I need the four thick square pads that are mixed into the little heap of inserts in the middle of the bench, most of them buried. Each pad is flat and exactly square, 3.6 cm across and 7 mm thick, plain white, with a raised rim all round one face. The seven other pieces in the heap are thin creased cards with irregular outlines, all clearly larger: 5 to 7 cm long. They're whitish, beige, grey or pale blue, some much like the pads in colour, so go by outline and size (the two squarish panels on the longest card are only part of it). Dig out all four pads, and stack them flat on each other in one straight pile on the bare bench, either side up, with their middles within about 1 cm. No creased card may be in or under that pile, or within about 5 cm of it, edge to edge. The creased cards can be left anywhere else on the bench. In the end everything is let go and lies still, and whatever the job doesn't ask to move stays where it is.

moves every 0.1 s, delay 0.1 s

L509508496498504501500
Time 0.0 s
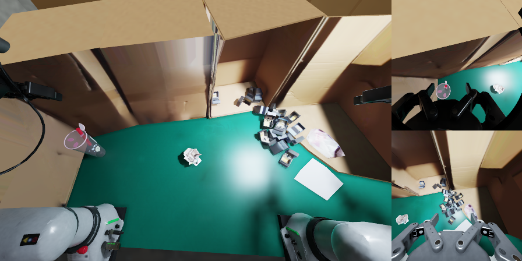C563 R616589315501589545600500498089e593542167 L385589323501590544600501495089e393543174

L519516493497507502500
L530524489495511503500
L537528486494514503500
L541530484494515503500
L532521487496512502500
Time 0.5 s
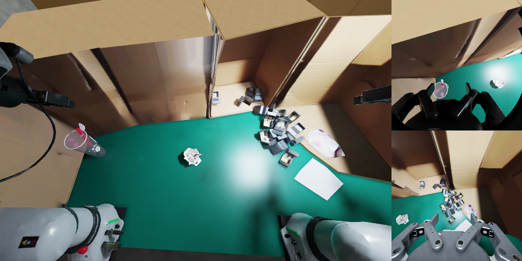C563 R616589315501589545600500498089e593542167 L394598320502593538598505483089e390542175

L532522486496512501500
L532523485495513501500
L537527484495514502500
L532522486495512501500
L533524487495512501500
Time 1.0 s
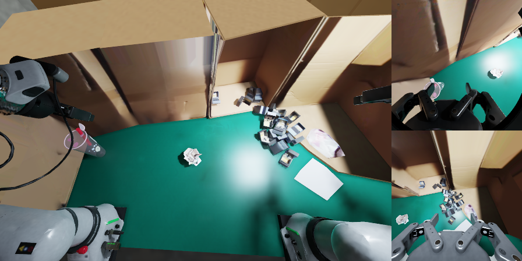C563 R616589315501589545600500498089e593542167 L403607316503595532595507470089e386542175

L533526488495512501500
L536531488494514501500
L531526491495512501500
L531528492495512501500
L532530492495513501500
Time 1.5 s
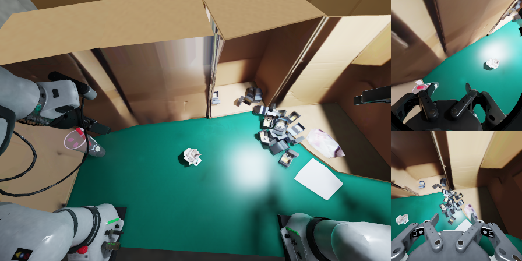C563 R616589315501589545600500498089e593542167 L413616311504597525590507457089e381540178

L535534491494515502500
L530528493495512501500
L530530492494512501500
L531532492493513501500
L533536491493514502500
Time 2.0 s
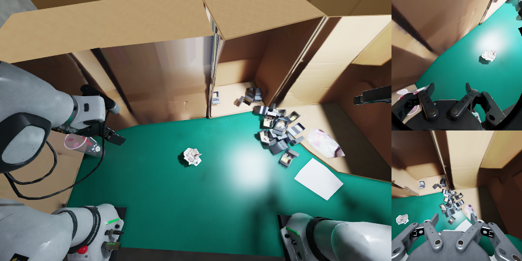C563 R616589315501589545600500498089e593542167 L422627308504598519582507444089e379533187

L528530492494512501500
L529532492494512501500
L529534492493513501500
L531538491493514502500
L527532492494511501500
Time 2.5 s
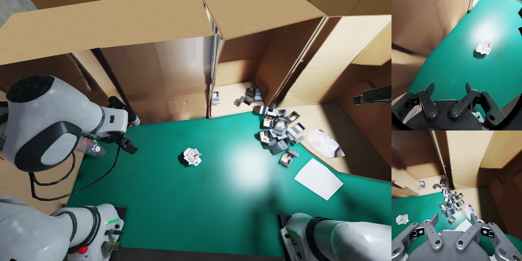C563 R616589315501589545600500498089e593542167 L431639305503599512572506431089e380525199

L526532492494511501500
L525529493494510501500
L524526494494510501500
L523522496495509501500
L521519497495508500500
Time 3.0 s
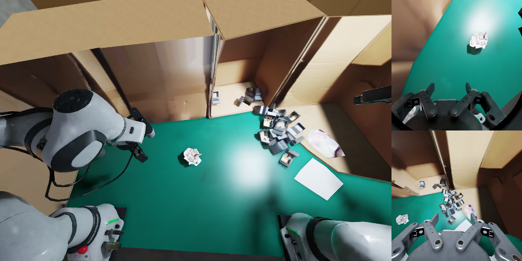C563 R616589315501589545600500498089e593542167 L437651302500600506563504423089e385519213

L518513499496506500500
L516511499497505499500
L515508499497504499500
L514508498498504499500
L514508498498503499500
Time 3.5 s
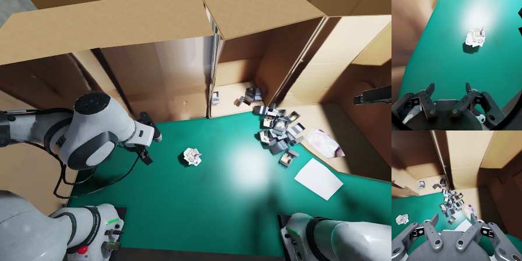C563 R616589315501589545600500498089e593542167 L440655301499600502559502419089e389517221

L514508498498503499500
L513508498497504499500
L512506499498503499500
L511504500498502499500
L510502500
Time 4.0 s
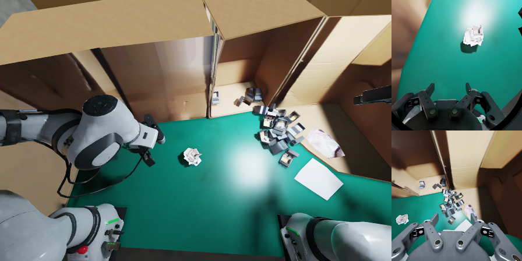C563 R616589315501589545600500498089e593542167 L442658301498600501556502418089e391516224

L509501500
L508500500
L508500499
L507500499
L504500500
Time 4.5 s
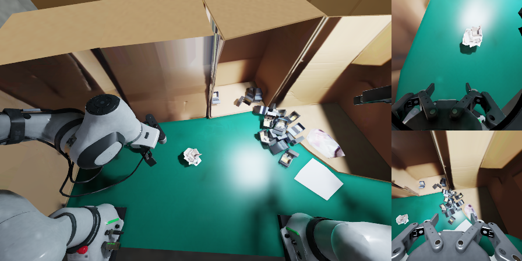C563 R616589315501589545600500498089e593542167 L444658301499600500556501417089e392516225

L502500500
hold
hold
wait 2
L511502501
L523503502500499499500
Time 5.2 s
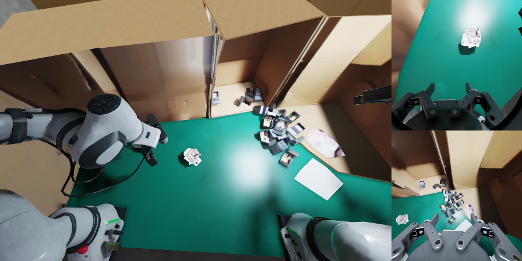C563 R616589315501589545600500498089e593542167 L445658301500600500556500417089e394516227

L536505502500498500492
L545508502500497500492
L548509503499496501493
L550510503499495501495
L550510504499495501495
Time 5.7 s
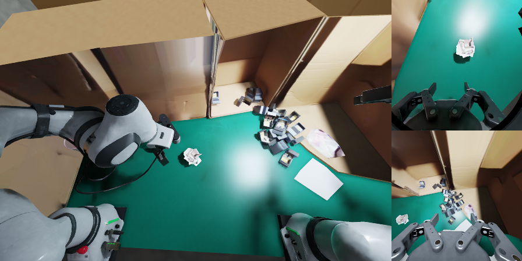C563 R616589315501589545600500498089e593542167 L462659301501600501557500418078e400516235

L549510505499495501495
L534508505500496501500
L529507506500497502495
L525505507501497502495
L523504508502497502500
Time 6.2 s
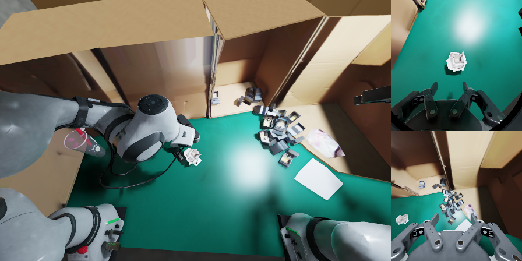C563 R616589315501589545600500498089e593542167 L476662301502600498560497420071e408517245

L521503507502498502500
L517503507502498503500
L511502506502499503500
L508501506502499503500
L505501506502499503500
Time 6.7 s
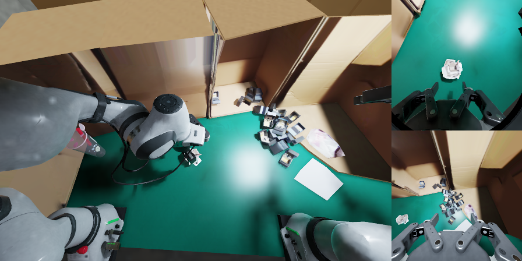C563 R616589315501589545600500498089e593542167 L483663302503600498560497420071e412519249

L505500506503499503500
L505500505503498503500
L505500505503498503500
L504500505502499503500
L501500505502499503500
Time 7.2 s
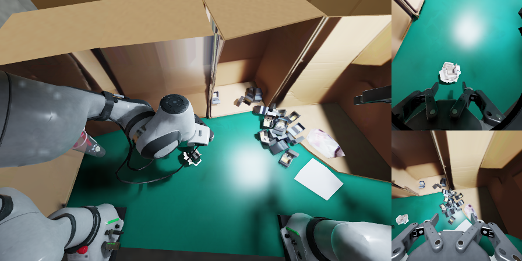C563 R616589315501589545600500498089e593542167 L487664302503600498561497421071e414519251

L498499506502499503500
L496499505503499503500
L495498505503499503500
L495498505503499503500
L495498505503499503500
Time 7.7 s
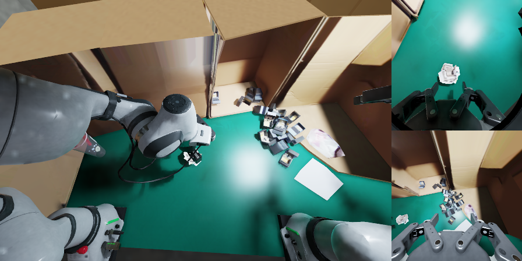C563 R616589315501589545600500498089e593542167 L487664303502600498562497421071e414520252

L495498504502500503500
L496498503
L496498502
L497499501
L497499501
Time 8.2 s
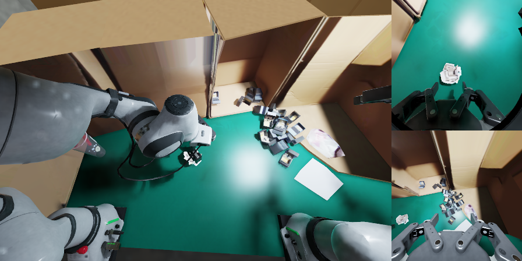C563 R616589315501589545600500498089e593542167 L487664303500600500562500421071e414520252

L498499501
L498499501
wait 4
L501502501500506500500
L503504502500512500500
L506507502500519500500
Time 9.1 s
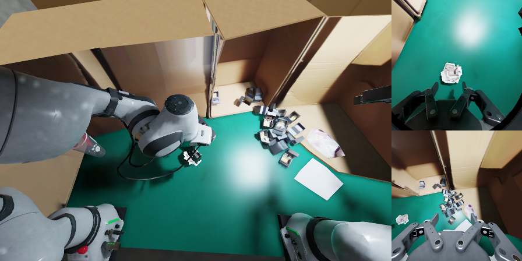C563 R616589315501589545600500498089e593542167 L486664304499600501557501418071e415520252

L509511502500524499500
L511514503499527499500
L513517503499528499500
L515518503499528499495
L517519503499528498495
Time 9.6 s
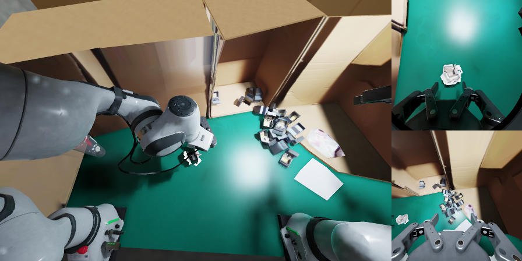C563 R616589315501589545600500498089e593542167 L487666305498600501527502404068e416521255

L517519503498528498495
L517518503498528498500
L516518502498525498500
L515518502499522497500
L513515500499515497500
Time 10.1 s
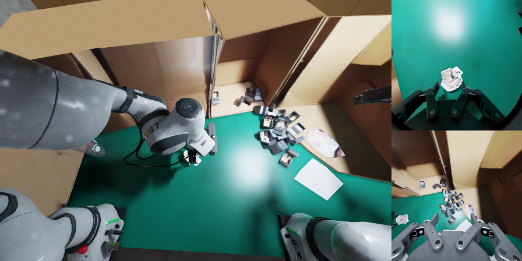C563 R616589315501589545600500498089e593542167 L490670306497600501499501400066e419523259

L511515499499509497500
L509515499499505497500
L509515499499503497500
L509516499499503498500
L508516500499502498500
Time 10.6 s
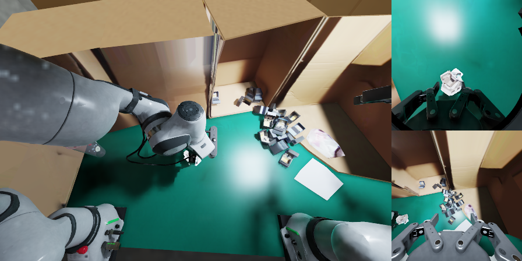C563 R616589315501589545600500498089e593542167 L491673306498600501492500400066e421525262

L508513500499502498500
L508510500
L508508500
L507507501
L507506500
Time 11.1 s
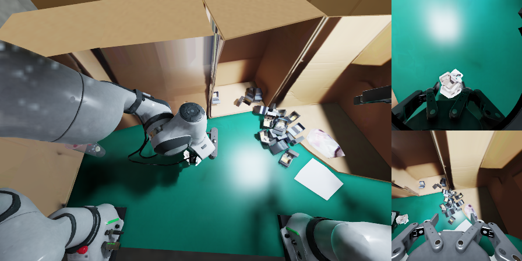C563 R616589315501589545600500498089e593542167 L491675306498600500492500400066e422526264

L505506500
L504505500
L502503500
hold
hold
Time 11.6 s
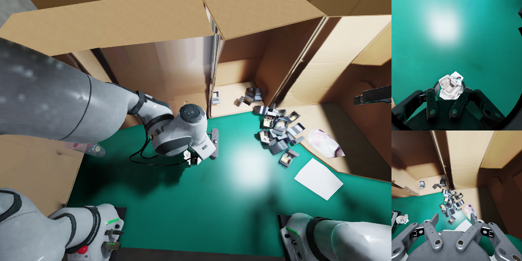C563 R616589315501589545600500498089e593542167 L493677306500600500491500400066e423527265

hold
hold
hold
hold
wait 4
L499499499500500500460
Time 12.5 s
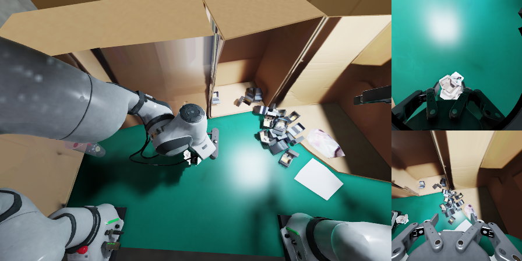C563 R616589315501589545600500498089e593542167 L493677306500600500491500400065e423527265

L499499499500500500460
L499499499500500500460
L499499499500500500460
L499499499500500500460
L499499499500500500460
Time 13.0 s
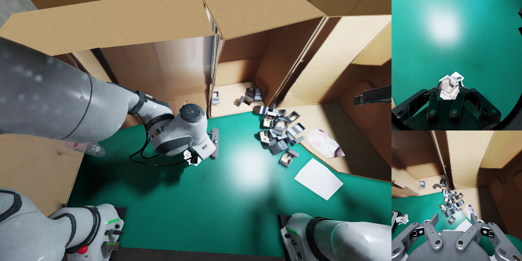C563 R616589315501589545600500498089e593542167 L493677306500600500491500400050e422526265

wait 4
L495490498
L491481497
L477483492
L464489486
L460496483
L456501481
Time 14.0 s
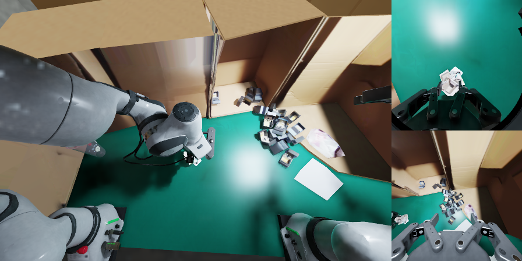C563 R616589315501589545600500498089e593542167 L484674304499600500490500401050e418523260

L457503481
L457504481
L456505482
L459504483
L464503485
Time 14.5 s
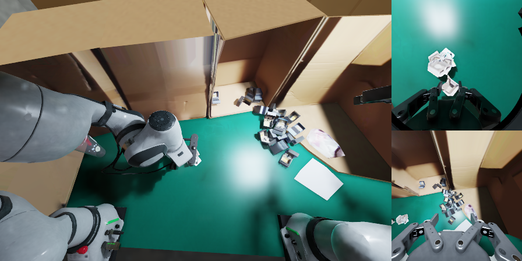C563 R616589315501589545600500498089e593542167 L467677298498600499490499401050e413520254

L478500490
L486504494
L493508496
L494511497
L495513498
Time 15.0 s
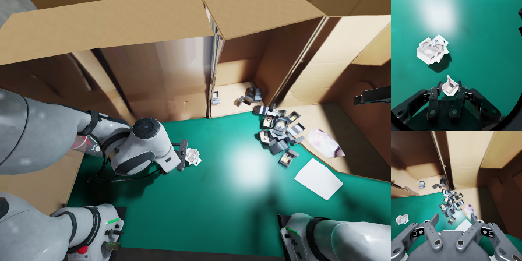C563 R616589315501589545600500498089e593542167 L461678295499600500490500401050e411519252

L497514500
L500515501
L503517501
L504518501
L505518501499497499490
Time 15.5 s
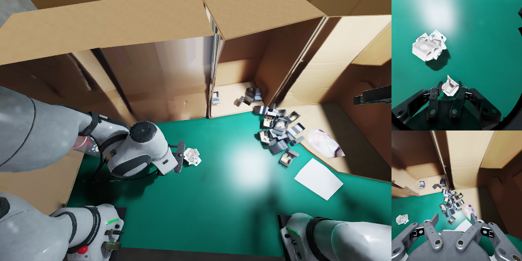C563 R616589315501589545600500498089e593542167 L459681295499600501489501401050e412520254

L506516501499497499490
L507512500
L508509500
L508507501
L508506501
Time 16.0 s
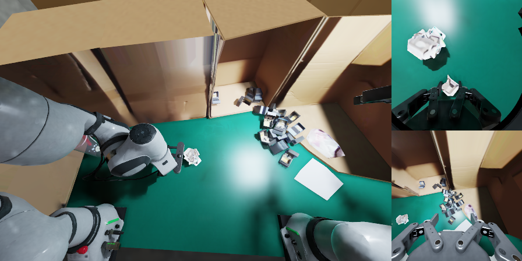C563 R616589315501589545600500498089e593542167 L459683295500600500490500401050e413521258

L508506502
L507506501
L506505501
L503504501
L501502501
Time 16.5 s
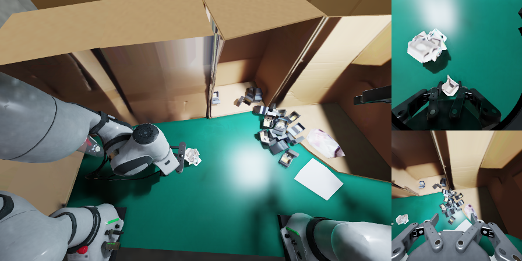C563 R616589315501589545600500498089e593542167 L461685295500600500492500400050e414522259

hold
L499498500
L499497500
L499497500
L499497500
L499497500
L499497500
L499497500
L499497500
L499497500501500500516
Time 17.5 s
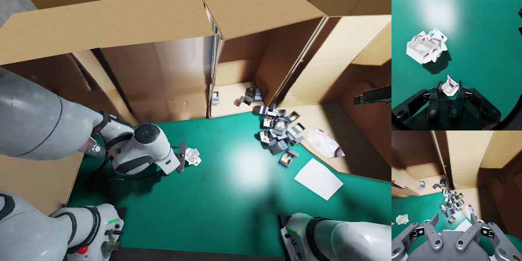C563 R616589315501589545600500498089e593542167 L461685295500600500492500400050e415522260

L499498499501500500516
L499498499500500500516
L498499498500500500510
L498500498
L497500498
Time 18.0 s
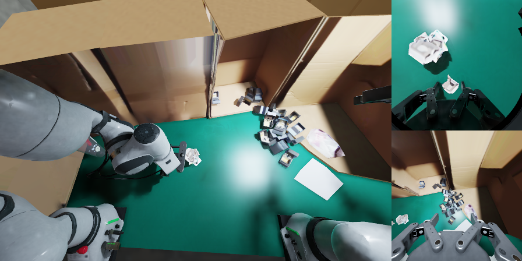C563 R616589315501589545600500498089e593542167 L461685296500600500491500400065e414522260

L498500498
hold
hold
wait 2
L501488501
L501476501
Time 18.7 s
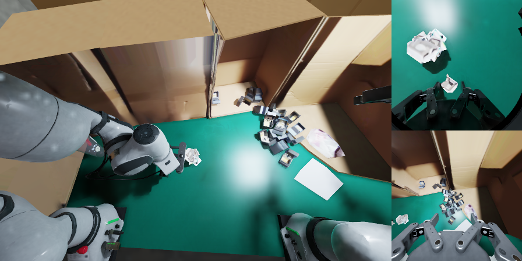C563 R616589315501589545600500498089e593542167 L461685295501600500492500400065e414521258

L516466510500504501508
L529459519501507501508
L536463523500508501516
L538473521499507501509
L533484516498506501508
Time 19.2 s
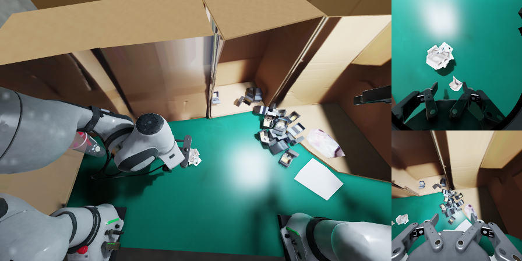C563 R616589315501589545600500498089e593542167 L470671302500600503486503401082e411519250

L528493511497505500500
L524497508496505500500
L519501505496505501500
L518503504496504501500
L518505503496504501500
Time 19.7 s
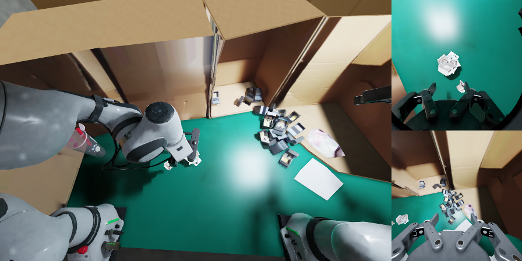C563 R616589315501589545600500498089e593542167 L475667305500600504483504402082e411518250

L518505503496504500500
L518506504496504501500
L517505504496503501500
L517505504496503501500
L514506503496503501500
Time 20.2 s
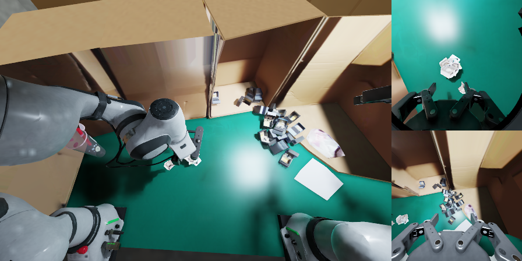C563 R616589315501589545600500498089e593542167 L478666306501600503481503402082e412519251

L512507502496503501500
L510508501496503501500
L509509500496503501500
L509509500497502501500
L509508500497502501500
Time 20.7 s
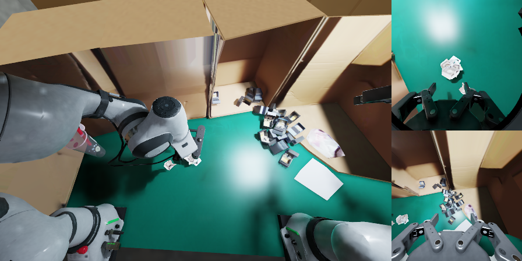C563 R616589315501589545600500498089e593542167 L479666306500600502480502402082e412519252

L508508501497502501500
L505506501
L502504502
L499502502
L498499501
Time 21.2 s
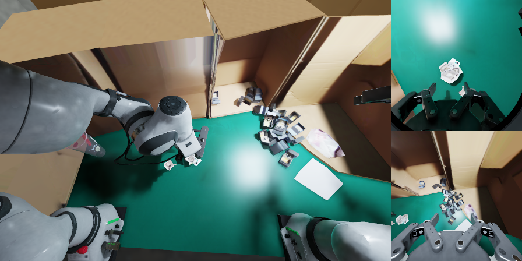C563 R616589315501589545600500498089e593542167 L481668306500600499479499402082e414520255

L498498500
L498497500
L498497500
L498497501
L497497501
L498497501
L498497500
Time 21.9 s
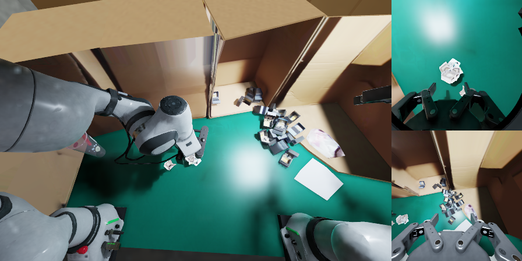C563 R616589315501589545600500498089e593542167 L481668306500600499478499402082e414521256

L498497500
L498498499
L497499499
L497500498
L498501498
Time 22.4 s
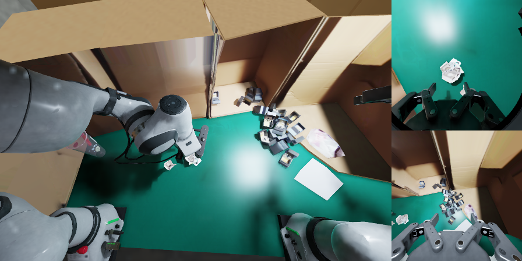C563 R616589315501589545600500498089e593542167 L481667307500600500478500402082e414520255

L498501498
hold
hold
hold
hold
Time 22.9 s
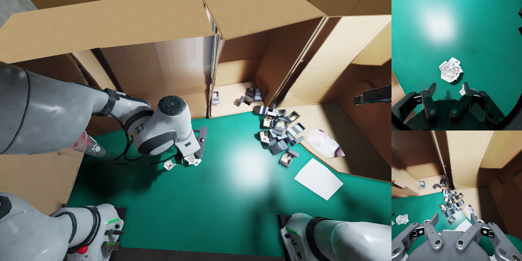C563 R616589315501589545600500498089e593542167 L481668306499600500478500402082e414520255

hold
L507506500
L512512499
L513513499
L515518499
L516521500
L516522502
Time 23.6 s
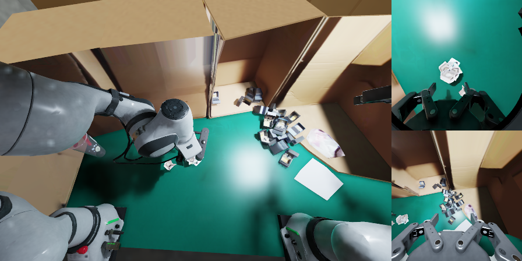C563 R616589315501589545600500498089e593542167 L482669305498600502478501402082e415521256

L516521503
L514521504
L513520504
L512520504
L511518504
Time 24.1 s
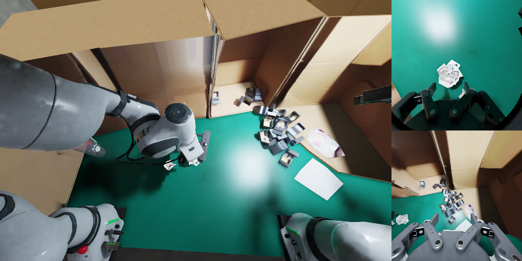C563 R616589315501589545600500498089e593542167 L483674305498600501478501402082e417523260

L511515504
L511513504
L510511503
L510510503
L510509503
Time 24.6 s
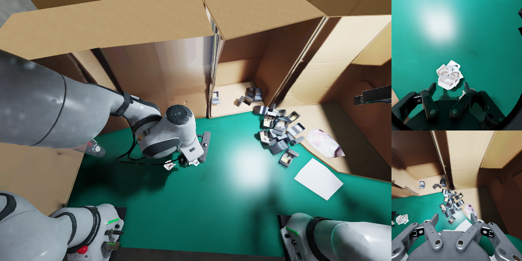C563 R616589315501589545600500498089e593542167 L483675305498600501478501402082e418524261

L510509503
L508509503
L506508502
L504505502
L502501501
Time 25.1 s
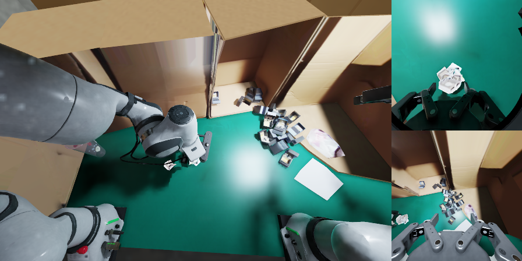C563 R616589315501589545600500498089e593542167 L486678306500600500479500402082e419525264

hold
L499496500
L498496499
L497497499
L497497499
L497497499
L497497499
L497497499
L497497499
L497498498
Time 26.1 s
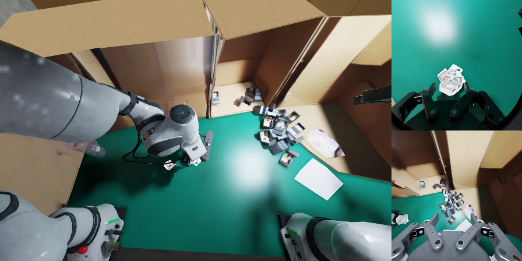C563 R616589315501589545600500498089e593542167 L486677306500600500479500402082e420525265

L497498498
L498499498
hold
hold
hold
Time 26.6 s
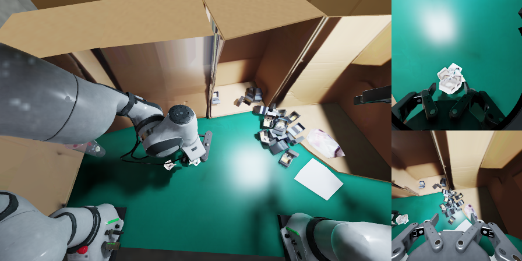C563 R616589315501589545600500498089e593542167 L485677306500600500478500402082e419525264

hold
L501501500500500500460
L501501500500500500460
L501501500500500500460
L500501500500500500460
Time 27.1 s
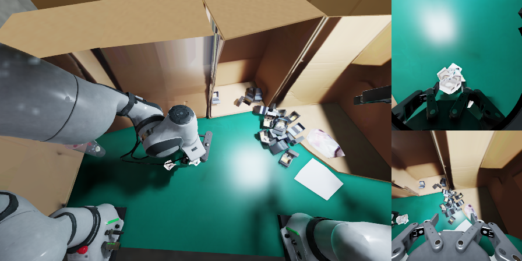C563 R616589315501589545600500498089e593542167 L486677306500600500478500402065e419525264

L500501500500500500460
L500501500500500500460
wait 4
L496492498
L492483497
L478485491
L465490486
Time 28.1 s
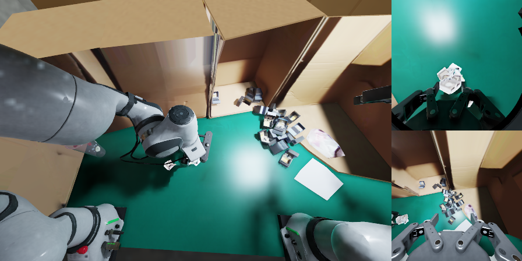C563 R616589315501589545600500498089e593542167 L485676305499600501478501402065e418524262

L457495482
L453500481
L455501481
L459502483
L470500488
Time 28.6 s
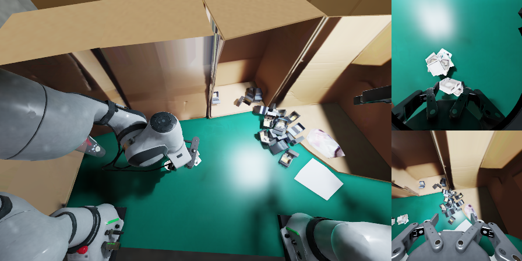C563 R616589315501589545600500498089e593542167 L469677298498600500479500402065e414520256

L477503492
L484505495
L487508497
L489508499
L492509502
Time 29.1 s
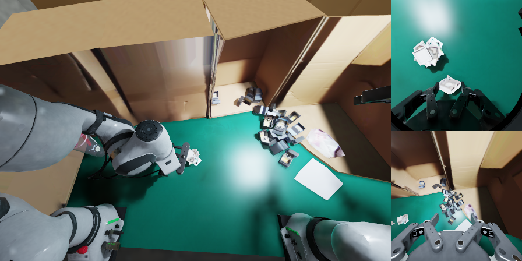C563 R616589315501589545600500498089e593542167 L462680294498600500479500402065e412520254

L496510504
L499511504
L501513504
L502515502
L503514502
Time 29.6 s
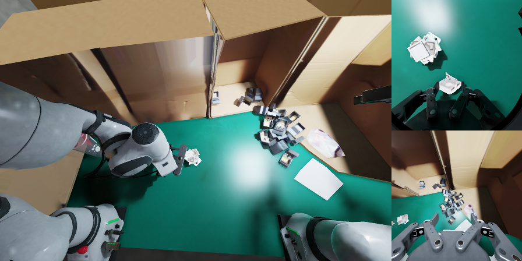C563 R616589315501589545600500498089e593542167 L459682295498600501478501402065e412520256

L504512502
L505508502
L506506503
L506504504
L506504504
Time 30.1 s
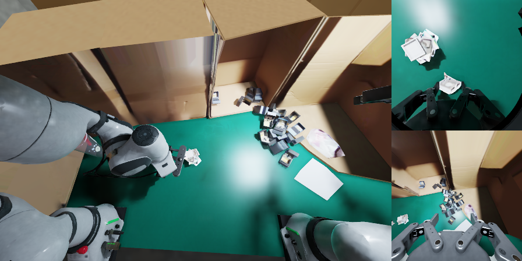C563 R616589315501589545600500498089e593542167 L459684294499600501478501402065e413521259

L505504504
L504504503
L503503502
L502501501
hold
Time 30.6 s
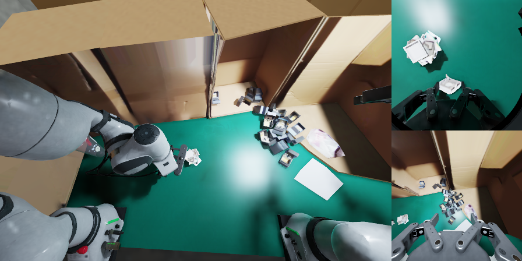C563 R616589315501589545600500498089e593542167 L461685295500600500479500402065e414522260

hold
L499498499
L499498499
L499498499
L499498499
L499498499
L499498499
L499498499
L499498499500500500516
L499498499500500500516
L499498499500500500516
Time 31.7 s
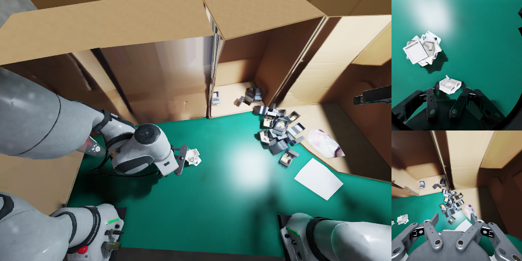C563 R616589315501589545600500498089e593542167 L461685295500600500478500402070e414522261

L498498500500500500511
L498498500
L498498500
L497499500
L497499500
L498499500
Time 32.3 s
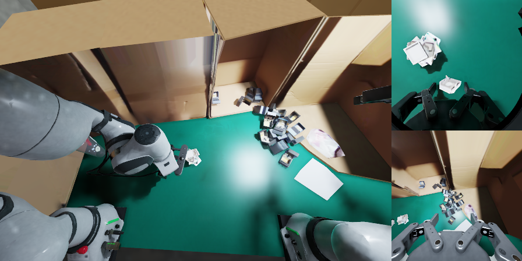C563 R616589315501589545600500498089e593542167 L461685295500600500478500402081e414522260

L499500500
hold
L500490500
L500479500
L506472504500496500500
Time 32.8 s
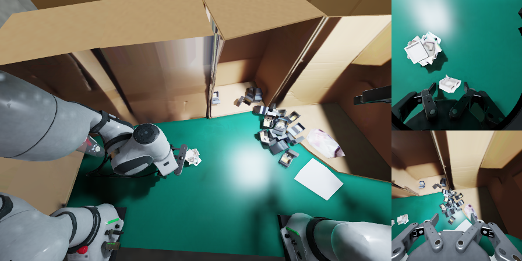C563 R616589315501589545600500498089e593542167 L462682295501600499480499402081e413521257

L511467509501492501500
L520471513502486501495
L529476517501482501495
L536481518500479500492
L538487517499479500500
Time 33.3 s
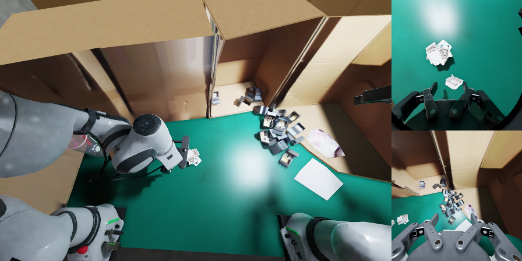C563 R616589315501589545600500498089e593542167 L468672300500600502498502400074e410518249

L534492513498482500500
L531496510498485500500
L527500508497487500500
L525503507497489501500
L522504506497490501500
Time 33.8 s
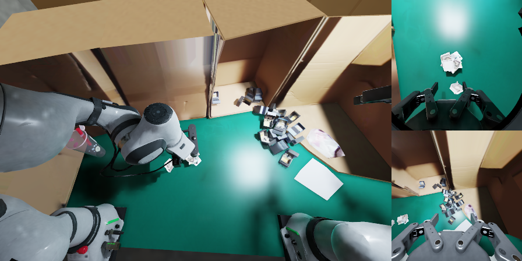C563 R616589315501589545600500498089e593542167 L475667303501600502515502401073e411518249

L521505506497491501500
L517506505498494501500
L517507505498494501500
L516506506498494501500
L517506507498493501500
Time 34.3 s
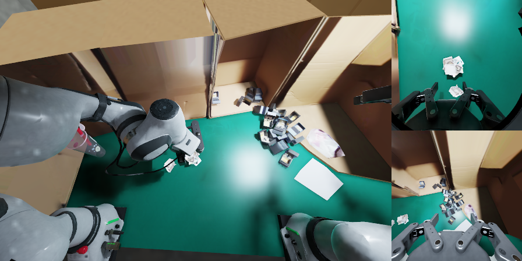C563 R616589315501589545600500498089e593542167 L478666304501600501522501402073e412519251

L515506506498495501500
L513507505498496501500
L510508504
L509509503
L509509503
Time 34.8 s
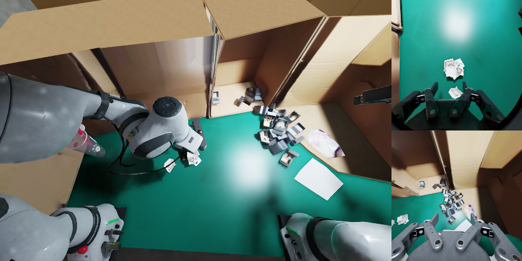C563 R616589315500589545600500498089e593542167 L480666305501600501525501403073e413519252

L509508503
L508508504
L505507504
L501505504
L499503502
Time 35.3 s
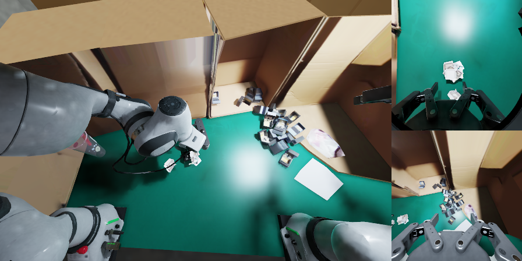C563 R616589315501589545600500498089e593542167 L482668306500600499527499404073e414520255

L498499501
L498497500
L499496500
L498496499
L498497499
L498497499
L498497500
L498497500
L498497499
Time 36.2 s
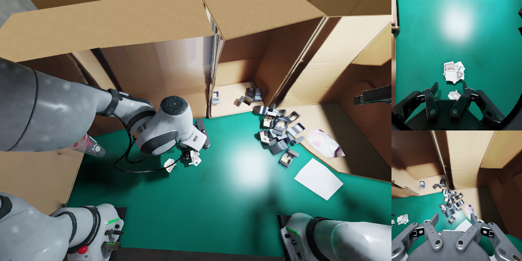C563 R616589315501589545600500498089e593542167 L482668306500600499526499403073e414521256

L497498499
L497500498
L498501498
L499501498
hold
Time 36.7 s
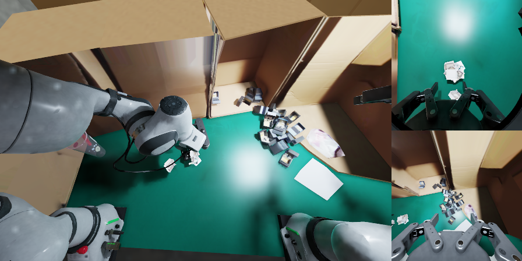C563 R616589315501589545600500498089e593542167 L481668306500600500526500403073e414520255

hold
hold
hold
L507506502500500500484
L511511503500500500484
L512512504500500499486
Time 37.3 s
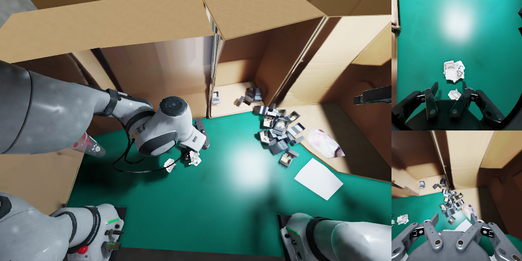C563 R616589315501589545600500498089e593542167 L482668306499600501526501403057e414521256

L514516504499500499493
L515519505499500498493
L515521506499500498493
L515521507
L513521507
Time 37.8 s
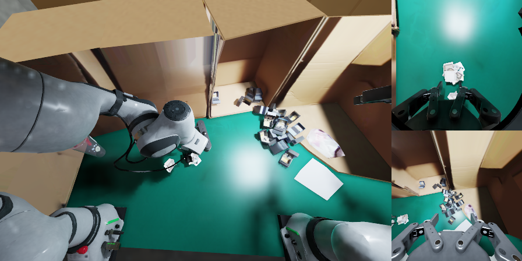C563 R616589315501589545600500498089e593542167 L483671305499600502526502403050e416522258

L512520507
L510520507
L509518506
L509515506
L509512506
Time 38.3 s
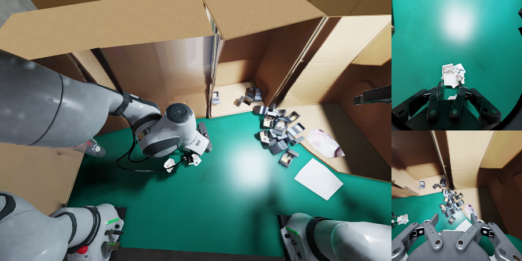C563 R616589315501589545600500498089e593542167 L484674306499600501526501403050e417523261

L509510506
L509510506
L508510506
L507510505
L505508503
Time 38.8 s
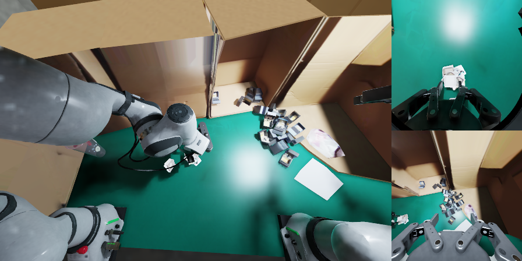C563 R616589315501589545600500498089e593542167 L485676307500600501526501403050e418524263

L503505501
hold
L500498500
L499496500
L499496500
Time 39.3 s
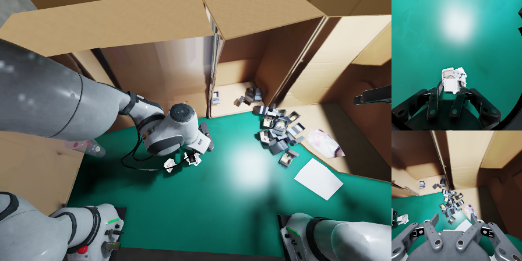C563 R616589315500589545600500498089e593542167 L487677307501600500526500403050e420526265

L499497499
L498497499
L498497499
L498497500
L498497500
L498497500
L498497499
L497498499
L497499498
L497500498
L497501498
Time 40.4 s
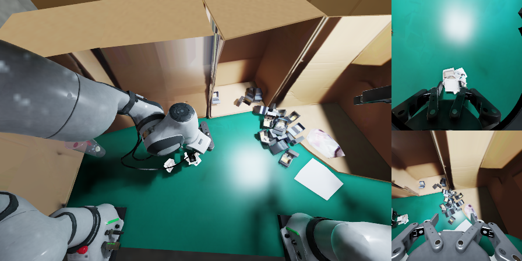C563 R616589315501589545600500498089e593542167 L487677308501600501526500403050e419525265

L498500498
hold
hold
hold
hold
L500500500499499501460
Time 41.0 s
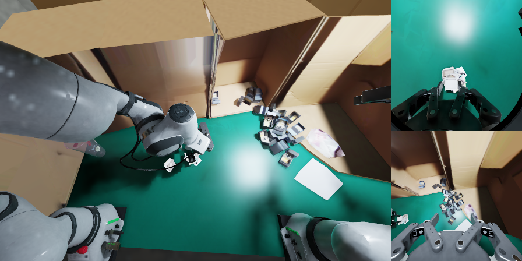C563 R616589315501589545600500498089e593542167 L486677307500600501526500403050e419525264

L500500500499499501460
L501500500499500500460
L502500501500500500465
L502500501500500500465
L502500501500500500465
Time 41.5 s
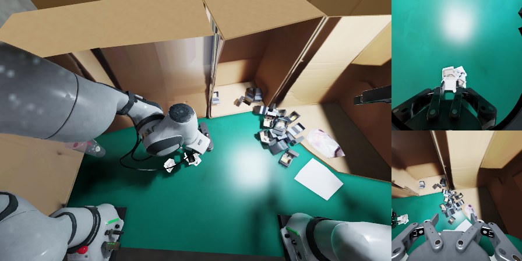C563 R616589315501589545600500498089e593542167 L486677307500600500526500403035e419525264

L502500501
L502500500
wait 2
L502492496
L503483493
L507485480500493500490
L509489468500486499490
L511496457499482499490
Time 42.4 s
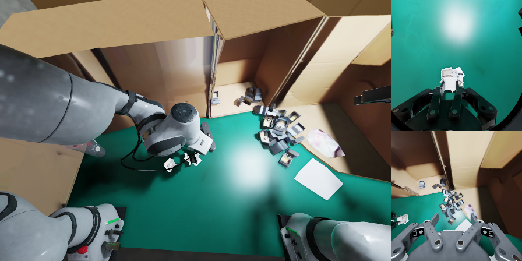C563 R616589315501589545600500498089e593542167 L489673302499600501533501406035e419524261

L510503450499482499490
L508505452499483499490
L509506454500483499490
L510505455500482498490
L510505458500483498490
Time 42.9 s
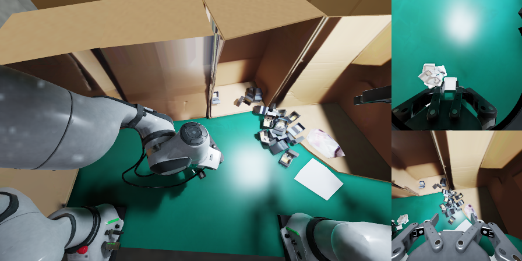C563 R616589315500589545600500498089e593542167 L494675286498600500552501414035e421523257

L510505460500483497490
L509505464500484497490
L507505471500486497490
L504510479500490498490
L503513485500494498490
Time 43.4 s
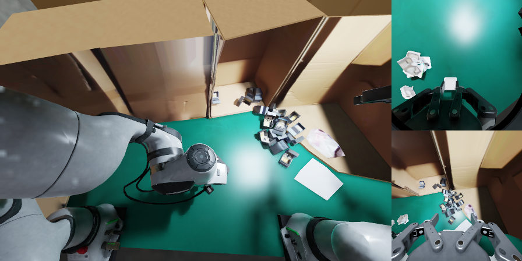C563 R616589315501589545600500498089e593542167 L498676273498600500567501426035e424523254

L502516490500496498490
L502518494
L501519497
L501520498
L501520499
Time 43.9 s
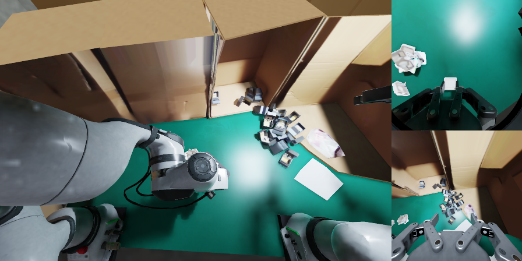C563 R616589315500589545600500498089e593542167 L498679270498600500570502428035e426524254

L502520500
L502519500
L503516500
L503513500
L504510500
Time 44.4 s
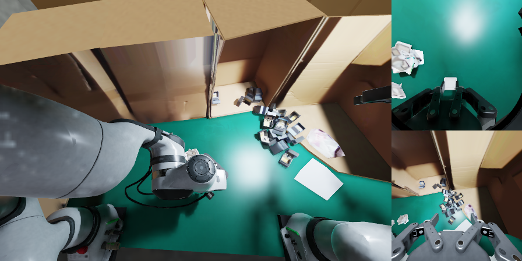C563 R616589315500589545600500498089e593542167 L497683270498600500570501429035e428525256

L504509500
L505508501
L505508501
L503508500
L502506500
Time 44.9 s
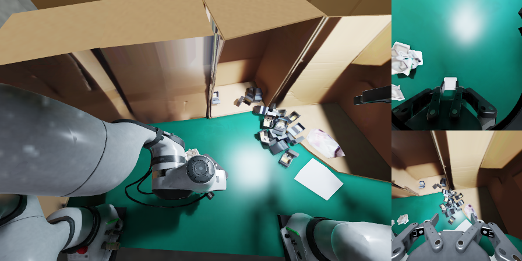C563 R616589315500589545600500498089e593542167 L498684270499600500569501428035e429526256

L502504500
hold
hold
L501498500
hold
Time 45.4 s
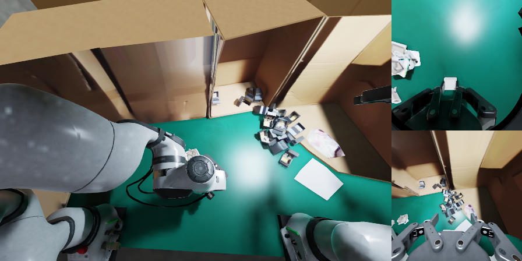C563 R616589315500589545600500498089e593542167 L498685270500600500569500428035e430527257

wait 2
L498499500
L498499500
L498499500
L498499500
L498499500500500500516
L498499500500500500516
L498499500500500500516
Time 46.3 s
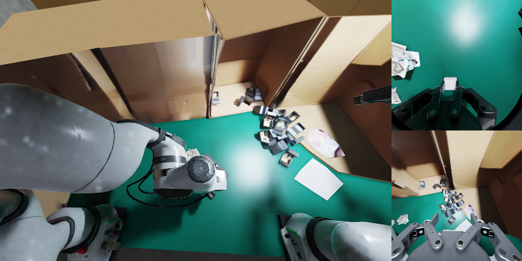C563 R616589315500589545600500498089e593542167 L499685270500600500569500428041e430527257

L498499500500500500510
L498499500
L498499500
L498499500
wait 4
L499486502
L499474502
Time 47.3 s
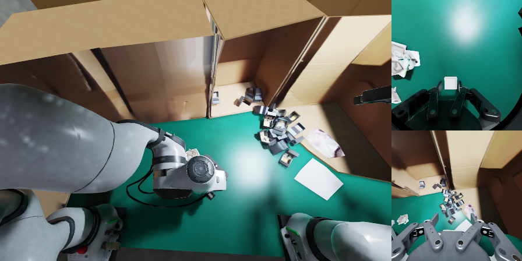C563 R616589315500589545600500498089e593542167 L498684270500600500570500428050e428526256

L496470508500494500505
L492470513500489500505
L488476520500483501510
L486484524499479501506
L486489525499475501511
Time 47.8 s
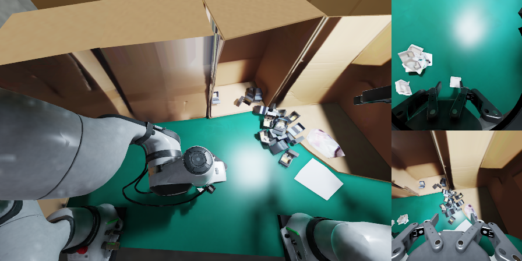C563 R616589315500589545600500498089e593542167 L496675277500600501581501441061e423523253

L487492526498473500506
L487493526498473500511
L488493526498473500505
L488492526499473500511
L490492523499475500506
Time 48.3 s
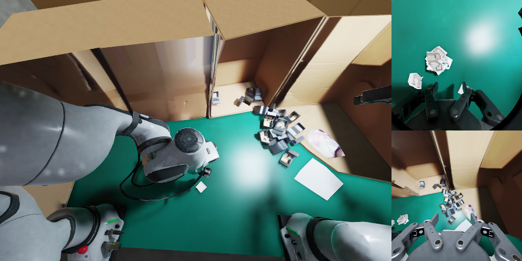C563 R616589315500589545600500498089e593542167 L491674289500600501596500471075e420522253

L493492517498480500506
L495493513498484501505
L497494511498486501505
L499494510498487500505
L500494509498489500500
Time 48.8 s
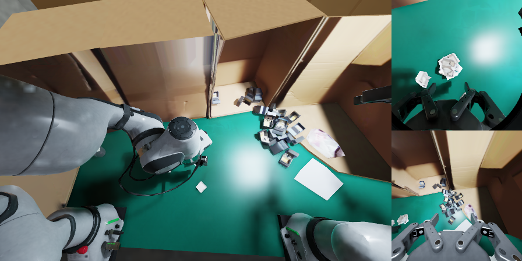C563 R616589315500589545600500498089e593542167 L487672295500600502599500490083e418521254

L501495508498490500500
L501495507498491500500
L501495507498491500500
L502495507498491500500
L502496504498493500500
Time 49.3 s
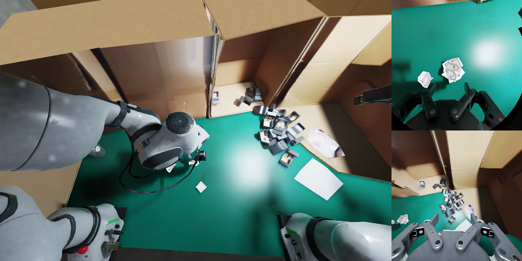C563 R616589315500589545600500498089e593542167 L486671298500600502600500500083e418521254

L503497502498496500500
L504497500498497500500
L505497499498498500500
L505497499498498500500
L505497499
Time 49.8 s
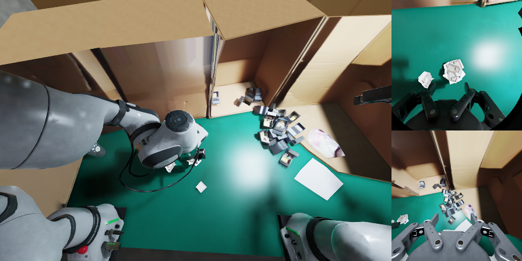C563 R616589315500589545600500498089e593542167 L486671298500600501600500502083e417521254

L504497499
L503498499
L502500498
L502500498
hold
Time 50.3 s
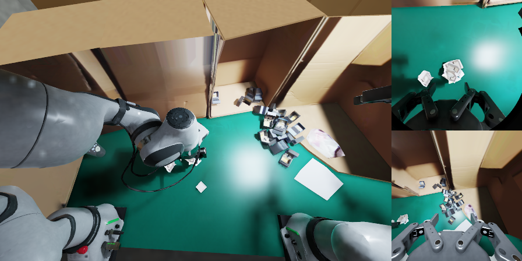C563 R616589315500589545600500498089e593542167 L487670298500600500600500504083e417521254

hold
hold
hold
hold
hold
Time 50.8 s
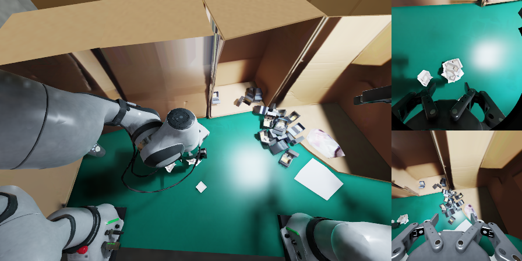C563 R616589315500589545600500498089e593542167 L487670298500600500600500503083e417521254

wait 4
L500503502500505500500
L500506503500510500500
L500509505500516500500
L500513507500519500500
L500516508500522500500
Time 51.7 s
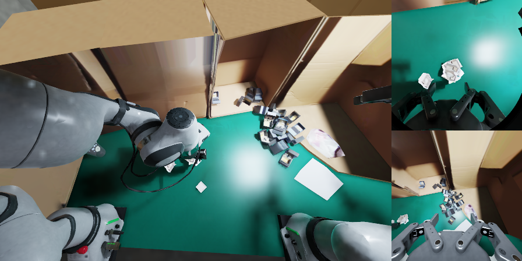C563 R616589315500589545600500498089e593542167 L486671298500600500599500486083e418521255

L501519510500523500500
L502521511500520500500
L504521511501516500500
L504519510502511499500
L504518508502507499500
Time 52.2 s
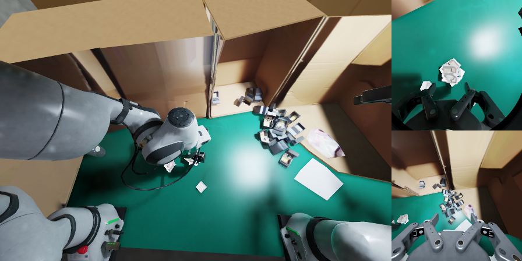C563 R616589315500589545600500498089e593542167 L486675300499600499594500467083e420523258

L503517507502504499500
L503517507502503499500
L503517507
L503515506
L503512506
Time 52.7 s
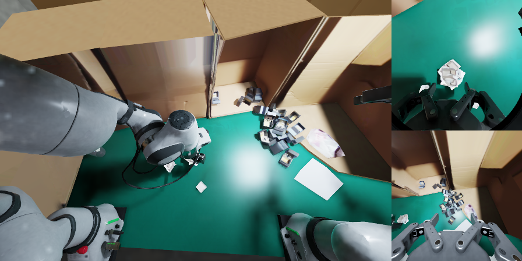C563 R616589315500589545600500498089e593542167 L486678300499600499594500465083e421524260

L504510505
L504508505
L504507505
L504507505
L503507504
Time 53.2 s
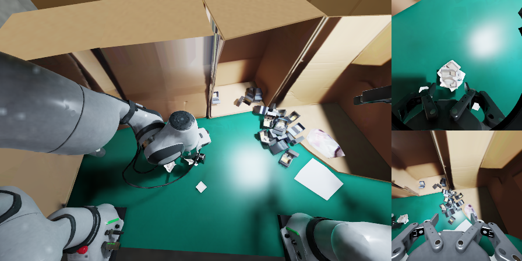C563 R616589315500589545600500498089e593542167 L487679301500600500593500463083e422525262

L502506502
L501504501
hold
hold
L500497500
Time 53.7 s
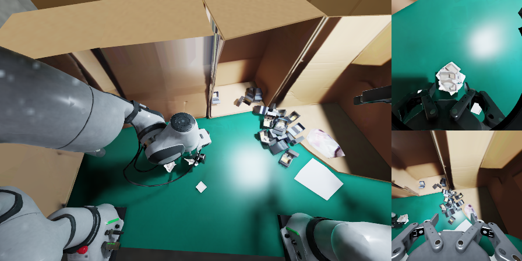C563 R616589315500589545600500498089e593542167 L487681302500600500593500464083e423526263

L500497499
L499497499
L499498499
L499498499
L499498499
L499498499
L498498499
L498498499500500501460
L498498500500500501460
L498498500500500501460
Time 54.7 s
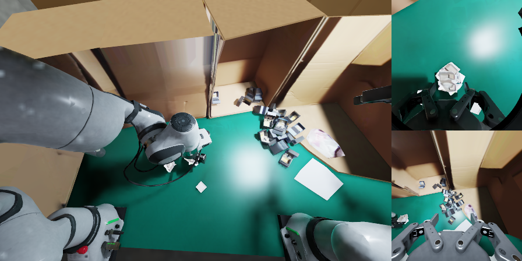C563 R616589315500589545600500498089e593542167 L487681302500600500593500464065e423526263

L498498500500500501460
L498498499500500501460
L498498499500500501460
L499499499500500500460
hold
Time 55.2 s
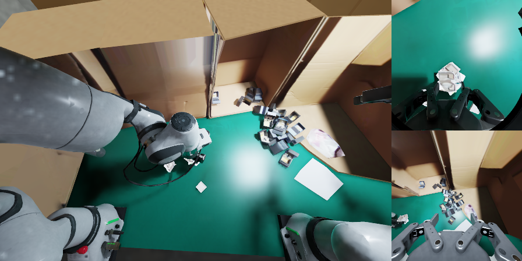C563 R616589315500589545600500498089e593542167 L487680302500600500593500464063e422525263

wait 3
L496492498
L493483498
L479484495
L465489492
L463495491
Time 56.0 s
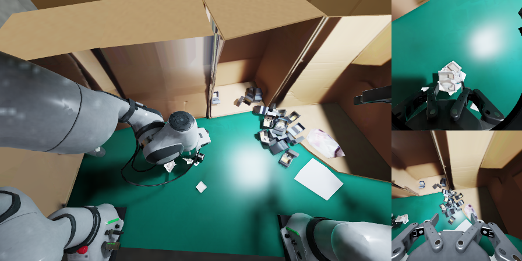C563 R616589315500589545600500498089e593542167 L481677301498600501593502464063e419523260

L458500489
L461502489
L464503490
L474501493
L480502495
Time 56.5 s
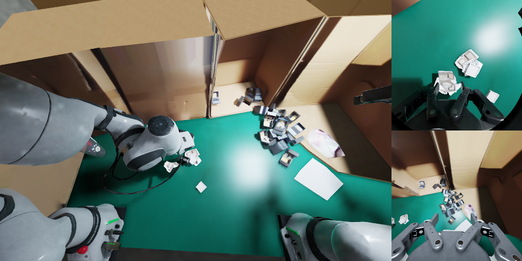C563 R616589315500589545600500498089e593542167 L467679297497600500593502464063e415521255

L484503497
L487504498
L488504499
L491503501
L495503502
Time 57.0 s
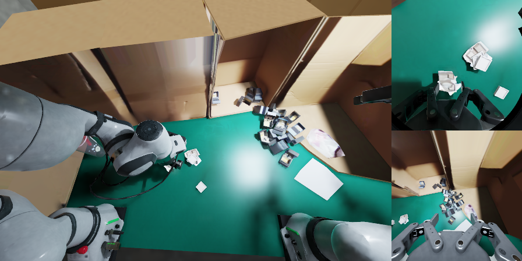C563 R616589315500589545600500498089e593542167 L461681294498600500593502464063e413520254

L498505503
L500507504
L500509504
L501511504
L502510504
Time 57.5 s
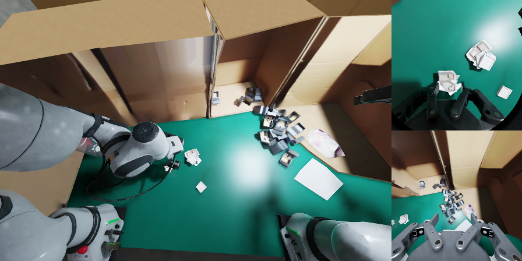C563 R616589315500589545600500498089e593542167 L460682295499600500594501465063e413520255

L503510503
L505509502
L505508502
L505507502
L505507503
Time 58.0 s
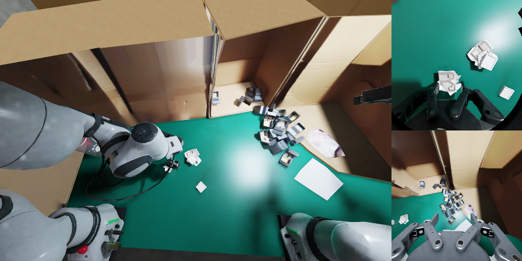C563 R616589315500589545600500498089e593542167 L460683295499600500594501465063e413521256

L504507502
L503505502
L503503502
L503500502
L503499503
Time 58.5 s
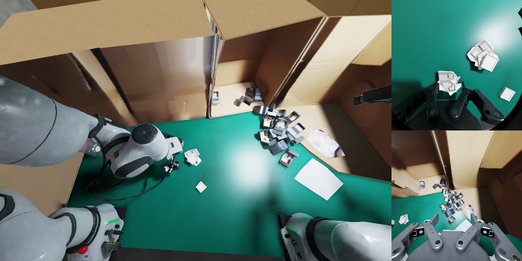C563 R616589315500589545600500498089e593542167 L460685295500600500593500464063e415521258

L502498502
hold
hold
hold
hold
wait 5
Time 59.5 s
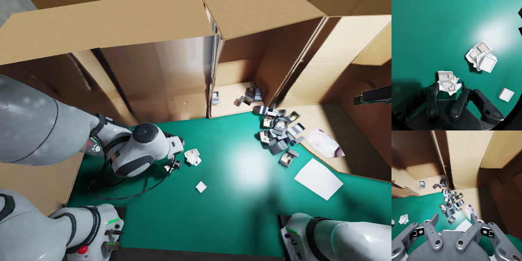C563 R616589315500589545600500498089e593542167 L461684295500600500593500464063e415521258

hold
hold
hold
L500499500500500500516
L500499500500500500516
L500499500500500500516
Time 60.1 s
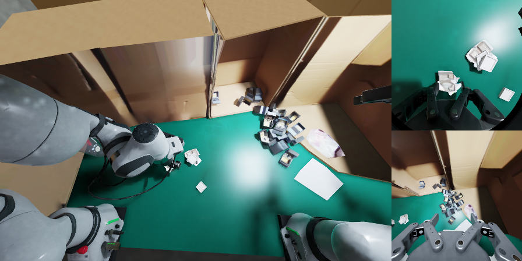C563 R616589315500589545600500498089e593542167 L461684295500600500593500464068e415521258

L500499501500500500511
hold
hold
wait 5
L500488500
L500476500
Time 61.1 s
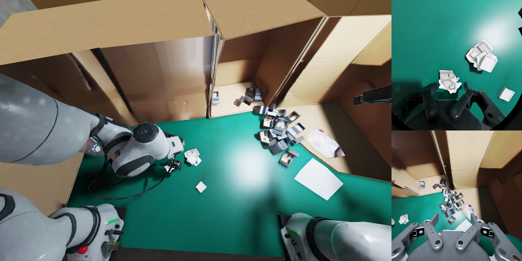C563 R616589315500589545600500498089e593542167 L461684295500600499593500463078e414521256

L512470501500505500500
L524467503501511500500
L536473504501516500495
L542482504501517499495
L539491502500515499495
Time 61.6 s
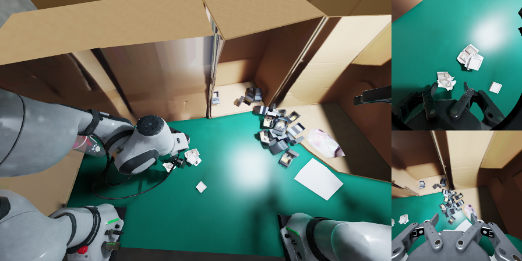C563 R616589315500589545600500498089e593542167 L469674297499600501587501451073e412519250

L534497501499513500500
L529501501499512500500
L526504502499511500500
L523506502499510500500
L520508502499508501500
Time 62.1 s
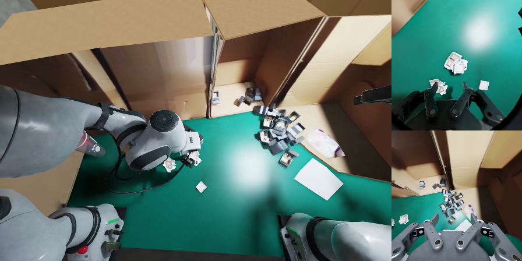C563 R616589315500589545600500498089e593542167 L479670298501600501578500438073e413519250

L516508501499506501500
L514508501499505501500
L514508501499505501500
L514507501499506501500
L514507501499506501500
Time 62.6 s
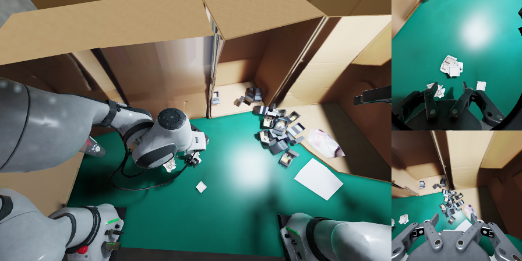C563 R616589315500589545600500498089e593542167 L483670298501600500575500434073e414520252

L513507501500505501500
L510508501500503501500
L507509501
L505509501
L504509501
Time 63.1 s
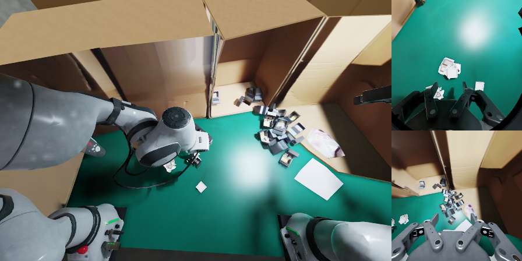C563 R616589315500589545600500498089e593542167 L485669298500600500573500431073e416520253

L504509501
L504508501
L504506501
L503504501
L502501501
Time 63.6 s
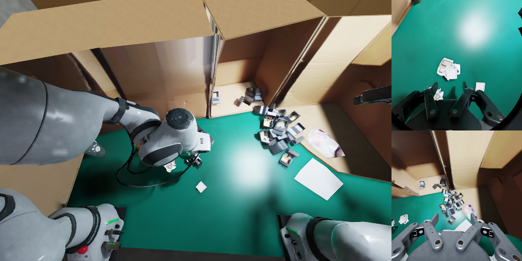C563 R616589315500589545600500498089e593542167 L486672298499600499572500431073e417521255

hold
L499498501
L499498500
L499498500
L499498500
L499498499
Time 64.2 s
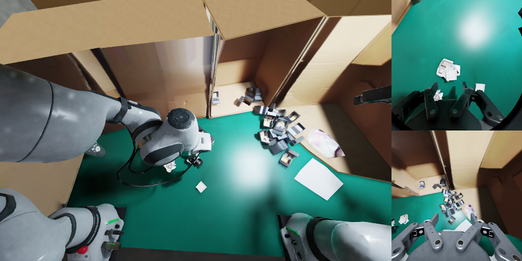C563 R616589315500589545600500498089e593542167 L486672298499600500573500431073e417522256

L498498499
L498498499
L498498499
L497499499
L501504502505500502483
L505508505509500504483
L506508504508500503485
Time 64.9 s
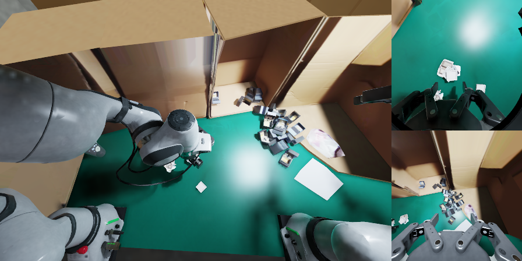C563 R616589315500589545600500498089e593542167 L486672300497600506572507431057e418522256

L509512502506500503491
L509516503504500503491
L509519505504500503491
L510518506502500502500
L510518505
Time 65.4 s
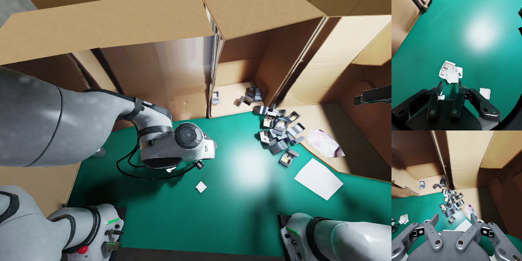C563 R616589315500589545600500498089e593542167 L487674300494599514572514432047e420523256

L508518506
L507518506
L506518506
L506516504
L507513504
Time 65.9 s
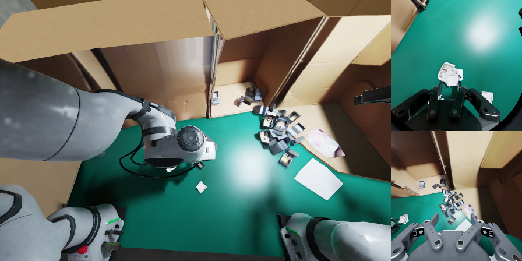C563 R616589315500589545600500498089e593542167 L487678301494599514572514432047e422524259

L507510503
L507508503
L507508503
L506508503
L505508503
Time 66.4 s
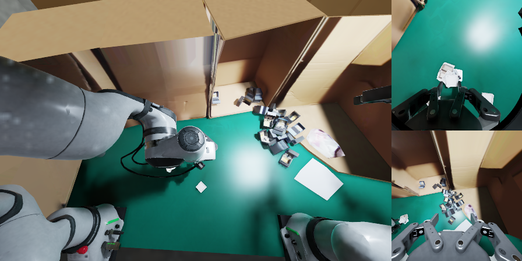C563 R616589315500589545600500498089e593542167 L488679301494599514572514432047e424525260

L504507502
L502504501
hold
hold
L499497500
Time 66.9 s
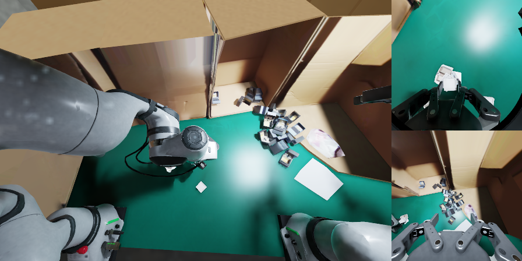C563 R616589315500589545600500498089e593542167 L489681301493599513572514432047e425526262

L498497500
L498497500
L498497500
L498497500
L498497500
L498497500
L498497500
L498497500501500500460
L498498499500500501460
L497499499500500501460
L497500498500500501465
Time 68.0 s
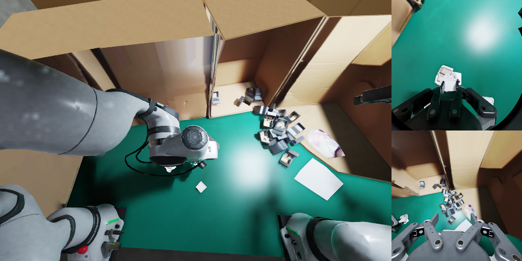C563 R616589315500589545600500498089e593542167 L489680302494599514572514432035e425526262

L498500498500500501465
L498500498500500500465
hold
hold
hold
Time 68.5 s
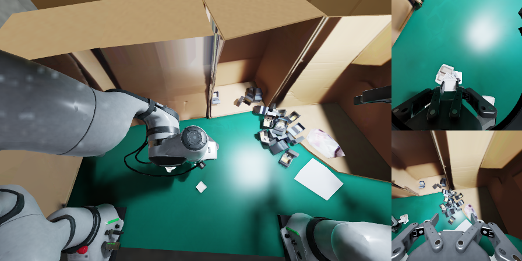C563 R616589315500589545600500498089e593542167 L488680301493599514572514432035e425526261

hold
L503491495
L504482491
L508484476497500499490
L511488463495500498490
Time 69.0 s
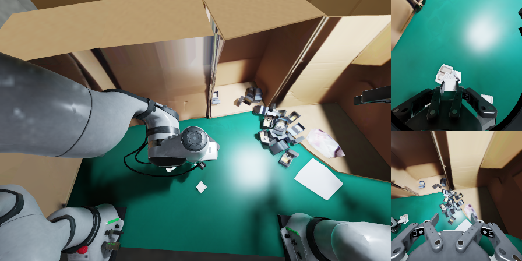C563 R616589315500589545600500498089e593542167 L490677299494599514572514432035e424525259

L511495456493501498490
L511501453492502498490
L512504452491503498490
L513505455491503497490
L512503465493502497490
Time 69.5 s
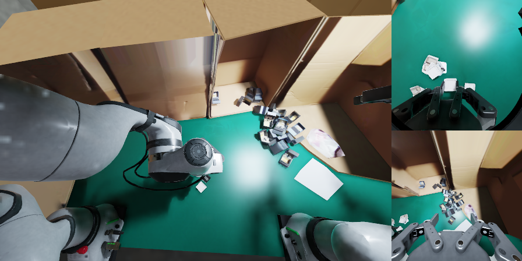C563 R616589315500589545600500498089e593542167 L494677282496600507571508430035e423523255

L512504471494502496490
L512505475494502496490
L511506476494501496490
L511506478494501497490
L510506482494501497490
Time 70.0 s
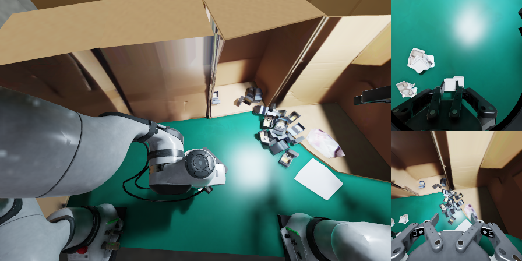C563 R616589315500589545600500498089e593542167 L496677274497600504570505428035e424523254

L510509487495501497490
L509511490496501497490
L509514492496500498490
L509516492496500498490
L509518494496500498490
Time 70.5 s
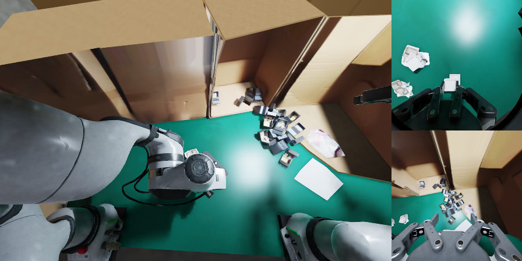C563 R616589315500589545600500498089e593542167 L496679271498600503569503428035e425523254

L509517495496500498490
L509514497497499498490
L509512498497499498490
L510509499
L510508499
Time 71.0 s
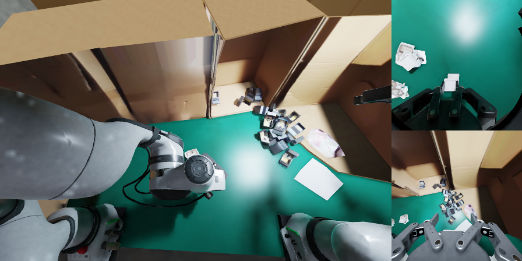C563 R616589315500589545600500498089e593542167 L496681270498600502569502428035e426525255

L510508499
L509508499
L507506500
L505504500
L503501500
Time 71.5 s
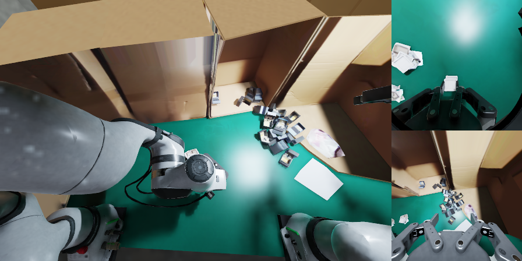C563 R616589315500589545600500498089e593542167 L499683270500600499570500428035e428526257

hold
L499497501
L499497500
L498497500
L498498500
L498498500
L498498500
L498498500
L498498500
L498498500501501500516
L498498500501501500516
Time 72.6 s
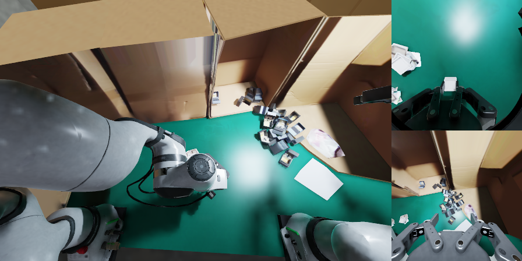C563 R616589315501589545600500498089e593542167 L499683270500600499570499428038e429526258

L498498500501501500516
L498498500501501500510
L498498500
L498499501
L498500501
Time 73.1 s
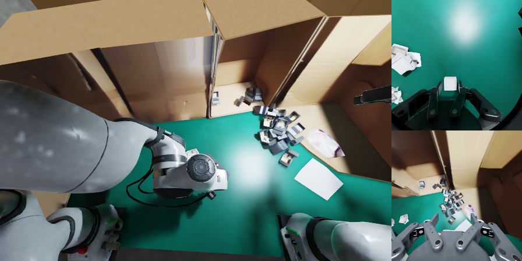C563 R616589315501589545600500498089e593542167 L499683270500600500569500428050e428526257

hold
hold
hold
hold
L501489501
L500478501
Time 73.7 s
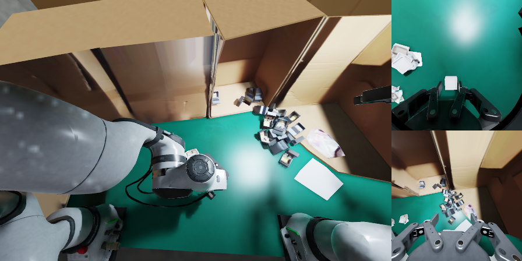C563 R616589315501589545600500498089e593542167 L499682270501600500569500427050e427525256

L497473509500494500500
L491472515499488501500
L484479525499482501507
L481487531499478501507
L479494533498475501510
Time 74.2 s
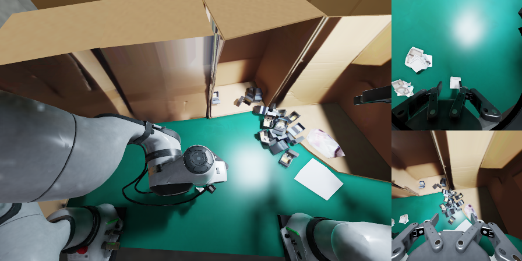C563 R616589315501589545600500498089e593542167 L496674279501600502579500439057e422522253

L480498534498473501500
L482499532497473501507
L484499529498475501500
L488498522498479501500
L492498517498482501500
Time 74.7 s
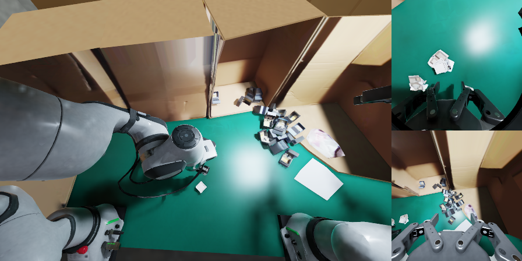C563 R616589315501589545600500498089e593542167 L489674291500600502592500462064e419522254

L495497514498484501500
L496497512497486500500
L497497511497487500500
L497498510497489501500
L499498507498491501500
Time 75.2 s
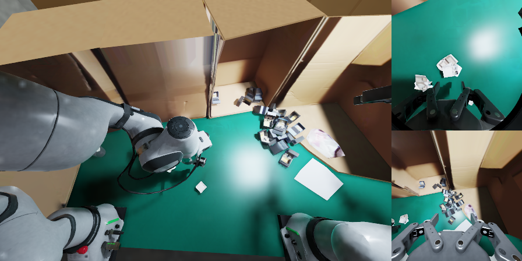C563 R616589315501589545600500498089e593542167 L487673296501600502596500473064e418522255

L500498506498491501505
L500498506498491501505
L499498508498490501500
L499499506498492501500
L500499504498493501500
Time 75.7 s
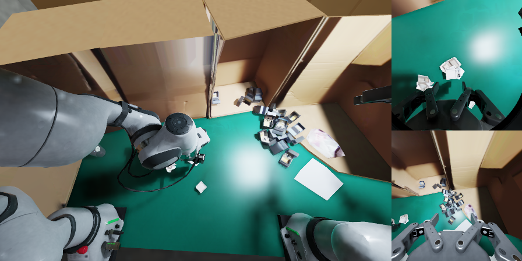C563 R616589315501589545600500498089e593542167 L486673298501600502598500479070e418522255

L501499502497495501500
L502499501497495501500
L502499501497496501500
L502499500498496501500
L503500500498497500500
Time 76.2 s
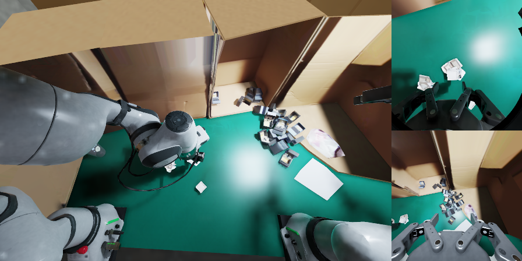C563 R616589315501589545600500498089e593542167 L485673299500600501598500482070e418522256

L503501499
L502501498
L501502498
L501502499
L501502500
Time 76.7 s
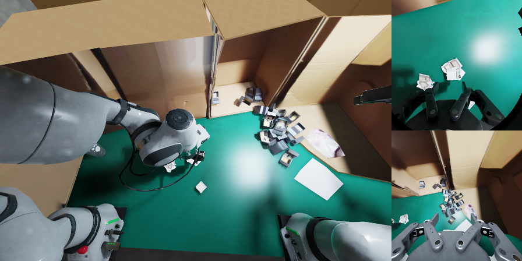C563 R616589315501589545600500498089e593542167 L486672299500600500599500484070e418522256

L501502500
L501502500
L502508505503500502485
L504512509506499504485
L504513510506500504486
L505515510506500504493
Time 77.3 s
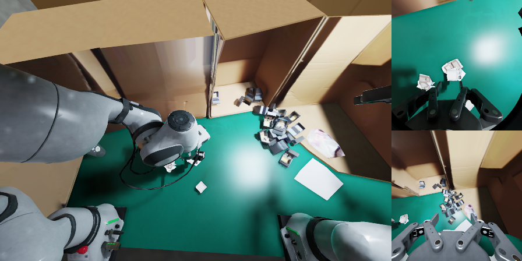C563 R616589315501589545600500498089e593542167 L486674300498600503599503485054e419522257

L504515509505501503493
L503515509505501502494
L502513509505502502500
L502512508504502501500
L503511507504502500500
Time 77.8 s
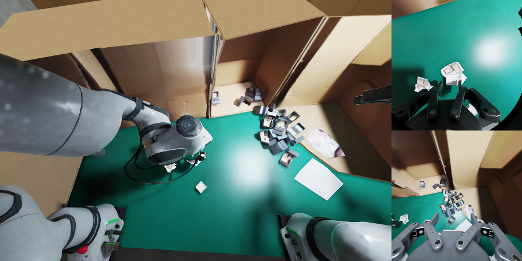C563 R616589315501589545600500498089e593542167 L486678301494600505599507486048e422525260

L503512506503502499500
L503510505503502499500
L503508505503502499500
L503505505503502499500
L503503504503502499500
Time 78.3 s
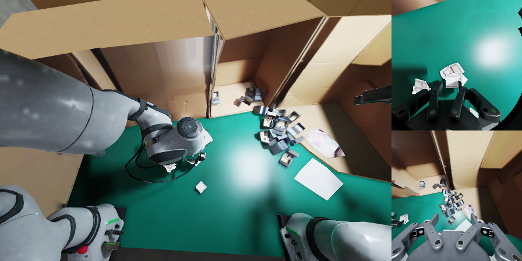C563 R616589315501589545600500498089e593542167 L486681302494600505599507486048e424526262

L503502504504502499500
L503502504504502499500
L502503502
L500502500
L499502500
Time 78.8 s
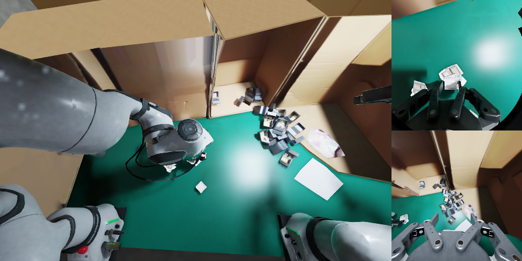C563 R616589315501589545600500498089e593542167 L487681303495599509599506485048e425526262

hold
hold
hold
hold
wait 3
L499499499500500500460
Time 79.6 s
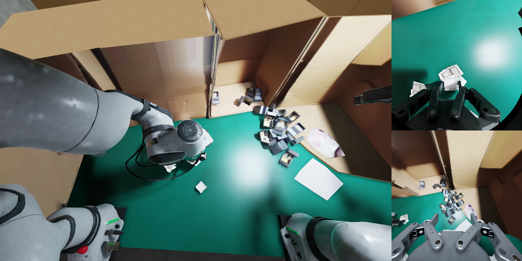C563 R616589315501589545600500498089e593542167 L487682303495599509599506485047e425526262

L499499500500500500460
L500499500500500500460
L500498500500500500464
L500498500500500500464
L500498500500500500464
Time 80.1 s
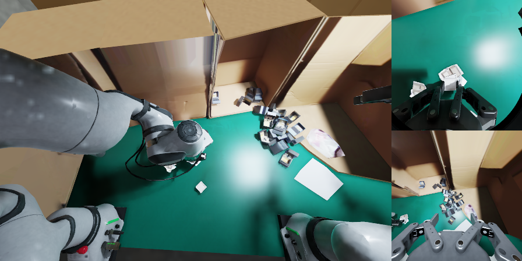C563 R616589315501589545600500498089e593542167 L487682303495599509599506485035e425526262

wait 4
L501489497
L502480494
L504480487499505500490
L504482480497511501490
L505489469496517501490
L506494462495521501490
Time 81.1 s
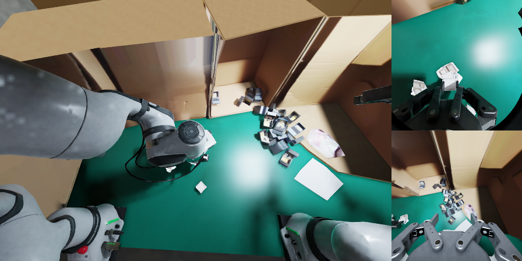C563 R616589315501589545600500498089e593542167 L491677297497599510596506473035e423524259

L507498458494522501490
L508499456494523501490
L510498457494523500490
L510498459494523500490
L507497471496516500490
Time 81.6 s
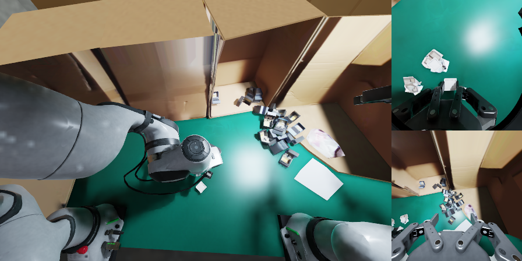C563 R616589315501589545600500498089e593542167 L495677283498600505585504448035e423523256

L506497474496516499490
L505497477496515499490
L505498478496514499490
L505500480497512499490
L504502483497510499490
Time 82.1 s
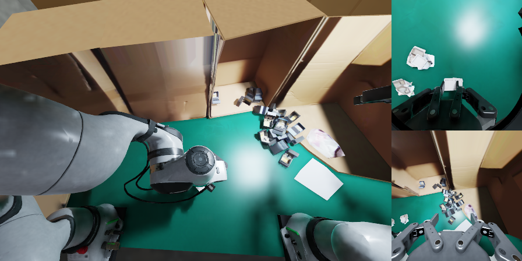C563 R616589315501589545600500498089e593542167 L498677274499600503573502432035e424523254

L503503486497508499490
L503506490497505499490
L503508492497503499490
L503511493497502499490
L504513493
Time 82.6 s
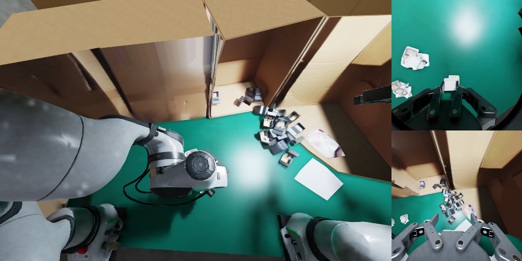C563 R616589315501589545600500498089e593542167 L498677272500600502570502429035e424523254

L504515493
L504513495
L504511496
L504509498
L504507499
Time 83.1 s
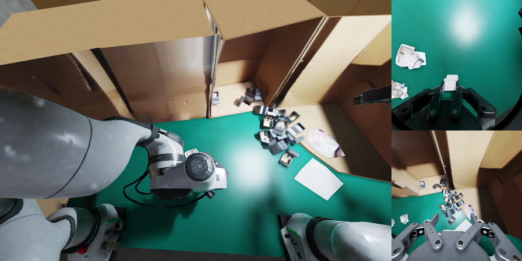C563 R616589315501589545600500498089e593542167 L498679270500600501570500429035e426524255

L504507499
L504507499
L504506499
L504505500
L504503501
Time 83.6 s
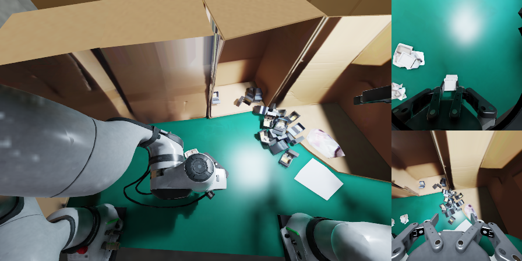C563 R616589315501589545600500498089e593542167 L498681270500600500569500428035e427525256

L503501502
L502499501
hold
hold
hold
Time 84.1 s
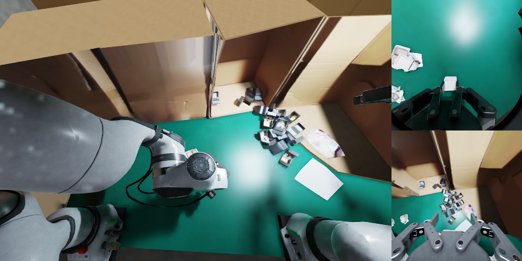C563 R616589315501589545600500498089e593542167 L499681270501600499569499428035e427526257

L498499500
L499499500
L499499500
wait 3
L498499500501500501516
L498499500501500501516
L498499500501500501516
L498499500500499501510
L498499501
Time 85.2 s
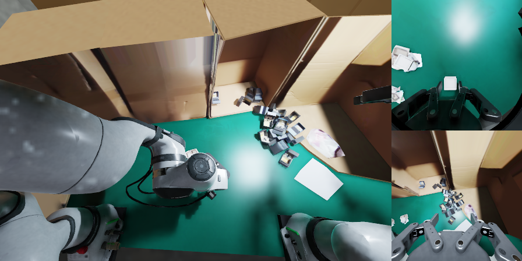C563 R616589315501589545600500498089e593542167 L499681270500600500568500427051e427526257

L499498501
L500498501
L500498501
hold
hold
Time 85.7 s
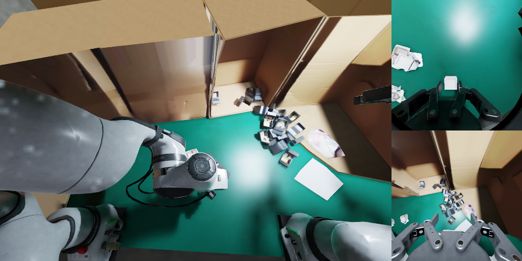C563 R616589315501589545600500498089e593542167 L499681270500600500569500427051e427525257

hold
L499489502
L498480504
L493479515500506499500
L487482526500513499500
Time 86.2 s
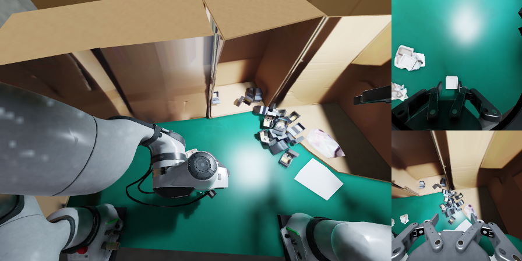C563 R616589315501589545600500498089e593542167 L499678272499600500569501428051e425524256

L481489535499518499509
L476496539498519500509
L478500531498516500508
L480502530498517500500
L481502528498518499500
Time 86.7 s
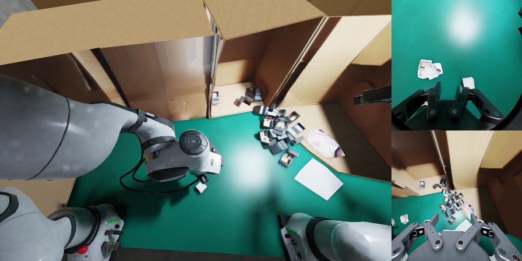C563 R616589315501589545600500498089e593542167 L492675287499600502552502415060e420522256

L483501526498517499500
L484501525498515499508
L487501522498512499508
L490501518499511499508
L494501515499509499500
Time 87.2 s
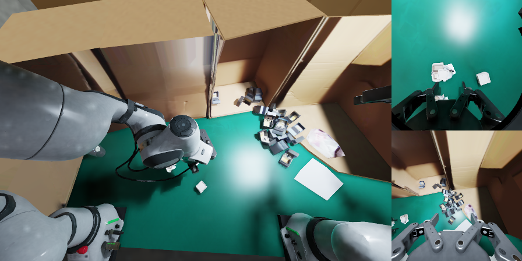C563 R616589315501589545600500498089e593542167 L486675298499600501536501407068e418522259

L496500512499508499500
L498501509499507499500
L498501509498506499500
L498501509498506499500
L497502509498506499500
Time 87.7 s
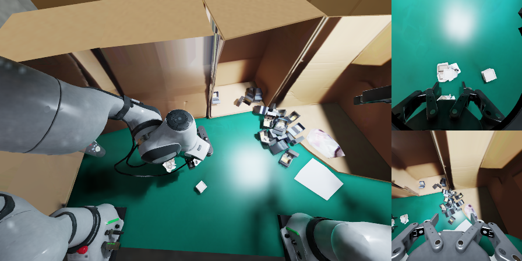C563 R616589315501589545600500498089e593542167 L484674302499600501530502405068e417522259

L497502509498506499500
L498503507498505499500
L500503504498504499500
L501503502498503499500
L502503500
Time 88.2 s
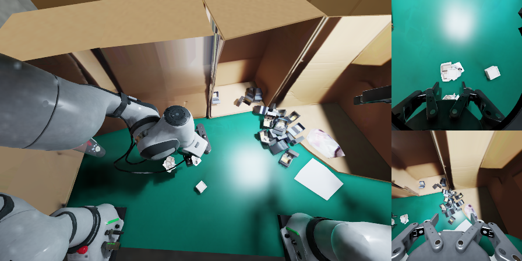C563 R616589315501589545600500498089e593542167 L483674304499600502527502404068e416522260

L502503500
L502503500
L502503500
L502504499
L502504499
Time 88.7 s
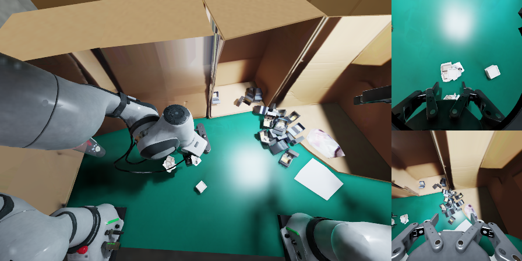C563 R616589315501589545600500498089e593542167 L483674304500600501525501403068e416523260

L502504498
L502503498
L502502499
L502501499
hold
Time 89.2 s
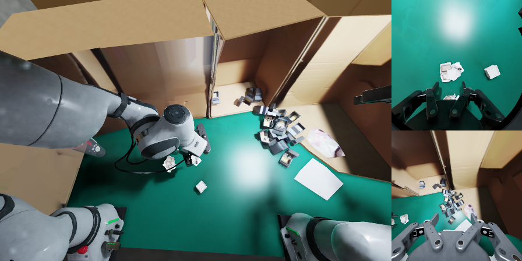C563 R616589315501589545600500498089e593542167 L483675304500600500525500403068e417523261

hold
hold
hold
L505504501505502501489
L510509501508505502489
L511509501509505502490
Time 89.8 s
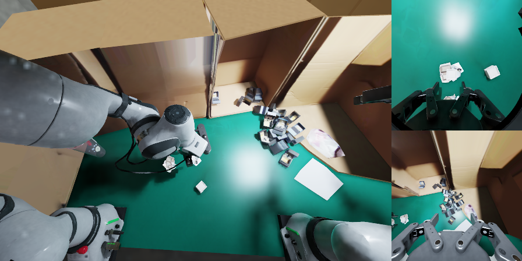C563 R616589315501589545600500498089e593542167 L484675304499600502523502403057e417523262

L512512500508505502491
L511513502508504502491
L509513504508504502491
L507511505507503501500
L505511504505502500500
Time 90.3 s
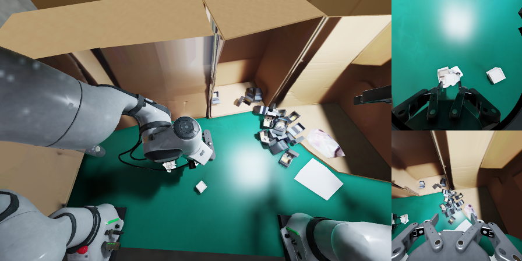C563 R616589315501589545600500498089e593542167 L487679303497599510517510402048e421525264

L503511505503501500500
L501511505
L501511505
L502509505503500500500
L502506503503500500500
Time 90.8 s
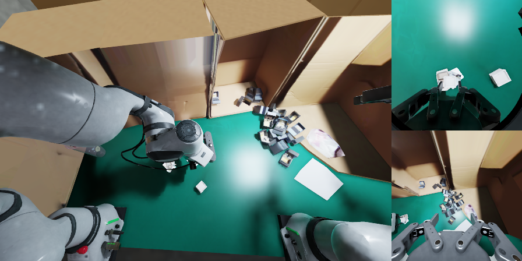C563 R616589315501589545600500498089e593542167 L487682304496599509517510402048e423527266

L503504503503500499500
L502502503503500499500
L501501503504500499500
L501501503504500500500
hold
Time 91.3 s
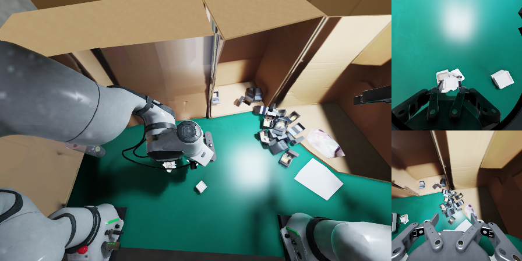C563 R616589315501589545600500498089e593542167 L488683305497599511517512402048e424528267

hold
hold
hold
hold
hold
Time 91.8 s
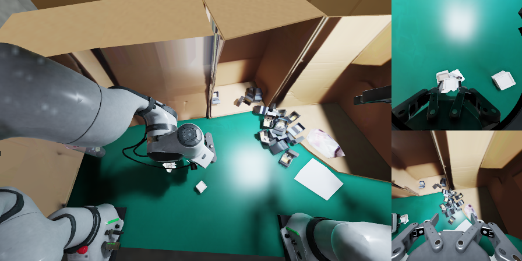C563 R616589315501589545600500498089e593542167 L488683305497599513517513402048e425528266

hold
hold
hold
L500500499499500500460
L500500499499500500460
L500500499499500500460
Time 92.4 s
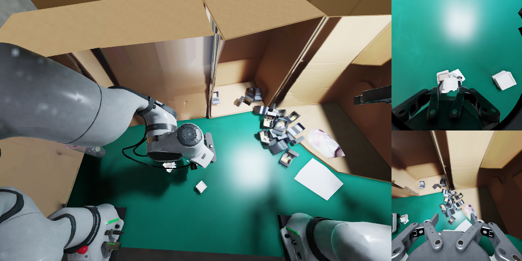C563 R616589315501589545600500498089e593542167 L488683305497599513517513402035e424528266

L500500500499500500465
L500500500499500500465
L500500500499500500465
hold
hold
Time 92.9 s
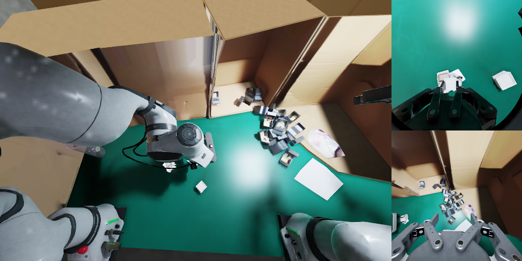C563 R616589315501589545600500498089e593542167 L488683305497599513517513402035e424528266

hold
hold
L500489498
L500478497
L501471493500498500490
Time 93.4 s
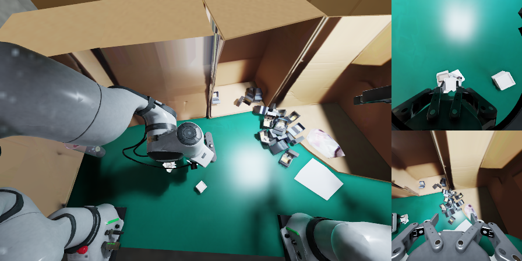C563 R616589315501589545600500498089e593542167 L490682304498599510517511402035e424527265

L499466490501496500490
L500471478501489500490
L500478466500484500490
L500486455498479500490
L501490450498476500490
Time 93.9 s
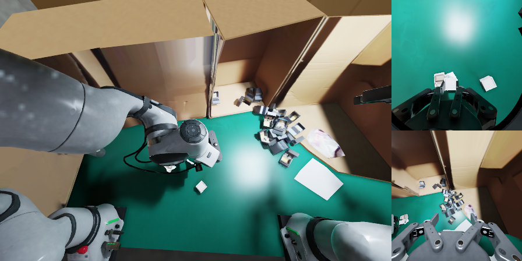C563 R616589315501589545600500498089e593542167 L494676295499600507532506406035e422525261

L497492464499482501490
L498492465499481501490
L499491465499479500490
L497491473500483500490
L497491471500484500490
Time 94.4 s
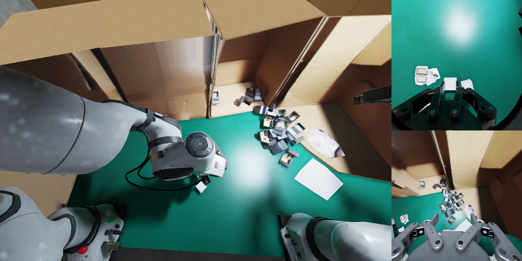C563 R616589315501589545600500498089e593542167 L498676281499600501552501415035e423524257

L497491473500484500490
L497491474500484500490
L495491481501488500490
L494494484502489500490
L493496487502490500490
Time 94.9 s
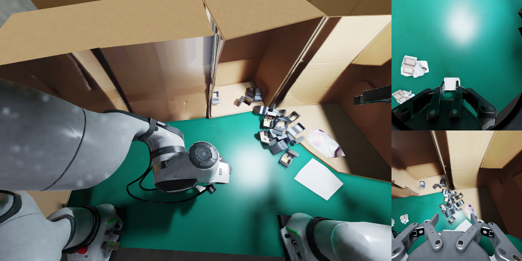C563 R616589315501589545600500498089e593542167 L500676274500600498563499422035e424524255

L494496488502491500490
L494499491502493499490
L495501493502495499490
L495503495502496499490
L495506496502497500490
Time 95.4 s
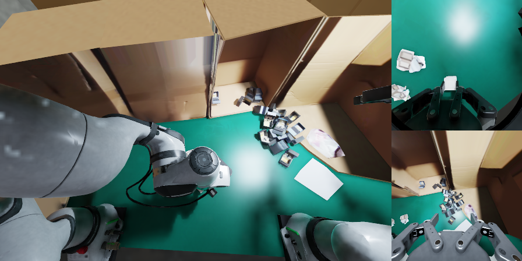C563 R616589315501589545600500498089e593542167 L500677271500600498568499426035e425524255

L495508496502497500490
L496507498
L496506499
L496503500
L496502501
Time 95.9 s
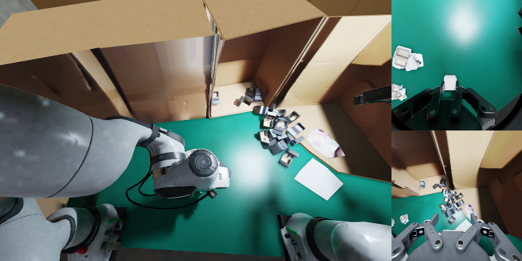C563 R616589315501589545600500498089e593542167 L500679270500600497569498428035e426524255

L496501502
L496501502
L496501501
L497500500
L498499500
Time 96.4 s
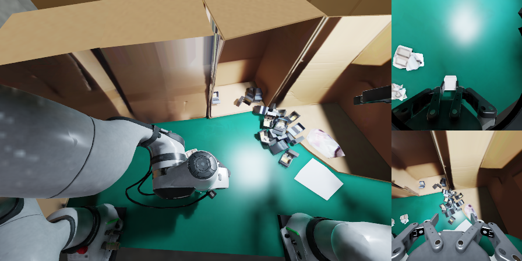C563 R616589315501589545600500498089e593542167 L499679270500600499570500428035e426524255

L498498501
L499498502
L499497502
L499497501
L499497501
L499497501
L499498501
L499498500
hold
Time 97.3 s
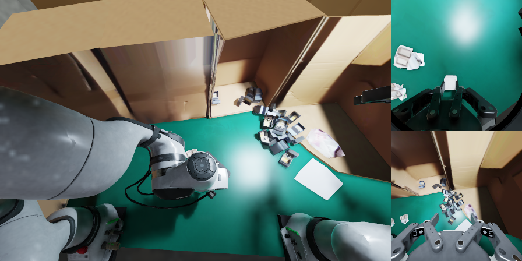C563 R616589315501589545600500498089e593542167 L499679270500600500570500428035e426524255

hold
hold
hold
hold
L500500499500501500516
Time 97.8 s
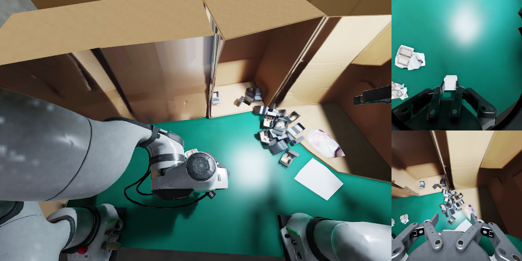C563 R616589315501589545600500498089e593542167 L499679270500600500570500428035e426524254

L500500499500501500516
L500500499500501500516
L500500500500500500510
hold
hold
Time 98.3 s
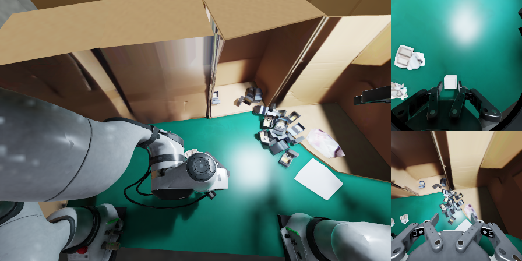C563 R616589315501589545600500498089e593542167 L499678270500600501569500428050e423523252

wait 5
L500490500
L500480500
L494463495500500500513
L487450489499500501513
L479444483499501501530
L472443479500501500518
L474453480500500500524
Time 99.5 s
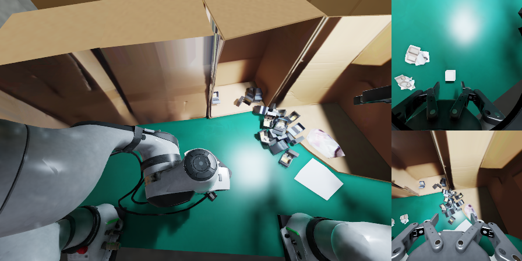C563 R616589315500589545600500498089e593542167 L496664267499600500569500428078e415519242

L477464483500500499511
L486479487499500499507
L494490489
L500497490496501499500
L503500490495501499500
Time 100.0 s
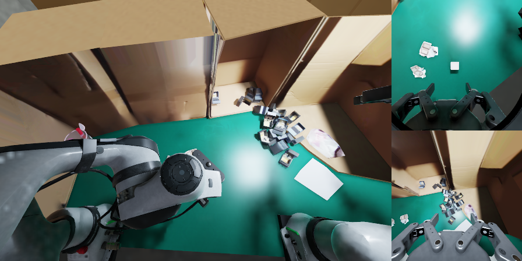C563 R616589315500589545600500498089e593542167 L490655265499600504570504428089e403516228

L504500490495501499500
L504500492496500499500
L504500494
L503500497
L502500499
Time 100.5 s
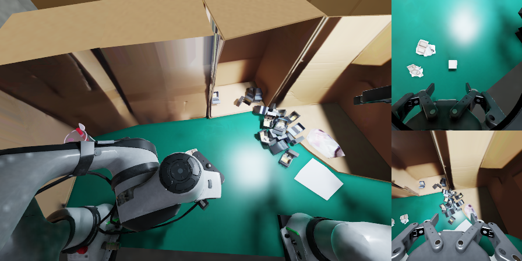C563 R616589315500589545600500498089e593542167 L490655262500600500569500428089e403516228

L502500500
L502500501
L502500500
L502500500
hold
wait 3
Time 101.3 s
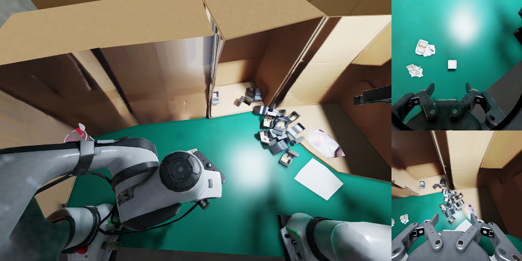C563 R616589315500589545600500498089e593542167 L491655262500600500569500428089e403516228

hold
hold
hold
hold
hold
hold
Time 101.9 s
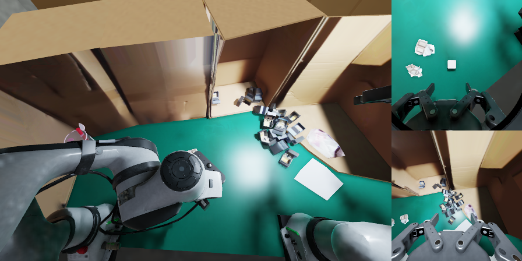C563 R616589315500589545600500498089e593542167 L491655262500600500569500428089e403516228

hold
hold
hold
hold
hold
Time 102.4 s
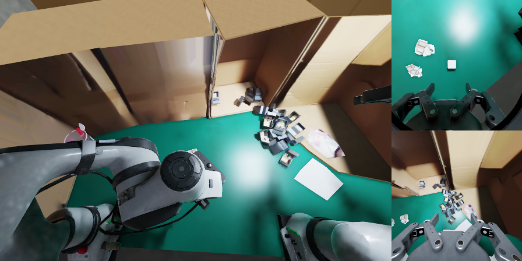C563 R616589315500589545600500498089e593542167 L491655262500600500569500428089e403516228

hold
hold
hold
hold
hold
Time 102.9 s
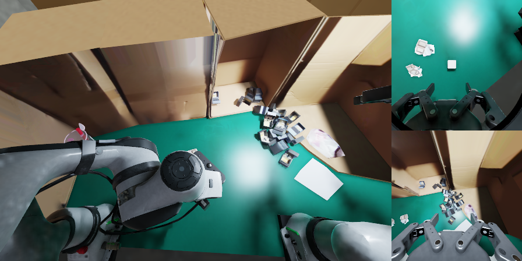C563 R616589315500589545600500498089e593542167 L491655262500600500569500428089e403516228

done
